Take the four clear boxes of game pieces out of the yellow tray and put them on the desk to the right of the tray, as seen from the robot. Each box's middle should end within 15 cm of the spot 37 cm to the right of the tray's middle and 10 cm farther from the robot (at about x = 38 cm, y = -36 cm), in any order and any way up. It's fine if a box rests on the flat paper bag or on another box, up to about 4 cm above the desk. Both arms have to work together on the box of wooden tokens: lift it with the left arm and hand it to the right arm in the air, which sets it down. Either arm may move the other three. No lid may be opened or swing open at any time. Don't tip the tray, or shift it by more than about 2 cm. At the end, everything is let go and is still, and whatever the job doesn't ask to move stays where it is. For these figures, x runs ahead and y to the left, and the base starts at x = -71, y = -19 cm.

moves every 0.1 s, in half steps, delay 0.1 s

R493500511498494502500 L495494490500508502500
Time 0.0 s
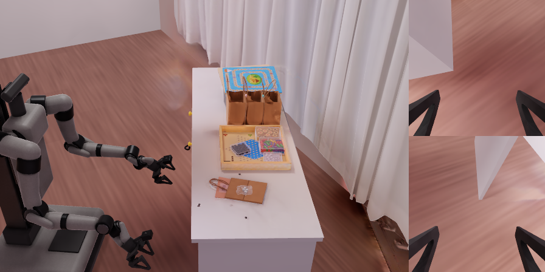C534 R441881572572567484495482402089e325827589 L455877706577564506489522403089e337826710

R485496513496488504500 L492484483500518504500
R465498539495472508500 L480468458501540510500
R447504555493462515500 L467458441501558516500
R428506576490448521500 L460448431503568516500
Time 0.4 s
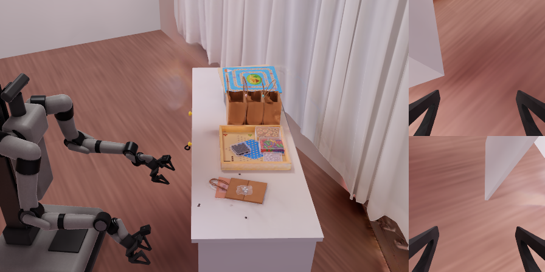C534 R436880582571570496514480403090e321825584 L451872697571569486463519409089e336822718

R419504585486440523500 L456446434506572518500
R417500587486438521500 L462434429506576518500
R417500585486438521500 L464432431505574516500
R419498585486436521500 L464432431505574514500
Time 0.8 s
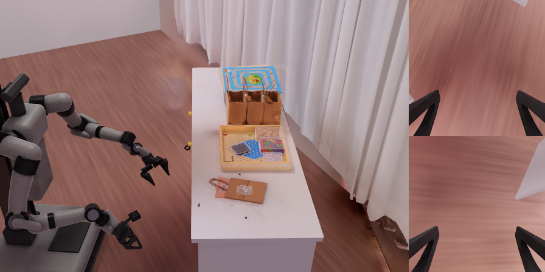C534 R421882602558580518553480418090e315820573 L442864683548577458424513436089e339811732

R429488582486436519500 L462432427503576516500
R433486580483438517500 L468434436505570514500
R435488582485438517500 L475438446505564510500
R437486584487438517500 L482456459503546506500
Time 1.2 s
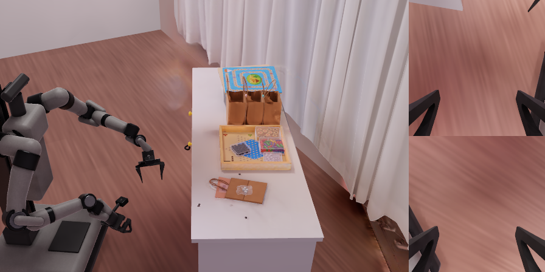C534 R400882627528590534590488459089e322809564 L432850667507581442401501489089e349796737

R441486583485438517500 L492472475502528504500
R452488572487448513500 L499484486502512502500
R464484571493454511500 L499494494
R482490546495470506500
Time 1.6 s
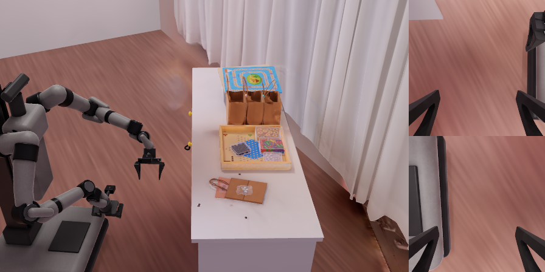C534 R386882641504594533600498494089e331803565 L431846664500581442400500501089e354792735

R494492525494482503500
R503494508496492500500
R506496499
R509498493
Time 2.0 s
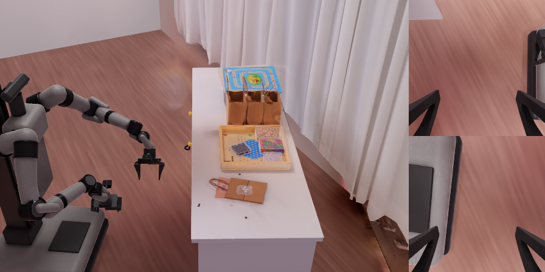C534 R383881647498595532600500506089e336802567 L431846663500582442400500501089e354792735

R507498493
R507498493
R506498495
R504500496
hold
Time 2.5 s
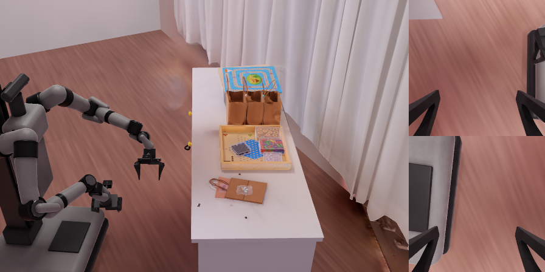C534 R384881646498595531600500506089e336801567 L431846664499582442400500501089e354791735

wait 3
R500486500e500486500 L500486500e500486500
R500472500e500472500 L500472500e500472500
R502460504e498462502 L502460500e500462498
R496458502e496456502 L504452502e498454498
R496458502e494454503 L504452502e498454496
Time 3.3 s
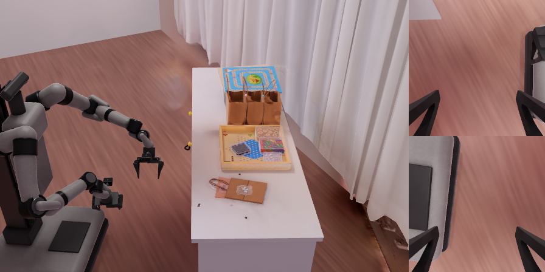C534 R385875647499595531600499507089e337797567 L430842663498582443400499501089e354788736

R494458503e492452505 L502454502e496454496
R496458502e494452503 L504452502e498452496
R494458503e492454505 L502456502e496456496
R496456502e490450505 L500454502e495452494
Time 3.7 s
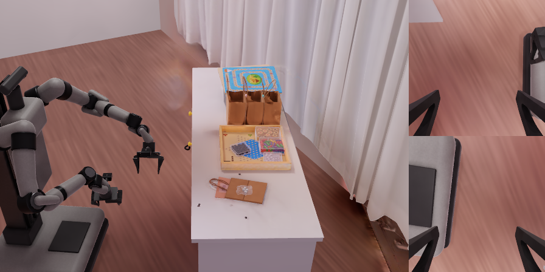C534 R385869647499595531600499507089e337791567 L431836663498582443400499501089e354782736

R494458503e492452505 L504450502e498452496
R494458503e494454503 L504452502e498454498
R496458504e494454503 L504456502e498456496
R496456504e494452505 L504452500e498452496
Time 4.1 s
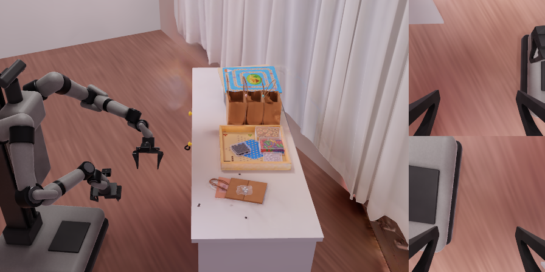C534 R385862646499595531600499506089e337784567 L430829663498582443400499501089e354775736

R494456501e494452503 L504450502e498452498
R496458504e492454503 L502456500e496456496
R496458502e492452505 L502452502e496454496
R494458503e494452505 L504450504e498452496
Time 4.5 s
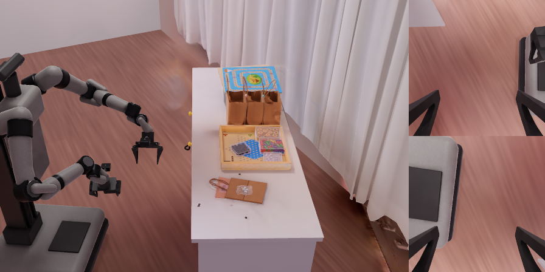C534 R385854646499595531600499506089e337776567 L430821663498582443400499502089e354766736

R496458504e492454505 L504454502e496456496
R496456502e492450505 L504454502e495452494
R494456503e492452503 L506450501e498450496
R496458502e492454505 L502456502e495456494
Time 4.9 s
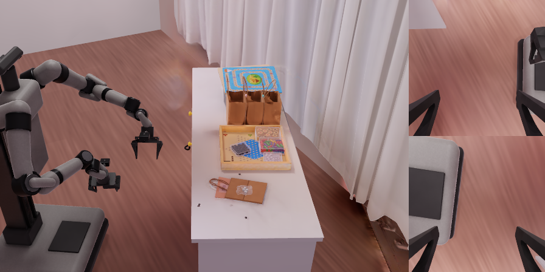C534 R385847647499595531600499507089e337769567 L430814663498582443400499502089e354759736

R496456502e490450505 L500454502e495452494
R494458503e492450505 L504450504e496450496
R494458503e494452503 L506452503e498452496
R496458504e492454505 L504456502e496456496
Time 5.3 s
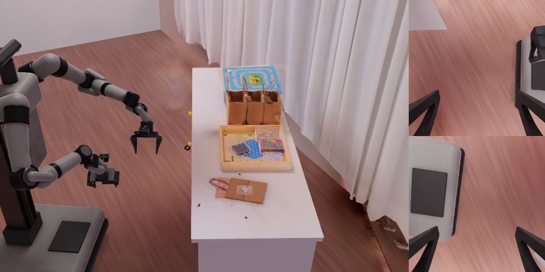C534 R385840646498595531600500506089e337762567 L430807663498582443400499502089e354752736

R496456504e492452505 L504452500e495454494
R494458503e492452503 L506450503e498452496
R498458504e492454505 L504454502e496456496
R498456502e492450505 L502452502e496452496
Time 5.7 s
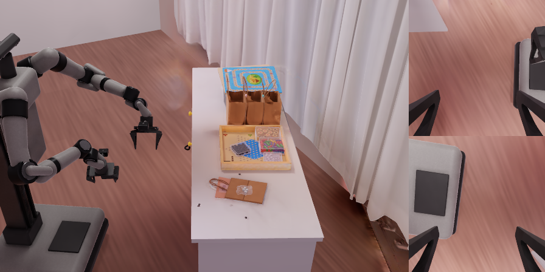C534 R385833646499595531600499506089e337755567 L430800663498582443400499502089e354746736

R494458501e492452503 L506450503e496450496
R494456505e494454503 L506450501e498454498
R495458506e494456505 L504454502e498456496
R496456504e494452505 L502452500e496454496
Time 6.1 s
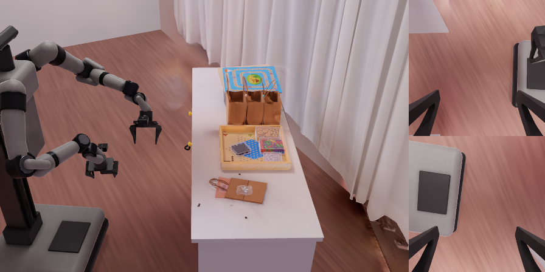C534 R385827646499595531600499506089e337749567 L430794663498582443400499501089e354739736

R496456502e494452503 L506450501e498452498
R498458504e492454505 L504456502e498456496
R496456504e492452505 L502452502e496452496
R492458501e492452503 L504452504e496452498
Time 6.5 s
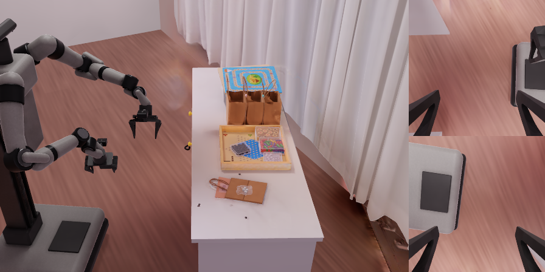C534 R385819646499595531600499506089e337741567 L430786663498582443400499502089e354731736

R494458505e492454505 L502456502e495456494
R496456502e492450505 L502452500e495452494
R494458503e492452505 L504450502e498450496
R496458504e492454505 L502456502e495456494
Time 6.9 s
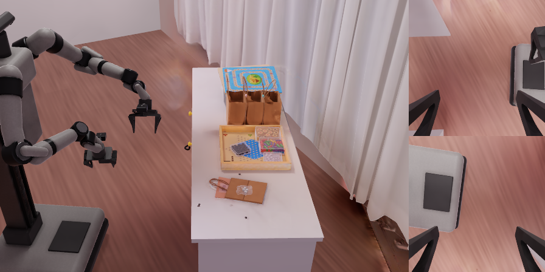C534 R385812647499595531600499507089e337734567 L430779663498582443400499502089e354724736

R496458502e490450505 L502454502e495452494
R494458501e492450505 L506450501e498450496
R494456503e494452503 L504450502e498454496
R497456506e494454505 L504456502e496456496
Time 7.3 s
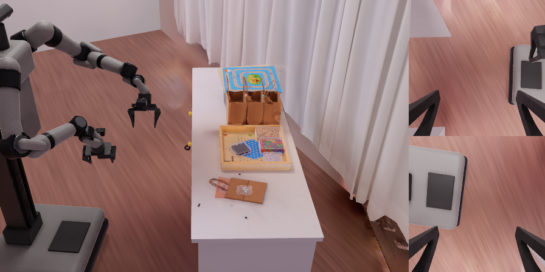C534 R385805646499595531600499506089e337727567 L430772663498582443400499501089e354717736

R496456504e492452505 L504452500e495452494
R494458503e492452505 L504450502e498452496
R496458504e492454505 L502456502e496456496
R496456504e492450505 L502454502e495452494
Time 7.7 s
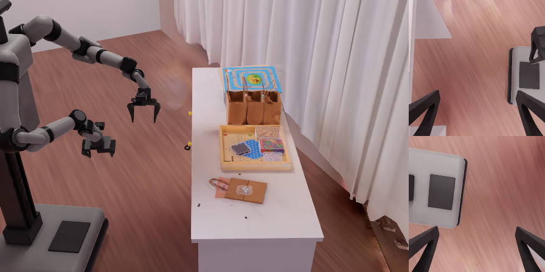C534 R385798646499595531600499506089e337720567 L430765663498582443400499501089e354711736

R494458503e492452505 L504450502e498452496
R494456505e494454503 L506450501e498454498
R497464506e494462503 L504460502e498462496
R496476504e492472505 L502472500e496474496
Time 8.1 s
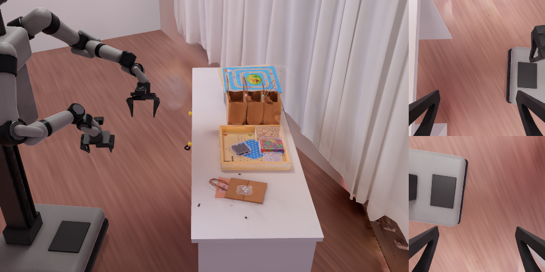C534 R385792646499595531600499506089e337714567 L430759663498582443400499501089e354705736

R496488504e492484505 L504484500e496486496
R494496503e490490505 L502492502e495492494
R494498505e490492505 L502496502e495494494
R494498505e490492505 L502496502e495494494
R494498505e490492505 L502494500
R494498503e490490505 L500494500
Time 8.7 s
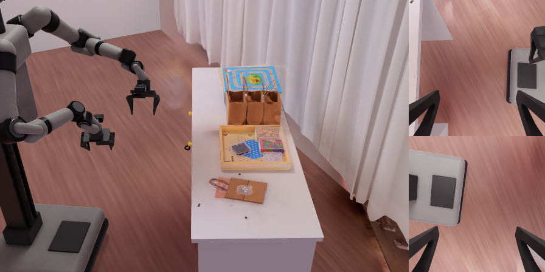C534 R385790646499595531600499506089e337712567 L430757663498582443400499502089e354703736

R496498502e492490505 L502496502
Re492490505
Re490492505
Re492492505
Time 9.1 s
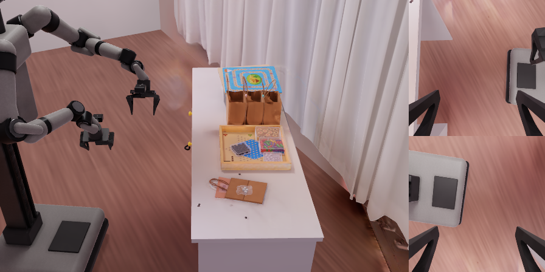C534 R384790647498595532600500507089e338712567 L430757663498582443400499501089e355703736

Re492490505
Re492490505
Re492492505
Re492492505
Re492490505
Re492490505
Re492492505
B505499502
B510499504
B514498505
B517498505
B518497505
B519497506
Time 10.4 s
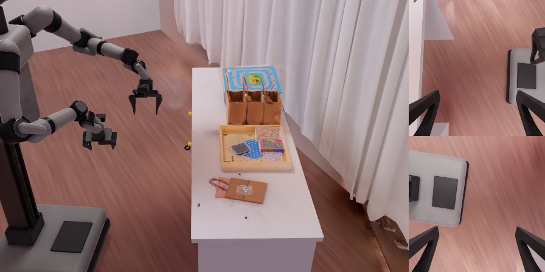C534 R388790647498595532600500508089e342712567 L434757664499582442400499500089e357703736

B519497506
B519497506
B519497506
B519497506
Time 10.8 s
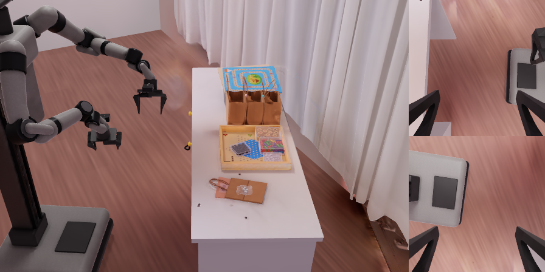C534 R393790647497595531600500509089e347712566 L438757665500582442400499499089e361703736

B519497506
B519497506
B519497506
B519497505
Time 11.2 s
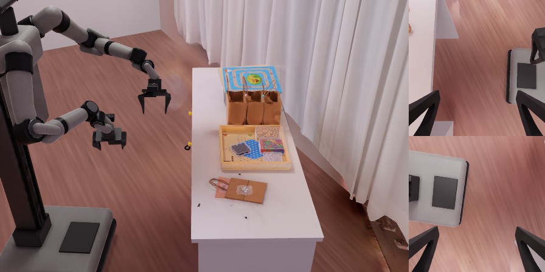C534 R398790648497595531599500510089e354712566 L444757665500582442400499498089e365703735

B519497505
B519497505
B518497506
B518497506
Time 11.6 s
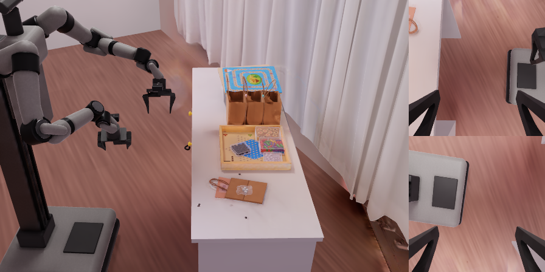C534 R403790648496595531599500511089e360712565 L448757666501582442400499497089e369703735

B518497506
B519497506
B519497506
B519497506
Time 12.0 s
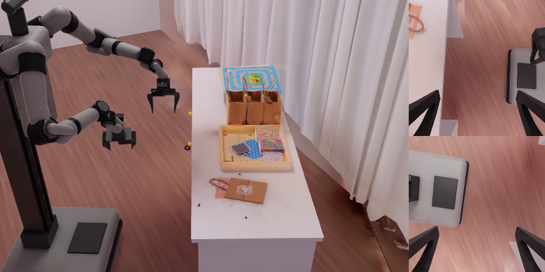C534 R408790648496595531599500512089e365712565 L452757667502582442400499496089e372703735

B519497505
B519497505
B519497506
B519497506
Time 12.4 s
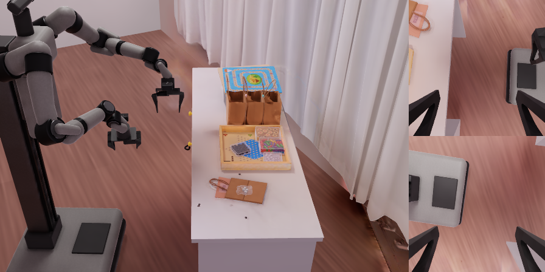C534 R413790648496595531599500514089e372712565 L458757668502582443400499494089e377703735

B519497506
B518497506
B518497506
B518497506
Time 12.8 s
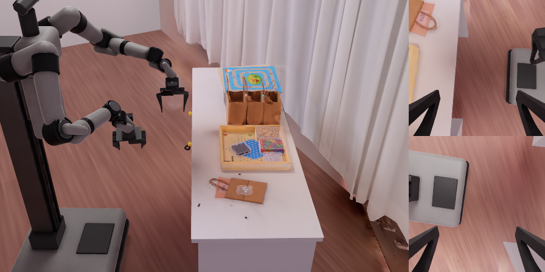C534 R418790649495595531599500515089e378712565 L463757669503582443400499493089e381703735

B519497506
B519497506
B519497505
B519497505
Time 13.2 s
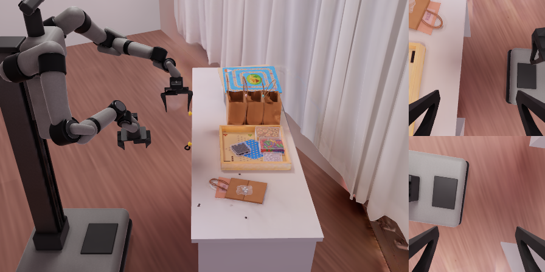C534 R423790649495595531599500516089e384712565 L467757670504582443400499492089e385703735

B519497505
B519497506
B519497506
B519497506
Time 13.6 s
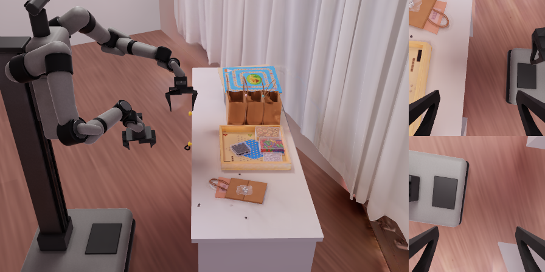C534 R428790650495595531598500517089e390712565 L472757671505582443400499491089e389703735

B518497506
B518497506
B518497506
B519497506
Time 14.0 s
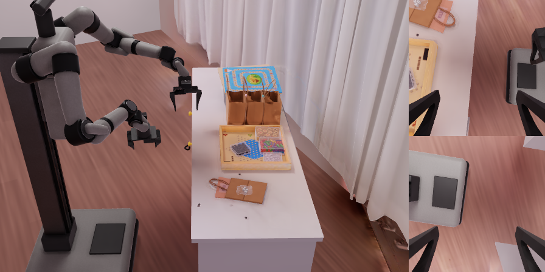C534 R433790650494595531598500519089e396712565 L477757672505582443401499489089e392703735

B519497506
B519497505
B519497505
B519497506
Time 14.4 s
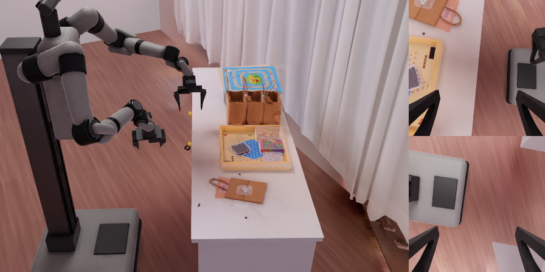C534 R438790651494595531598500520089e402712565 L481757673506582443401499488089e396703735

B519497506
B519497506
B518497506
B518497506
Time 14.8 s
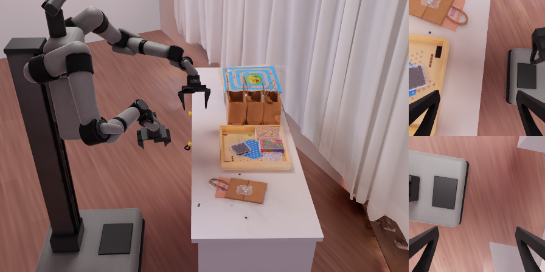C534 R443790652493595531598500521089e408712566 L486757674507582443401499487089e400703735

B518497506
B519498505
B519498505
B519498506
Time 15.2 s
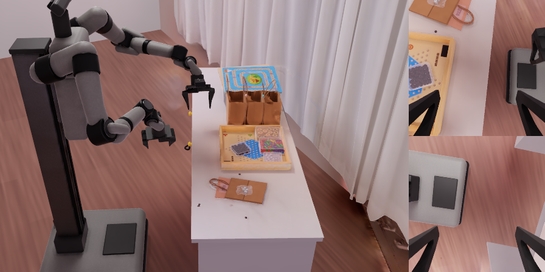C534 R447790652493595531598500522089e413712566 L490757675507582443401499486089e404703735

B519498506
B519498506
B519498506
B519498506
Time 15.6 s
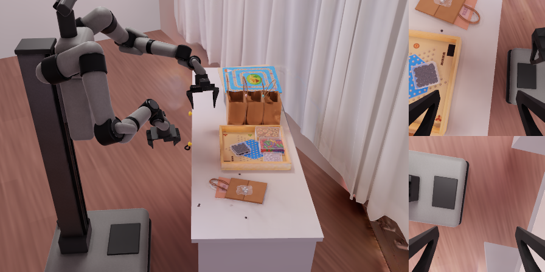C534 R452790653493595531597500523089e419712566 L495757676508582443401499485089e408703736

B519499506
B519499506
B519499505
B519499505
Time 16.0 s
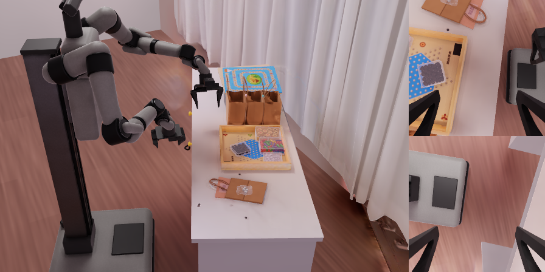C534 R457790654492595531597500524089e425712566 L499757678509582443401499483089e411703736

B519499506
B519499506
B519498506
B519498506
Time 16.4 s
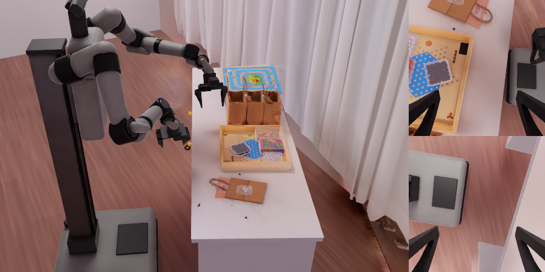C534 R463790655492595531597500526089e431712567 L505757680509582443402499482089e416703736

B519498506
B519499506
B519499505
B519499505
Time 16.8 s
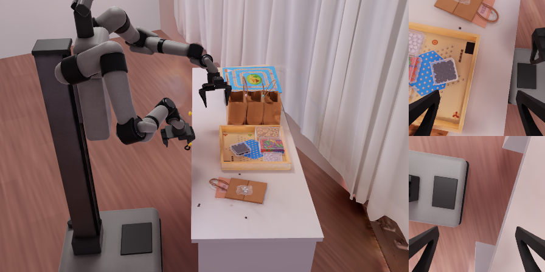C534 R468790656492595530596500527089e437712568 L509757681510582443402499481089e420703737

B519499506
B519499506
B519499506
B519498506
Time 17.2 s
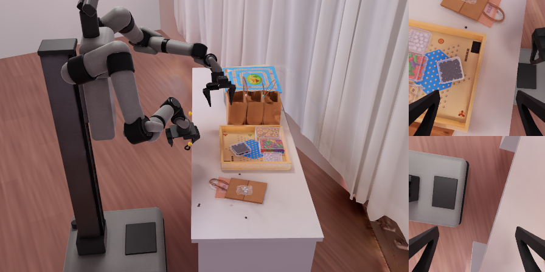C534 R472790657491595530596500528089e443712568 L513757682511582443402499480089e423703737

B519498506
B519498506
B519499505
B519499505
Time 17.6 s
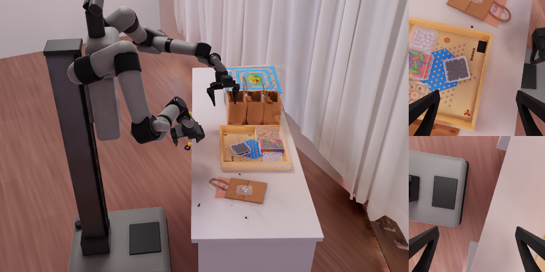C534 R477790658491595530596500529089e449712569 L518757684511582444402499479089e428703738

B519499506
B519499506
B519499506
B519499506
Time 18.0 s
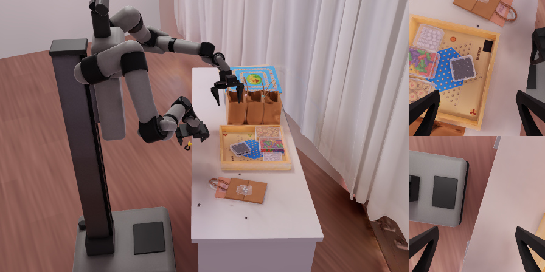C534 R482790659490595530595500530089e455712570 L523757686512582444403499477089e431703738

B518498506
B518498506
B519498505
B519499505
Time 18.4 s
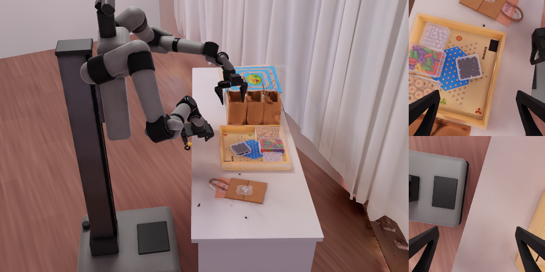C534 R486790660490595530595500531089e460712571 L527757687513582444403499476089e435703739

B519499506
B519499506
B519499506
B519498506
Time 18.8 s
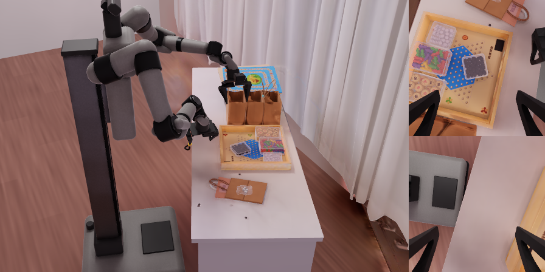C534 R492790661490595530594500533089e467712572 L532757689514582444403499475089e439703739

B519498506
B519498506
B519499505
B519499505
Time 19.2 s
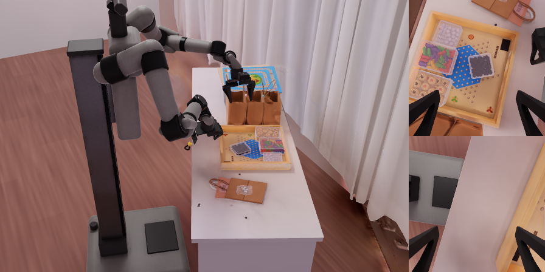C534 R497790663489595530594500534089e473712573 L536757691514582444403499474089e443703740

B519499506
B519499506
B519498506
B519498506
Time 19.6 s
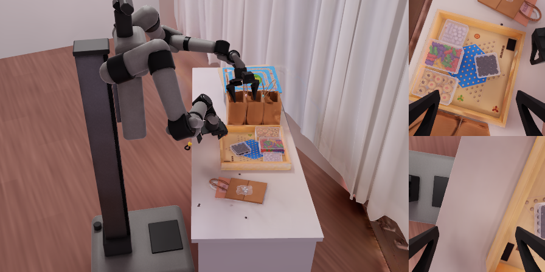C534 R501790664489595530594500535089e478712574 L540757693515582444404499473089e446703741

B519498505
B519499506
B519499506
B519499506
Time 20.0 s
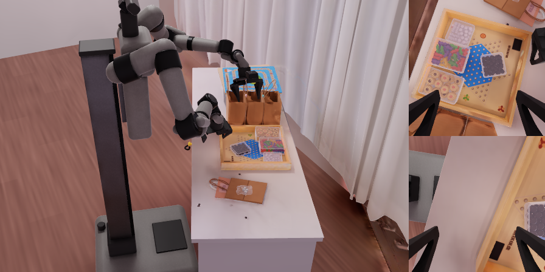C534 R506790666489595529593500536089e485712575 L545757695516582445404499471089e451703741

B519499506
B519498505
B519498505
B519498506
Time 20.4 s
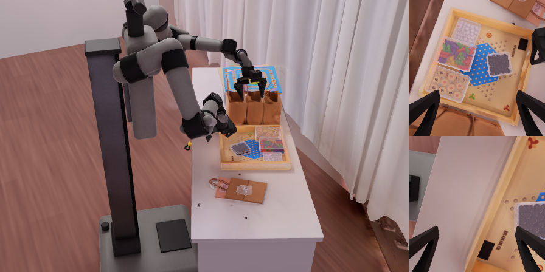C534 R511790667488595529593500537089e490712576 L549757697516582445404499470089e454703742

B519499506
B519499506
B519499506
B519498506
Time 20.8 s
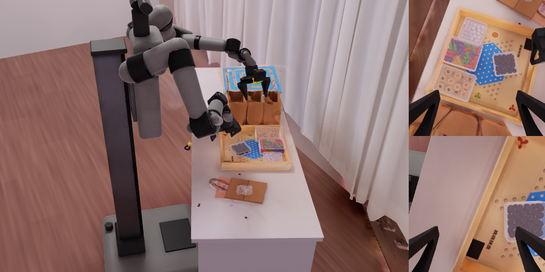C534 R515790668488595529592500538089e496712577 L553757699517582445405499469089e458703743

B519498506
B519498506
B519499505
B519499505
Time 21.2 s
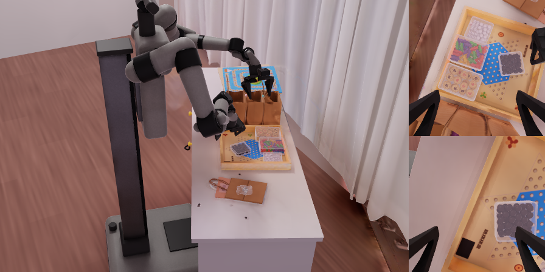C534 R520790670488595529592500540089e502712579 L558757701518582445405499468089e462703744

B519499506
B519498506
B519498506
B519498506
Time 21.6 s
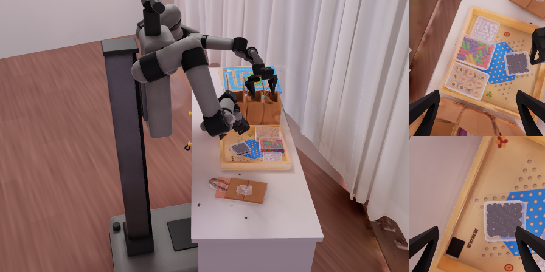C534 R524790672487595529591500541089e507712580 L562757703518582445406499467089e465703745

B519499506
B519499506
B519499505
B519498505
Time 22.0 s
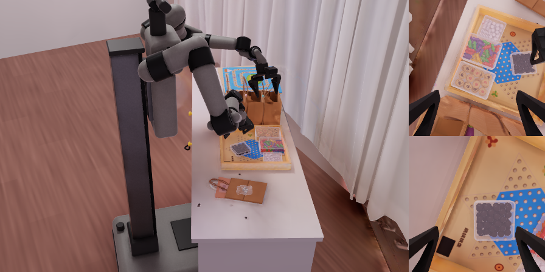C534 R530790674487595529591500542089e514712582 L567757705519582446406499466089e469703746

B519498506
B514499504
B509500502
hold
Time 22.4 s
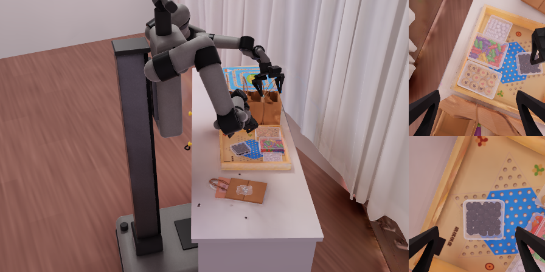C534 R534790675487595529590500543089e518712583 L570757707519582446406499465089e473703747

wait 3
R502506501
R504514499
R511530499
R513542504
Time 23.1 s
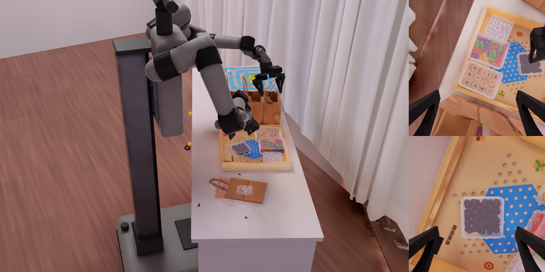C534 R535794673487595527591501542089e518713584 L571757707519582446406499465089e473703747

R511534505
R506522508
R502518509
R502520507
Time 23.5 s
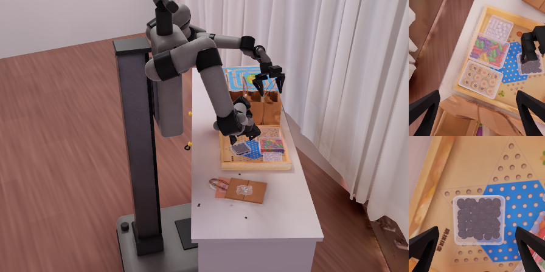C534 R536799674487595527591501542089e517716585 L571757707519582446406499465089e473703747

R497534503
R499546504
R497542503
R494528507
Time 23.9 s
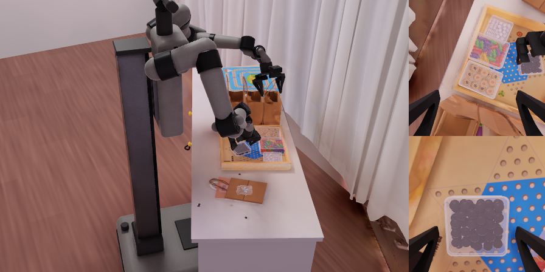C534 R536808673487595527591501542089e516719587 L571757707519582446406499465089e473703747

R498510508504498499460
R500500506502498499460
R501498502500500500460
R501498502500500500460
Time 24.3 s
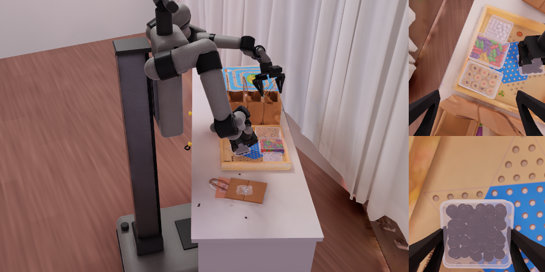C534 R536810674487595528590500543069e515720588 L571757707519582446406499465089e473703747

R499498502500500500460
R499498502500500500460
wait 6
R500486500
R500472500
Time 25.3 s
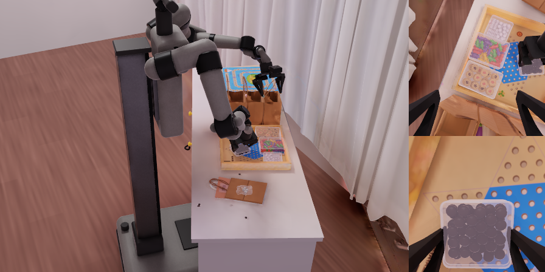C534 R536809675487595529590500543069e516719587 L571757707519582446406499465089e473703747

R500438500
R504414493
R517418478500504500490
R526434460498508499490
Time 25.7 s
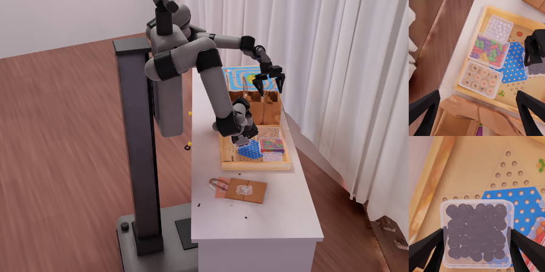C534 R537795676487594531591498542069e517715583 L571757707519582446406499465089e473703747

R542468423496516501490
R557488400498524501490
R567498386498528501490
R555506383498526501490
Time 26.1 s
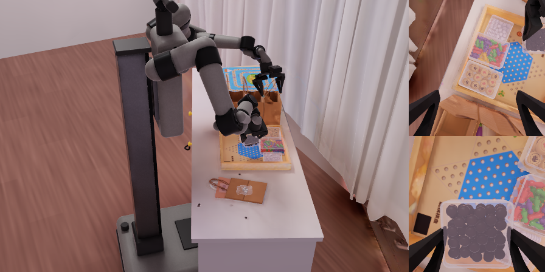C534 R547790661491595531595499530069e516708575 L571757707519582446406499465089e473703747

R557506385499526502490
R563502385499528502490
R564502383498528501490
R562506383498528499490
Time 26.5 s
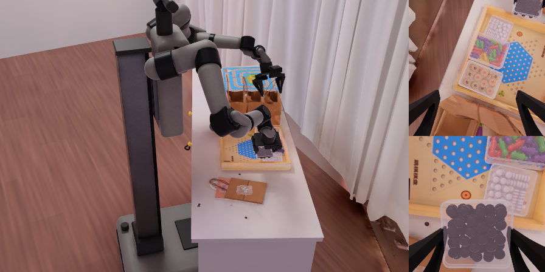C534 R562791636497595532600500509069e512701564 L571757707519582446406499465089e473703747

R561504385498528499490
R564504383498528501490
R557514400500526500490
R545524417500524500490
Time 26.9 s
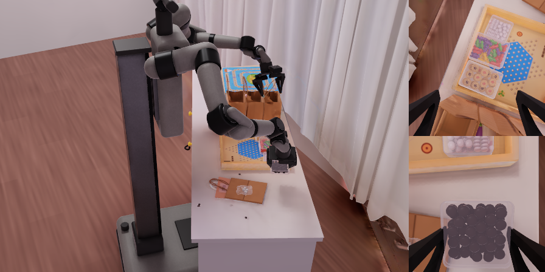C534 R576792614504595531599499489069e511698561 L571757707519582446406499465089e473703747

R520554454499512502490
R508576479
R498572508
R492560512
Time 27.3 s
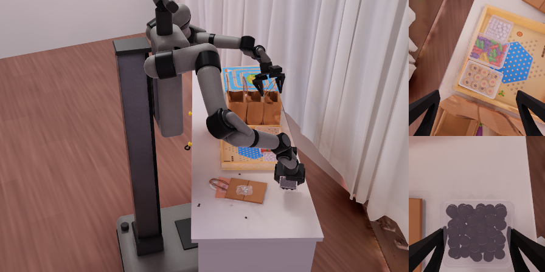C534 R579806606506595529599499483069e510704563 L571757707519582446406499465089e473703747

R500536508
R503522505
R503508505
R498504501
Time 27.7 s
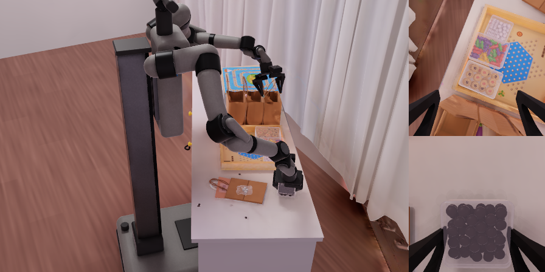C534 R580811607506595530599499483070e510709566 L571757707519582446406499465089e473703747

R496502501502500501522
R496502501502500501522
R494502500499500502519
hold
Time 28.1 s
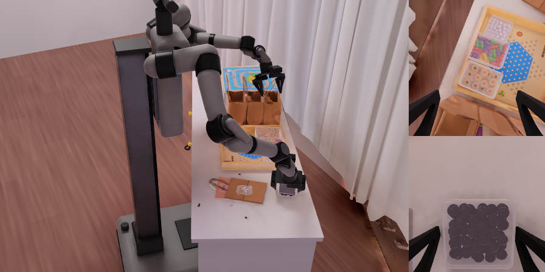C534 R579811607506595531599499483089e510709566 L571757707519582446406499465089e473703747

hold
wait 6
R500486500
R500472500
R502438499
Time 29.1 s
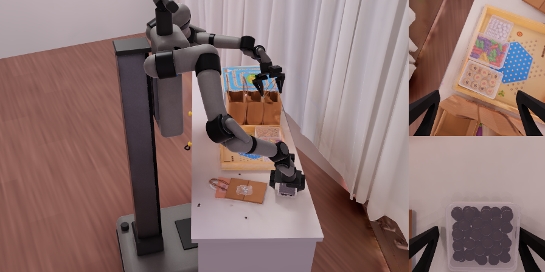C534 R578811608505595532599500484089e510708566 L571757707519582446406499465089e473703747

R507412490
R509412505
R504428520
R491462558498496499500
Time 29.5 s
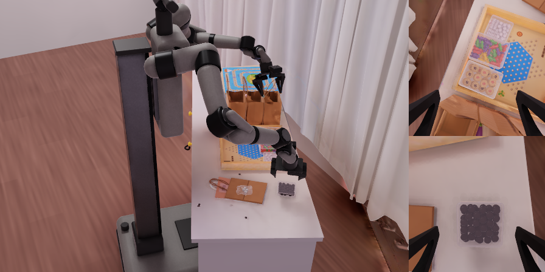C534 R579796610505595531599500484089e511700561 L571757707519582446406499465089e473703747

R485484587501492498500
R482494618502490499500
R485494629502490499500
R489488635503490497500
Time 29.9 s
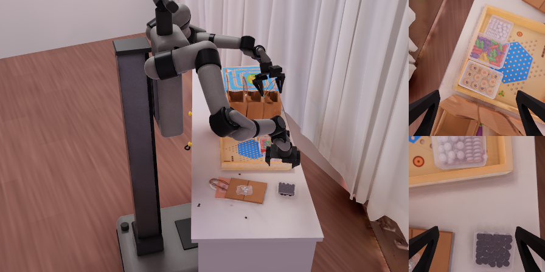C534 R574794627502595530599502489089e513703566 L571757707519582446406499465089e473703747

R489488635501490496500
R490510612501492496500
R493528588
R496536543
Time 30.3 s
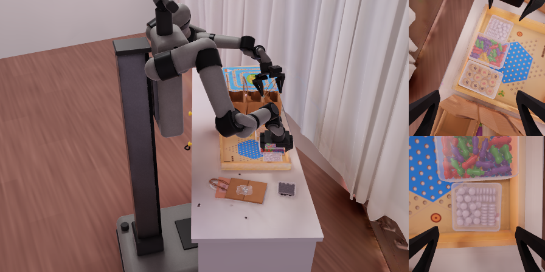C534 R570796654501595532600500496089e518712578 L571757707520582446406499465089e473703747

R501532519
R503518503
R502506499
R504498499
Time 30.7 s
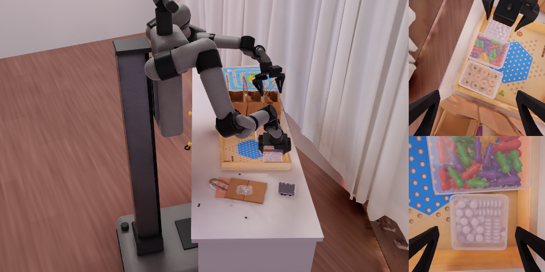C534 R570801655501595531600500495089e518715583 L571757707520582446406499465089e473703747

R504498501
R506498500
R506496500
hold
hold
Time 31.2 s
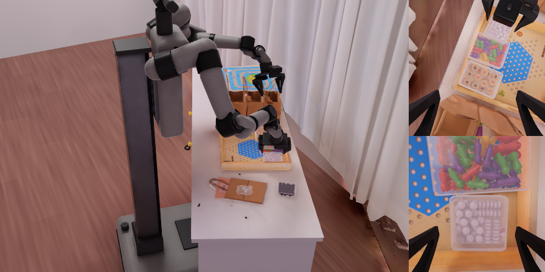C534 R570801656502595531600500495089e518715583 L571757707520582446406499465089e473703747

R504506501
R505516504
R503530505
R498540506
R497536503
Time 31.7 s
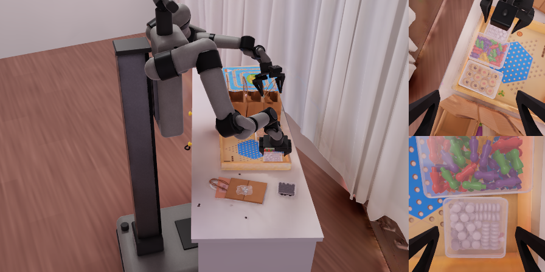C534 R571806656502595531600499495089e518717585 L571757707520582446406499465089e473703747

R495526503
R499510504502500501460
R501500502502500501460
R500498500500500500460
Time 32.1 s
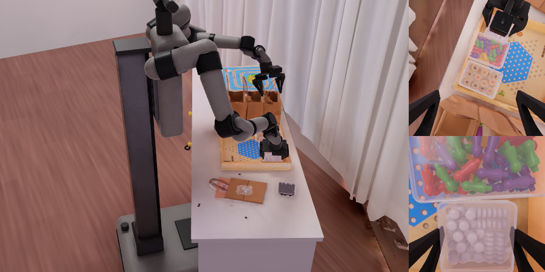C534 R571810656502595531600500495076e517719587 L571757707520582446406499465089e473703747

R500498500500500500460
R500498500499500502460
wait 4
R498484499
R498470499
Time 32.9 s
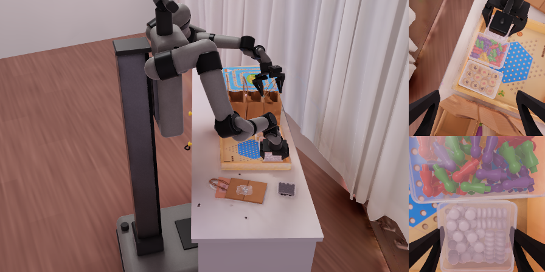C534 R571809657502595531600500495076e518718586 L571757707520582446406499465089e473703747

R501432502
R506408493
R511414470501502498490
R514434446
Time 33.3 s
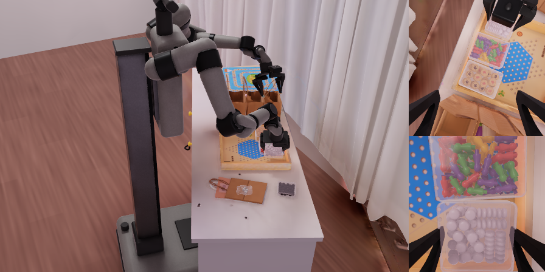C534 R571794657502594533600499496076e518713580 L571757707520582446406499465089e473703747

R513472400498506501490
R517494372498510501490
R517506357498510501490
R509510359497508503490
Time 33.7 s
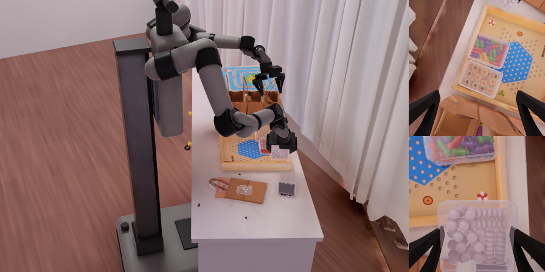C534 R576791635504595532599499489076e515705569 L570757707520582446406499465089e473703747

R511508365498508501490
R515510367498510501490
R507530400498508501490
R501546434
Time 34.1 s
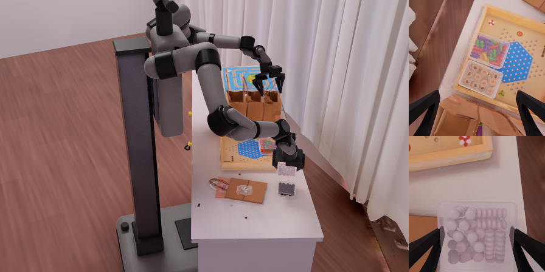C534 R580793609506595530599499483076e511700561 L570757707520582446406499465089e473703747

R496556478
R493560502
R495544511
R497528510
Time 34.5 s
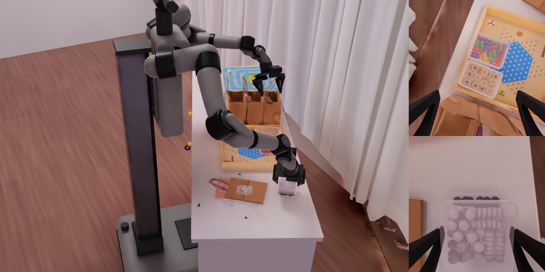C534 R579805606505595530599500483076e510704563 L571757707520582446406499465089e473703747

R503510505
hold
R498500501500500500515
R498500499500500500515
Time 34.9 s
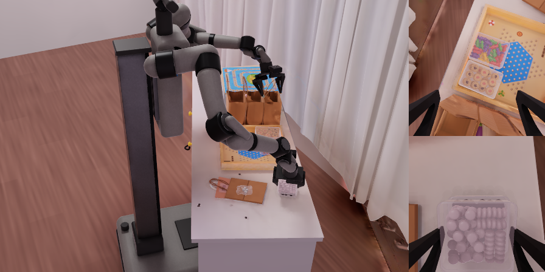C534 R580806606506595531598499483076e510706564 L571757707519582446406499465089e473703747

R498500499500500500514
hold
hold
hold
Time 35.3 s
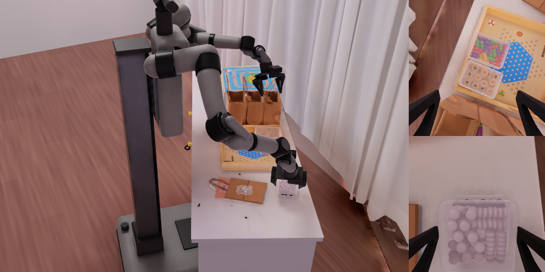C534 R579806606506595531599500483090e510706563 L571757707519582446406499465089e473703747

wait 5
R500484500
R500472500
R501442502
R501424498
R509426517495484494494
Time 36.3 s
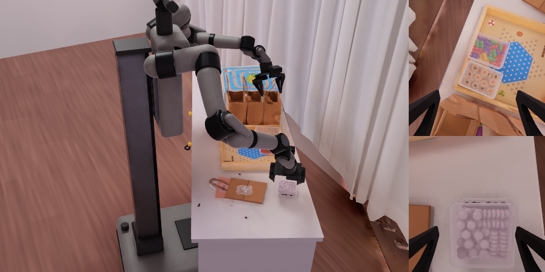C534 R577798609504595532599501484090e510702562 L571757707519582446406499465089e473703747

R509444534490468491494
R495470565488450490484
R492484591486438490488
R493486607487434488482
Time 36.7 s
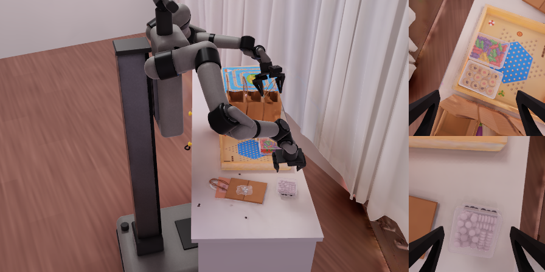C534 R577792617502597523598494516071e513698563 L571757707519582446406499465089e473703747

R499482610489432486489
R504480606487432486482
R503484601486434485489
R498486604487434486482
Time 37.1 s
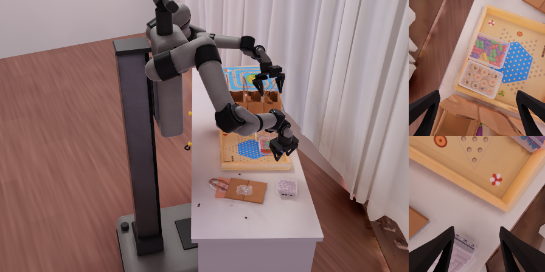C534 R576791639502599514577489562046e519702572 L571757707519582446406499465089e473703747

R500486604487434488488
R501486602485434487482
R500484604486434485489
R498486604486432485483
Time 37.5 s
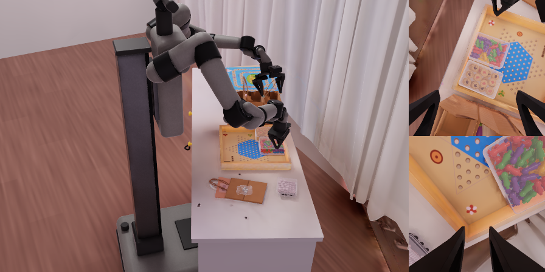C534 R574790658506600506538492592022e526704585 L571757707519582446406499465089e473703747

R500490598486434485489
R501504582489450488492
R500520569494466492500
R500528542499484498500
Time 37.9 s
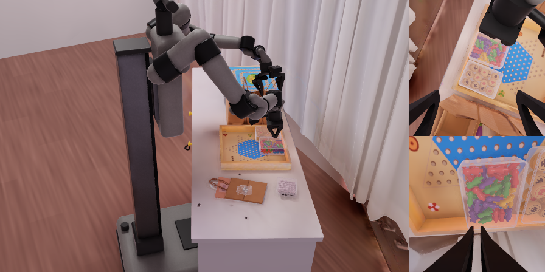C534 R574793674513599500501500600005e530706599 L571757707519582446406499465089e473703747

R499526525
R500510515
R496504505
R500496506
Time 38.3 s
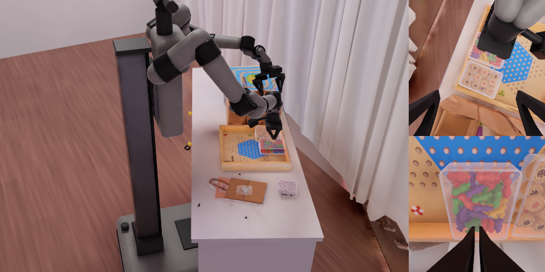C534 R574796676513599500499500600005e530707605 L571757707519582446406499465089e473703747

R501496504
R501496504
R501496504
R501496502
R501496502
R501496502
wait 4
R500506500
R499516502
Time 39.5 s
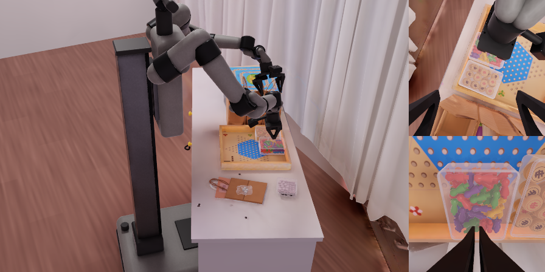C534 R574796677513599501499499600005e530707605 L571757707519582446406499465089e473703747

R498528499
R493538496
R490532491
R491522489
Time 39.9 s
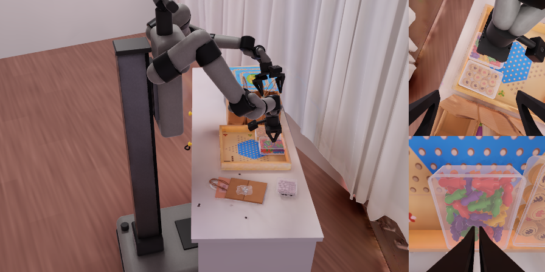C534 R574802677513599501499499600005e530709607 L571757707519582446406499465089e473703747

R492514491
R493512489
R486510483
R480510477
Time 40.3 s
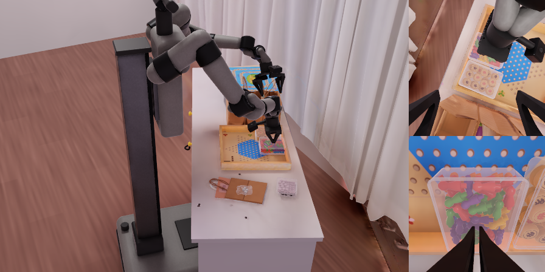C534 R574802677514599502498498600005e529709606 L571757707519582446406499465089e473703747

R468512461
R463512449
R467512451
R475512457
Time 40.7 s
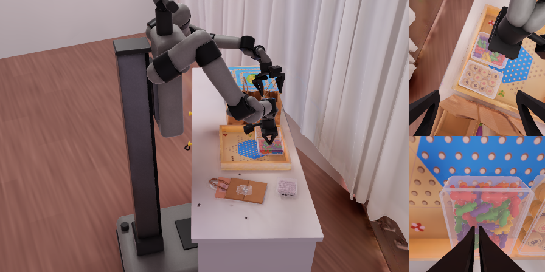C534 R569802673514599503497497600005e528709600 L571757707519582446406499465089e473703747

R484500470
R488488478
R498474487508502500540
R508464494521502500540
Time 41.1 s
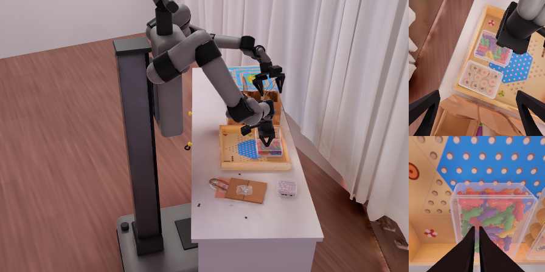C534 R565800670512599505497495600019e527708594 L571757707519582446406499465089e473703747

R514474494527502500540
R514488489525502499540
R505496491513500500540
R497502491502500501524
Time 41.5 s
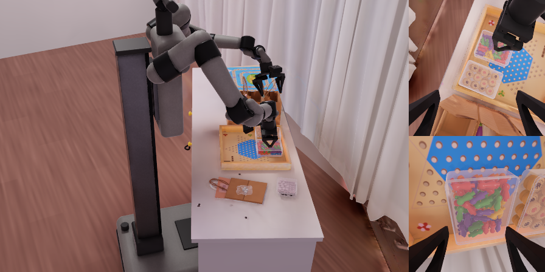C534 R568796670514597522499478598082e527706589 L571757707519582446406499465089e473703747

R497502495499500502509
hold
hold
R499502496
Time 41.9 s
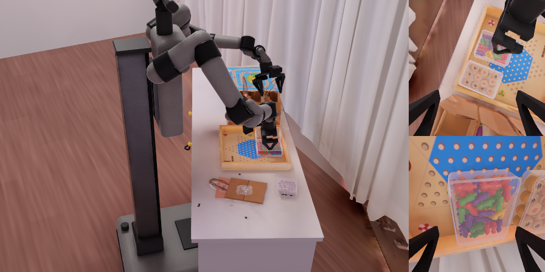C534 R567797670513597521498479598090e526706589 L571757707519582446406499465089e473703747

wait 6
R503506505
R507512512
R506518516
R501518519
R498516520
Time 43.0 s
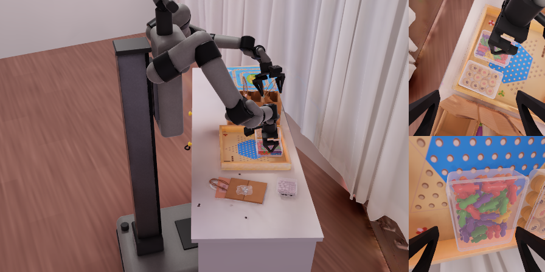C534 R569800671513597521499479598090e526708592 L571757707519582446406499465089e473703747

R500512523
R499510525
R501512519
R498520506486500498500
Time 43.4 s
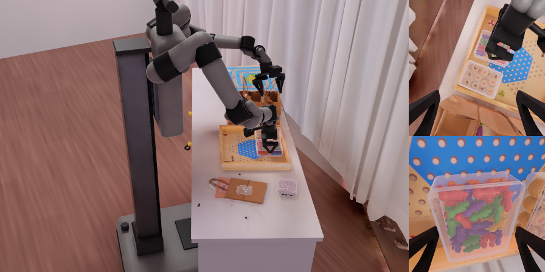C534 R569804674513597521499479598090e527710596 L571757707519582446406499465089e473703747

R498524499473500498500
R499516504471500500500
R499514504473498498500
R503502503484498497500
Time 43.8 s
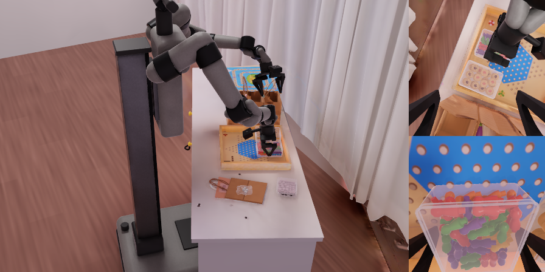C534 R568809673513599503500497600090e527712602 L571757707519582446406499465089e473703747

R503494505
R504492499498500499460
R505494497496500499460
R504494499498500499460
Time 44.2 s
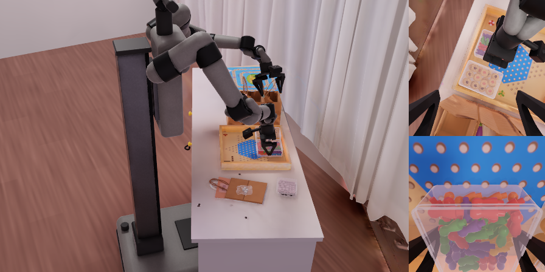C534 R568809673513599501500499600082e527712604 L571757707519582446406499465089e473703747

R502496501499500498460
R501496502500500500460
hold
R502496501
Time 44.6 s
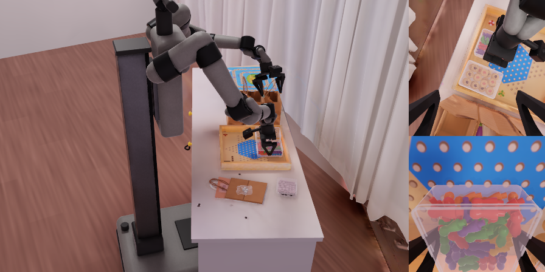C534 R568809673513599501499499600082e527712604 L571757707519582446406499465089e473703747

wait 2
R500484500
R500470500
R504434501
R505412489
R512418466499510496490
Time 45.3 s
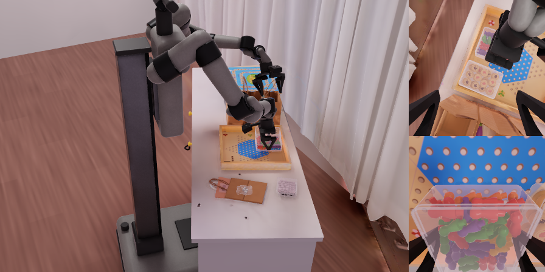C534 R567800675511599501498499600082e528709601 L571757707519582446406499465089e473703747

R515440444499520498490
R513478400496538501490
R514498375496552501490
R513506356498558501490
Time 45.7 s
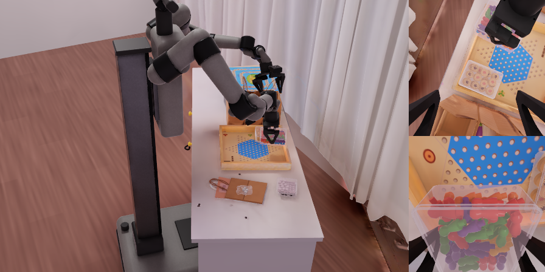C534 R571789660514599498522498597082e527701586 L571757707519582446406499465089e473703747

R508510352498558501490
R514506354498558499490
R517502359501558498490
R516502361501560498490 L499512496503494497494
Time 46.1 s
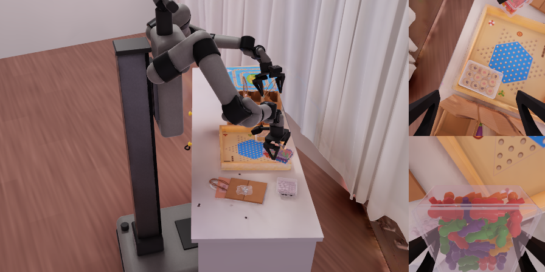C534 R573790635511599492556500583082e522696573 L571757707519582446406499465089e473703747

R514504360500560500490 L500524492504486495494
R512504362500558500490 L499556483509466490475
R512502360499558498490 L492594477514450487478
R513502358499558498490 L485622460517440484461
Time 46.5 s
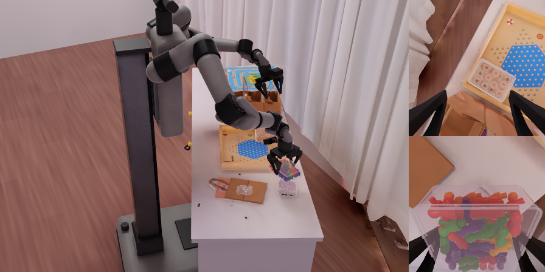C534 R577790605506599489588500547082e516690564 L573765707539583460418512444059e470711742

R513504356498558499490 L489626451518434482474
R511514370498556499490 L490614449514440481465
R510522390498552499490 L493600452511446483480
R501552432498528499490 L493572473509460490486
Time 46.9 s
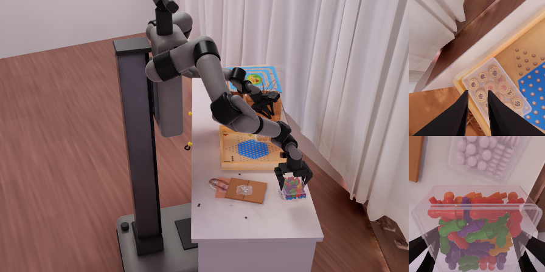C534 R580792579500599487600501508082e514689561 L573788700562578494453532418010e465730727

R499576462498508499490 L495544475504476495500
R495584496 L500514492503488497500
R493576510 L504500499
R500550506e495546515 L503496505
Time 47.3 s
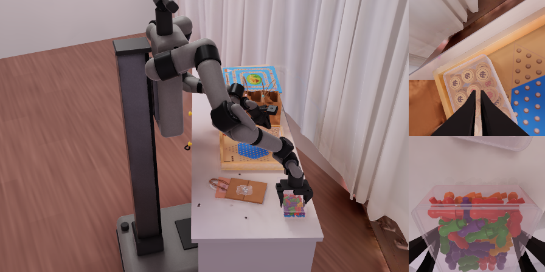C534 R578807574498599486600502504082e514697563 L571795696563578501461533414005e463738716

R504530501e493532508 L502496507
R500514500 L502496507
R499506498 L500498506
R501502498501500498514 L501498504
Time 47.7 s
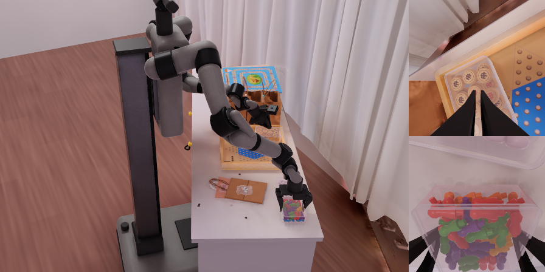C534 R580810574500599486600500504082e513702565 L571795696563577502462533414005e463738716

R501502498499500498510
R499502498498500499509
hold
hold
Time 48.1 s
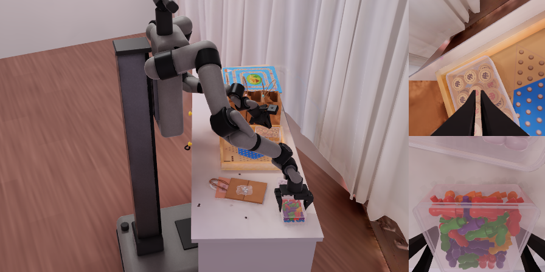C534 R580810575500599486600500504090e513702565 L571795696564577502462533414005e463738716

R497502495
R499500498
hold
hold
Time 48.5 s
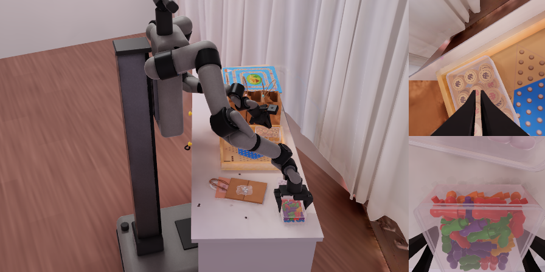C534 R580811574500599486600500504090e513702565 L571795696564577502462533414005e463738716

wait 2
R502484501 L501510498
R502472501 L501522498
R501458498 L497530495
R499448489 L497532495
R502426494 L487530496
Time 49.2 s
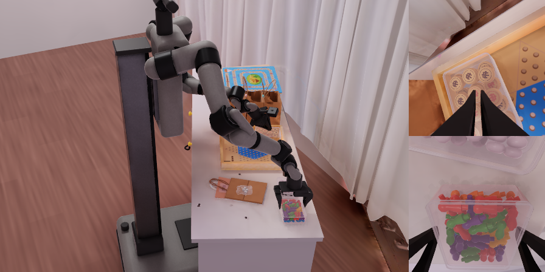C534 R580805576501599487600499505090e513697562 L571800697564577503463534414005e463739715

R500412500 L482522497
R493408529523500500500 L488512499
R485408556543502502500 L491506495
R481410572552502501500 L486506483
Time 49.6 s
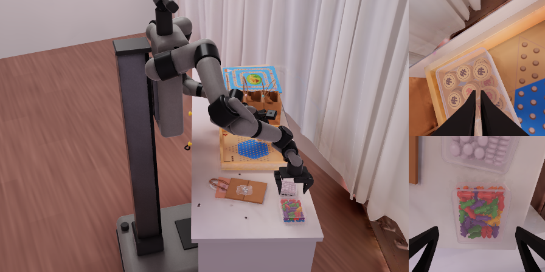C534 R578788584500600503600500504090e511685557 L571801697564576503463534414005e462739714

R477412585556502502500 L483506472
R477412593558502501500 L476508453
R479410592558504501500 L471508435
R481418586556504500500 L470508426495502503500
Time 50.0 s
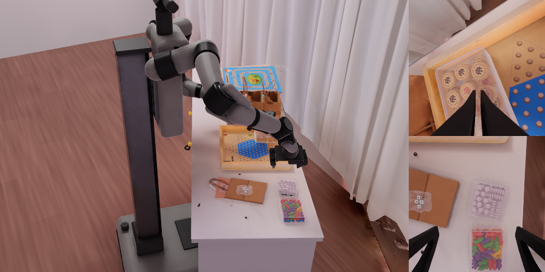C534 R573771604499589545600500502090e507673554 L568801692565576505464536414005e461740712

R482426580554502499500 L471508429495502503500
R482464561539502501500 L473508442
R484494547527502502500 L475508449497502503500
R485520531513502504500 L482496470
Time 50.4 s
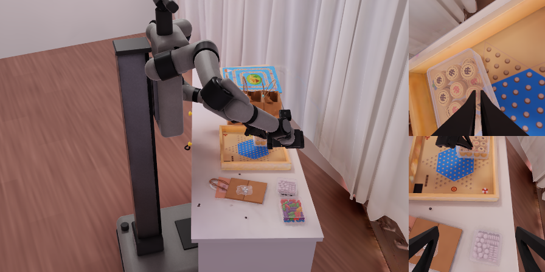C534 R571761617501572569600498501090e506671553 L565801683565576505465536414005e459742708

R490530520505500504500 L486484477496504505500
R498518506 L490474491489498503510e479504492
R500506500 L492468500482494499510e470508487
L484486518461480497538
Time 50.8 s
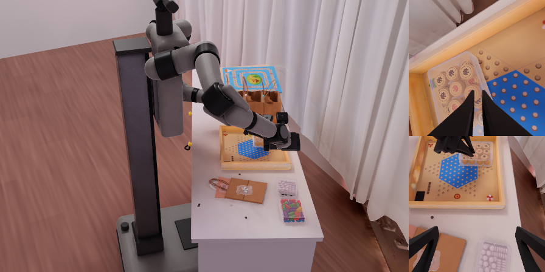C534 R569765620499570571600500501090e507675553 L564797682565576502466532412011e457743706

L481498522444472498533
L480504525438470496540
L484498512435472493535
L490494505452478494536
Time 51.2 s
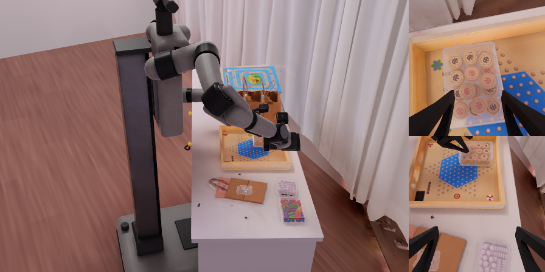C534 R569765620500570571600500501090e507675553 L561797690567574490486499401062e448746700

L494494500468486497520
L500490487480496496508
L504490495493500496500
L505490491
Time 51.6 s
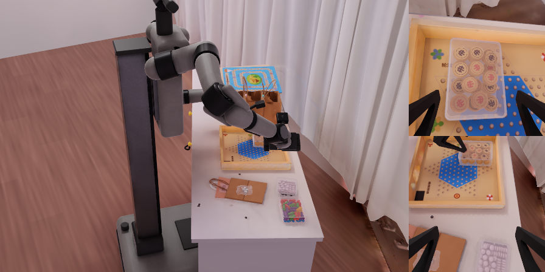C534 R569765620500570571600500501090e507675553 L559797692569571483495481402088e444747695

L503492490
L503492490
L503492490
L502494492
L501496496
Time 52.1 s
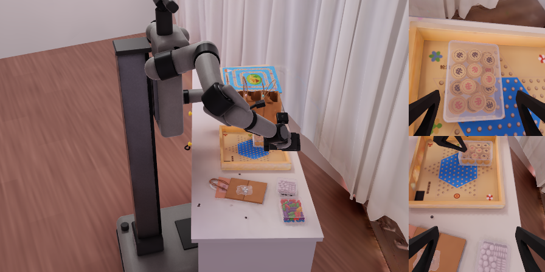C534 R569765620500570571600500501090e507675553 L560796691570569482495480402088e444747695

L501496498
hold
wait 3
L498500508500496500500
L497502518
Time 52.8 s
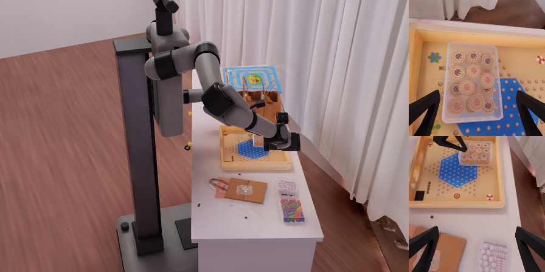C534 R569765620500570571600500501090e507675553 L560796690570569481495479402088e444747695

L497512518
L499518512
L499522498
L499522496
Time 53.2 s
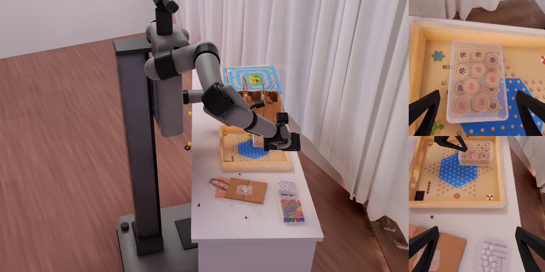C534 R569765620500570571600500501090e507675553 L560798692571568482496479402088e444747694

L499516489
L499512483
L499516483502498501500
L497522495
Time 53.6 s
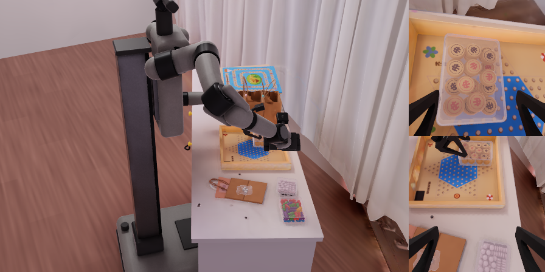C534 R569765620500570571600500501090e507675553 L560801689571568481495478403088e444747693

L497528503518498501500
L500526506531500501500
L502520501529500500500
L502514509527500500500
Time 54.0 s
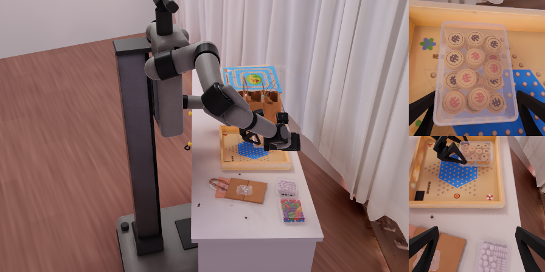C534 R569765620500570571600500501090e507675553 L558808689570571492496492400088e444747692

L504506507517500499500
L505498504506500500500
L503496505504500499460
L503496505504500499460
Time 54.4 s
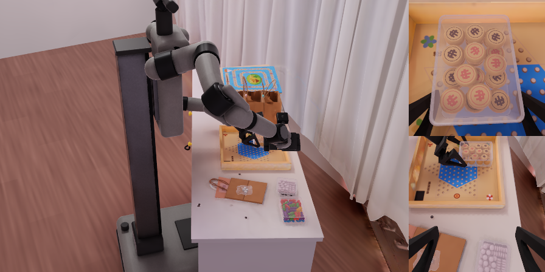C534 R569765620500570571600500501090e507675553 L558809689570571496496498400079e444747692

L503496505504500501460
L503496505502498501460
L503496503502500501460
hold
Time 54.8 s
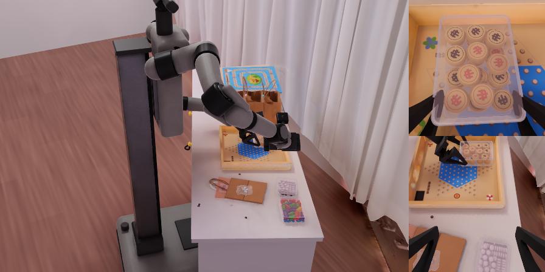C534 R569765620500570571600500501090e507675553 L559808690571571496496499400078e445747692

hold
hold
hold
hold
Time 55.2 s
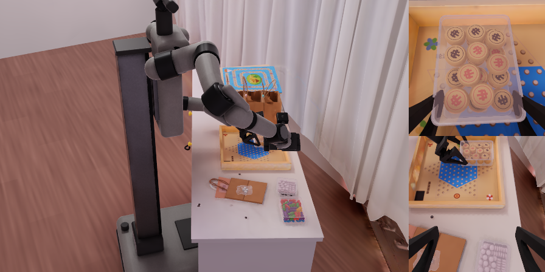C534 R569765620500570571600500501090e507675553 L559808690570571497496499400078e445747692

hold
R497496510500504500500 L500486500
R496494520500506500500 L500472500
R494486548500512500500 L502438499
R495480567500518500500 L501416498
R494474592502524499500 L505422489499516498490
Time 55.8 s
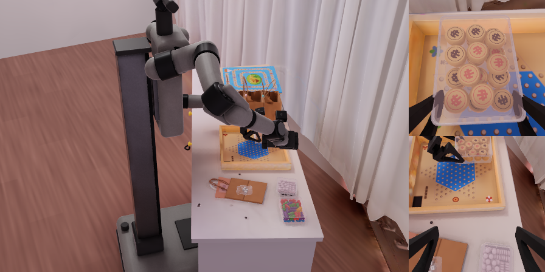C534 R568765625504571570600500494090e507675553 L559800689570571497496499400078e445747694

R493480600502530499500 L510442482499534498490
R491500585502520499500 L511460478500554500490
R491518564502510499500 L511466478500566500490
R497528530 L514470481501572498490
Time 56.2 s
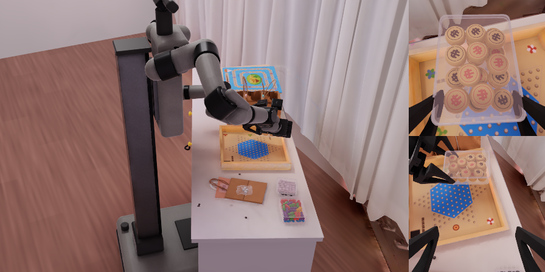C534 R567763643516570569598499478090e509680555 L561790685567571477469499405078e447744706

R495528515 L516472482501572498490
R498520501 L514476479502572501490
R498508499 L517474478501572498490
L518472480501570496490
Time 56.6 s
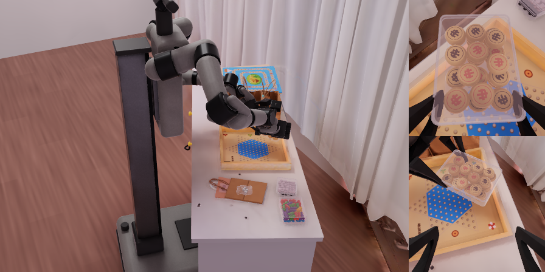C534 R567767646517570569597499477090e510685557 L563786680546571446426498433078e458733726

L520472483501570496490
L518472480501570498490
L521468477501568498490
L518468474499552498490
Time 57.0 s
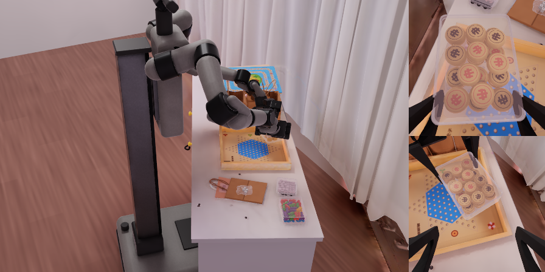C534 R567767646517570569597499476090e510685557 L565783677514571431403498477078e472724732

L517472478497536497490
L506486487499518498490
L501496496
L499496498
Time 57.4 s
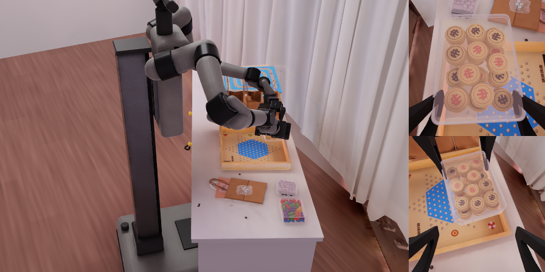C534 R567768646518570569597499476090e510685557 L568779674501571429400499498078e481721729

L496498499
L496498499
L497496497
L499496498
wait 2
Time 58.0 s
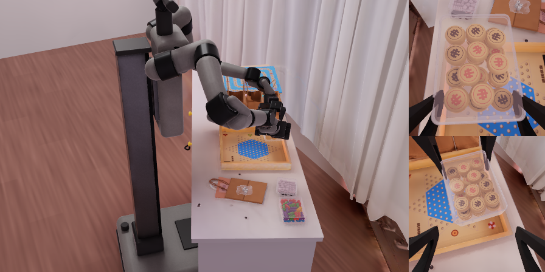C534 R567768646518570569597499476090e510686557 L568779673501570429400500499078e481721729

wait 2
R501510498
R500522494
R499544489
R501554490
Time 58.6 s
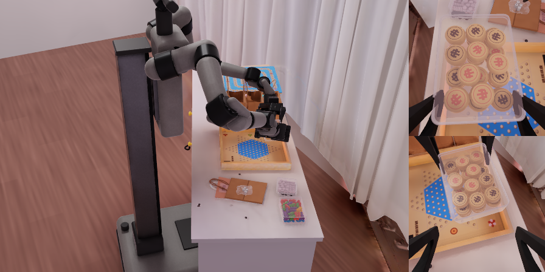C534 R567772645518571568597499476090e510688557 L568779673501570429400500499078e481721729

R499540512
R496518534
R511500539
R526496526
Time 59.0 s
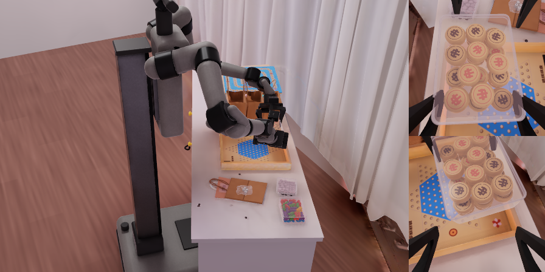C534 R566780648517571569597500476090e510695559 L568779673501570429400500499078e481721729

R527494523500492500500
R518488532502486499500
R508488542502476499500
R502492544500468500500
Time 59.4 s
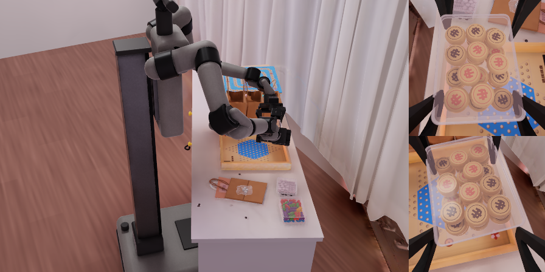C534 R569780653512571570598500483090e512699563 L568779673501570429400500499078e481721729

R501490540500472500500
R502486536502478499500
R503490518502488499500
R503492505
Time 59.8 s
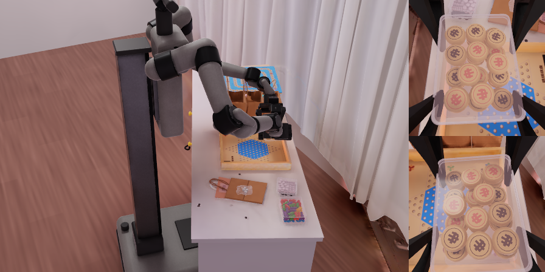C534 R569780660501571571600499499090e515702567 L568779673501570429400500499078e481721729

R502494501500498500460
R502494501500498500460
R500494500502498501460
R500494500502498501460
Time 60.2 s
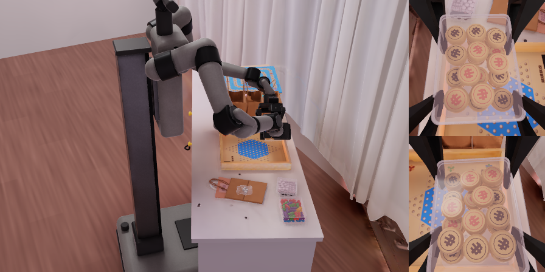C534 R569780660501571571600499499079e516702568 L567779673500570429400500500078e481721729

R500494500502498501460
R499494502
R498494501
R498496501
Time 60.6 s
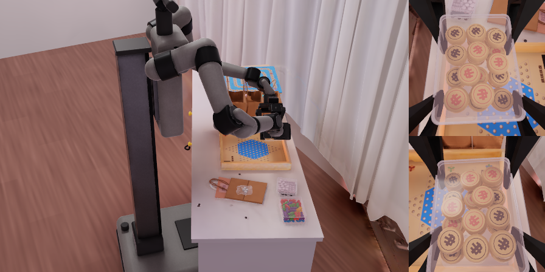C534 R569780660501571571600499500079e516702568 L567779673500570429400500499078e481721729

hold
hold
hold
L500498500500500500514
L500498500500500500512
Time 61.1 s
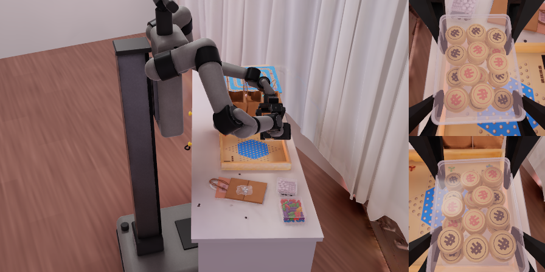C534 R569780660500571571600499500079e516702568 L567779673500570429400500499078e481721729

L500498500500500500512
R506498500
R504498499
R504498499
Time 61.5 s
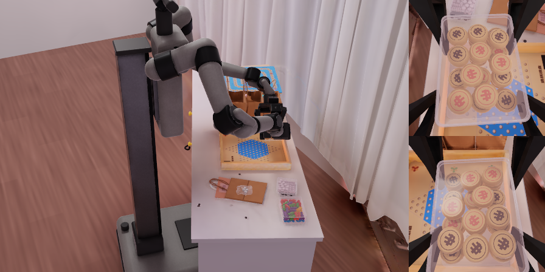C534 R568779660499570571600500502079e516702568 L567779673500570429400500499089e481721729

R504498499
hold
hold
R500500485 L501498511
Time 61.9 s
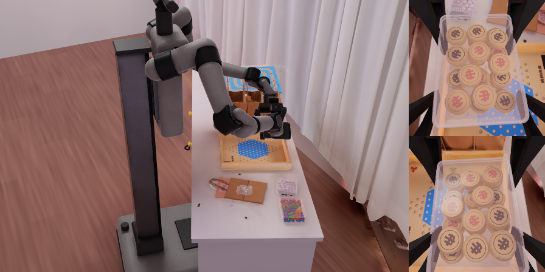C534 R569779660500570571600500501079e515701567 L567779673500570429400500499089e481721730

R502500473 L500498521
R500502437 L501488540
R498502408 L499480552
R483512380495516503490 L498460549
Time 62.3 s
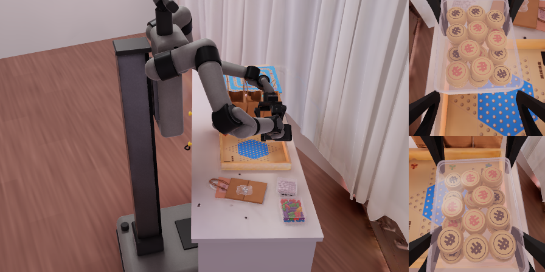C534 R570778651501569572600498500079e513696563 L567778679500570429400499499089e480719732

R467518371497532503490 L501438540
R455522370498542501490 L504444528
R447528368497544503490 L501466523
R447524370497544503490 L499486512
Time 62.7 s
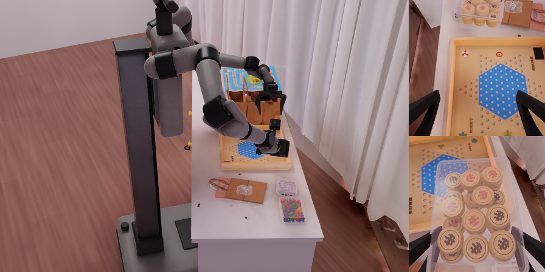C534 R563781626520569569596499473079e506685554 L568768685501571429400502500089e479716736

R453520371497544503490 L496494505
R452518373498542501490 L499498504
R452520373498542501490
R452522367495544503490
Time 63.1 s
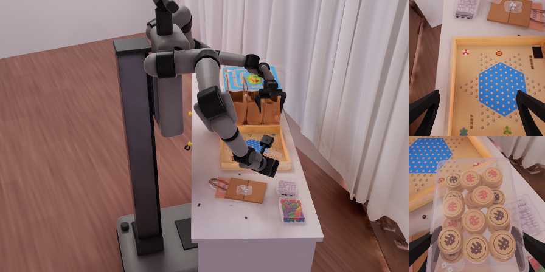C534 R554785602540569560583500444079e502676551 L568767685501571429400501500089e479715736

R451520369496544501490
R452518373498544501490 Le505488506
R450520373498544501490 Le505486506
R458530389498540501490 L498502501
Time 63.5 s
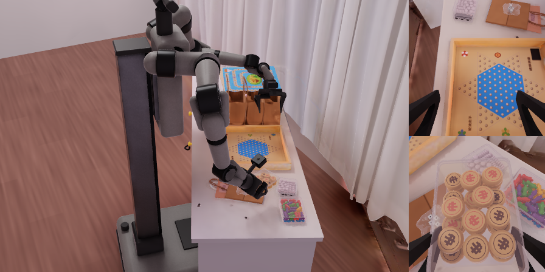C534 R545788576557570543560500420079e499675550 L567768685500570429400499500089e479715737

R461540405498536501490
R475562445499520502490
R483580480
R489576501
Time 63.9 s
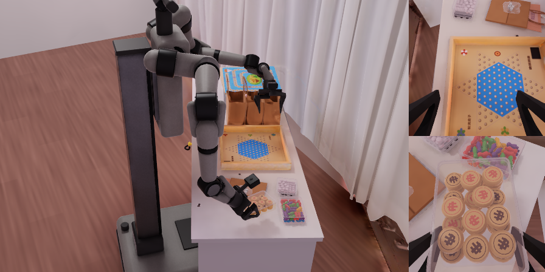C534 R540800561563571531546498411079e497683550 L567768685500570429400500500089e479714737

R491564508
R491546508
R491534508
R492518506
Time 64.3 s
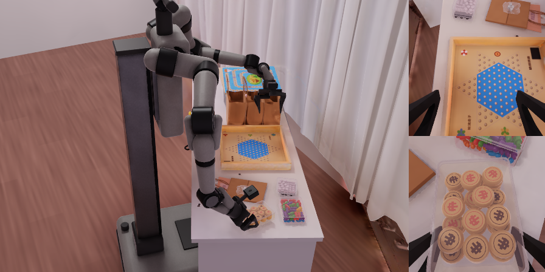C534 R540809562564570532546499411079e495693551 L567768685500570429400500500089e479714737

R495506503
R495502503502496501514
R495500503500496500513
R496502501499498502512
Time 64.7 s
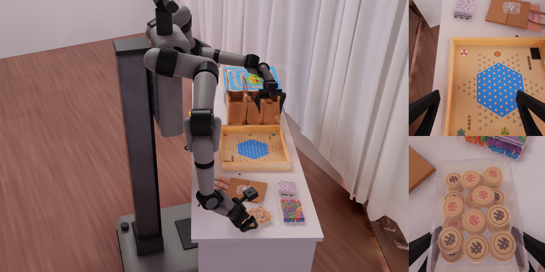C534 R540810562563570532546499411087e495694551 L567768685500570429400500500089e479714737

R495502503
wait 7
R489492495
R476486489
R466472482
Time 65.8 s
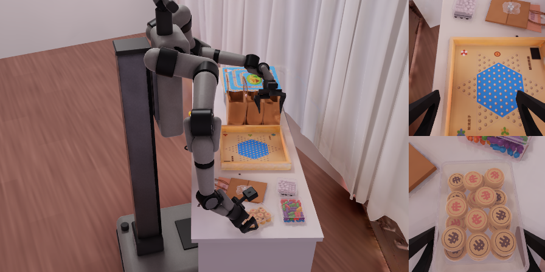C534 R538809562563570533547500412090e495693551 L567768685500570429400500500089e479714737

R463462477
R471434477
R478412477
R488424478
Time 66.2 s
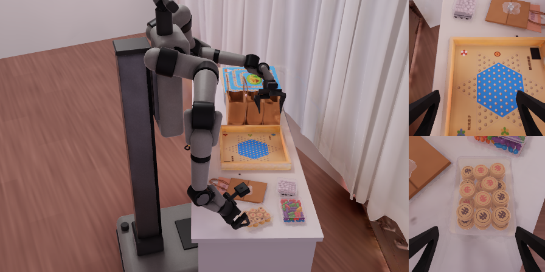C534 R528799560560572535548502412090e496685550 L567768685500570429400500500089e479714737

R504444478497502495500
R508470488
R505488497
R504494499
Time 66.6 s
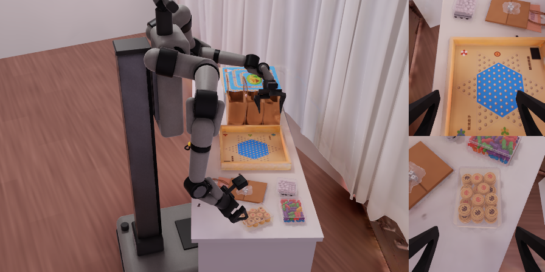C534 R529792557562571534548500412090e497677550 L567768685500570429400500500089e479714737

R504496499
R504496499
R504496499
R502496499
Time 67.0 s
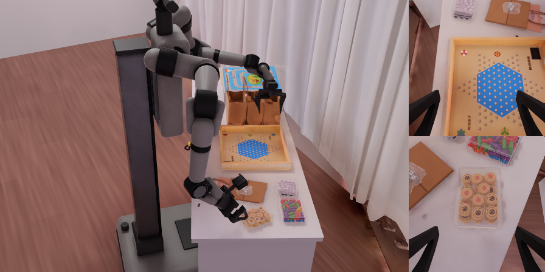C534 R529792557562571534548500412090e497677550 L567768685500570429400500500089e479714737

R502496499
hold
hold
hold
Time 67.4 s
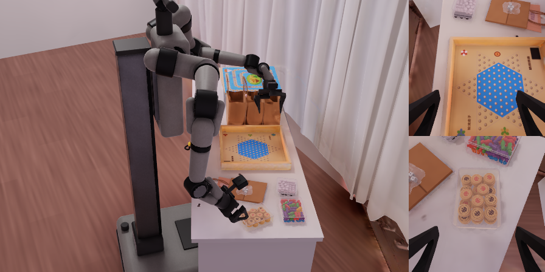C534 R529792557562571533547500412090e497677550 L567768685500570429400500500089e479714737

hold
hold
hold
hold
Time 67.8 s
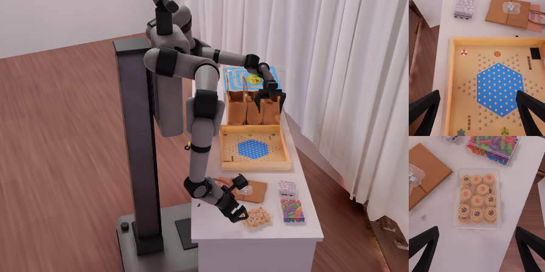C534 R529792557562571533547500412090e497677550 L567768685500570429400500500089e479714737

done
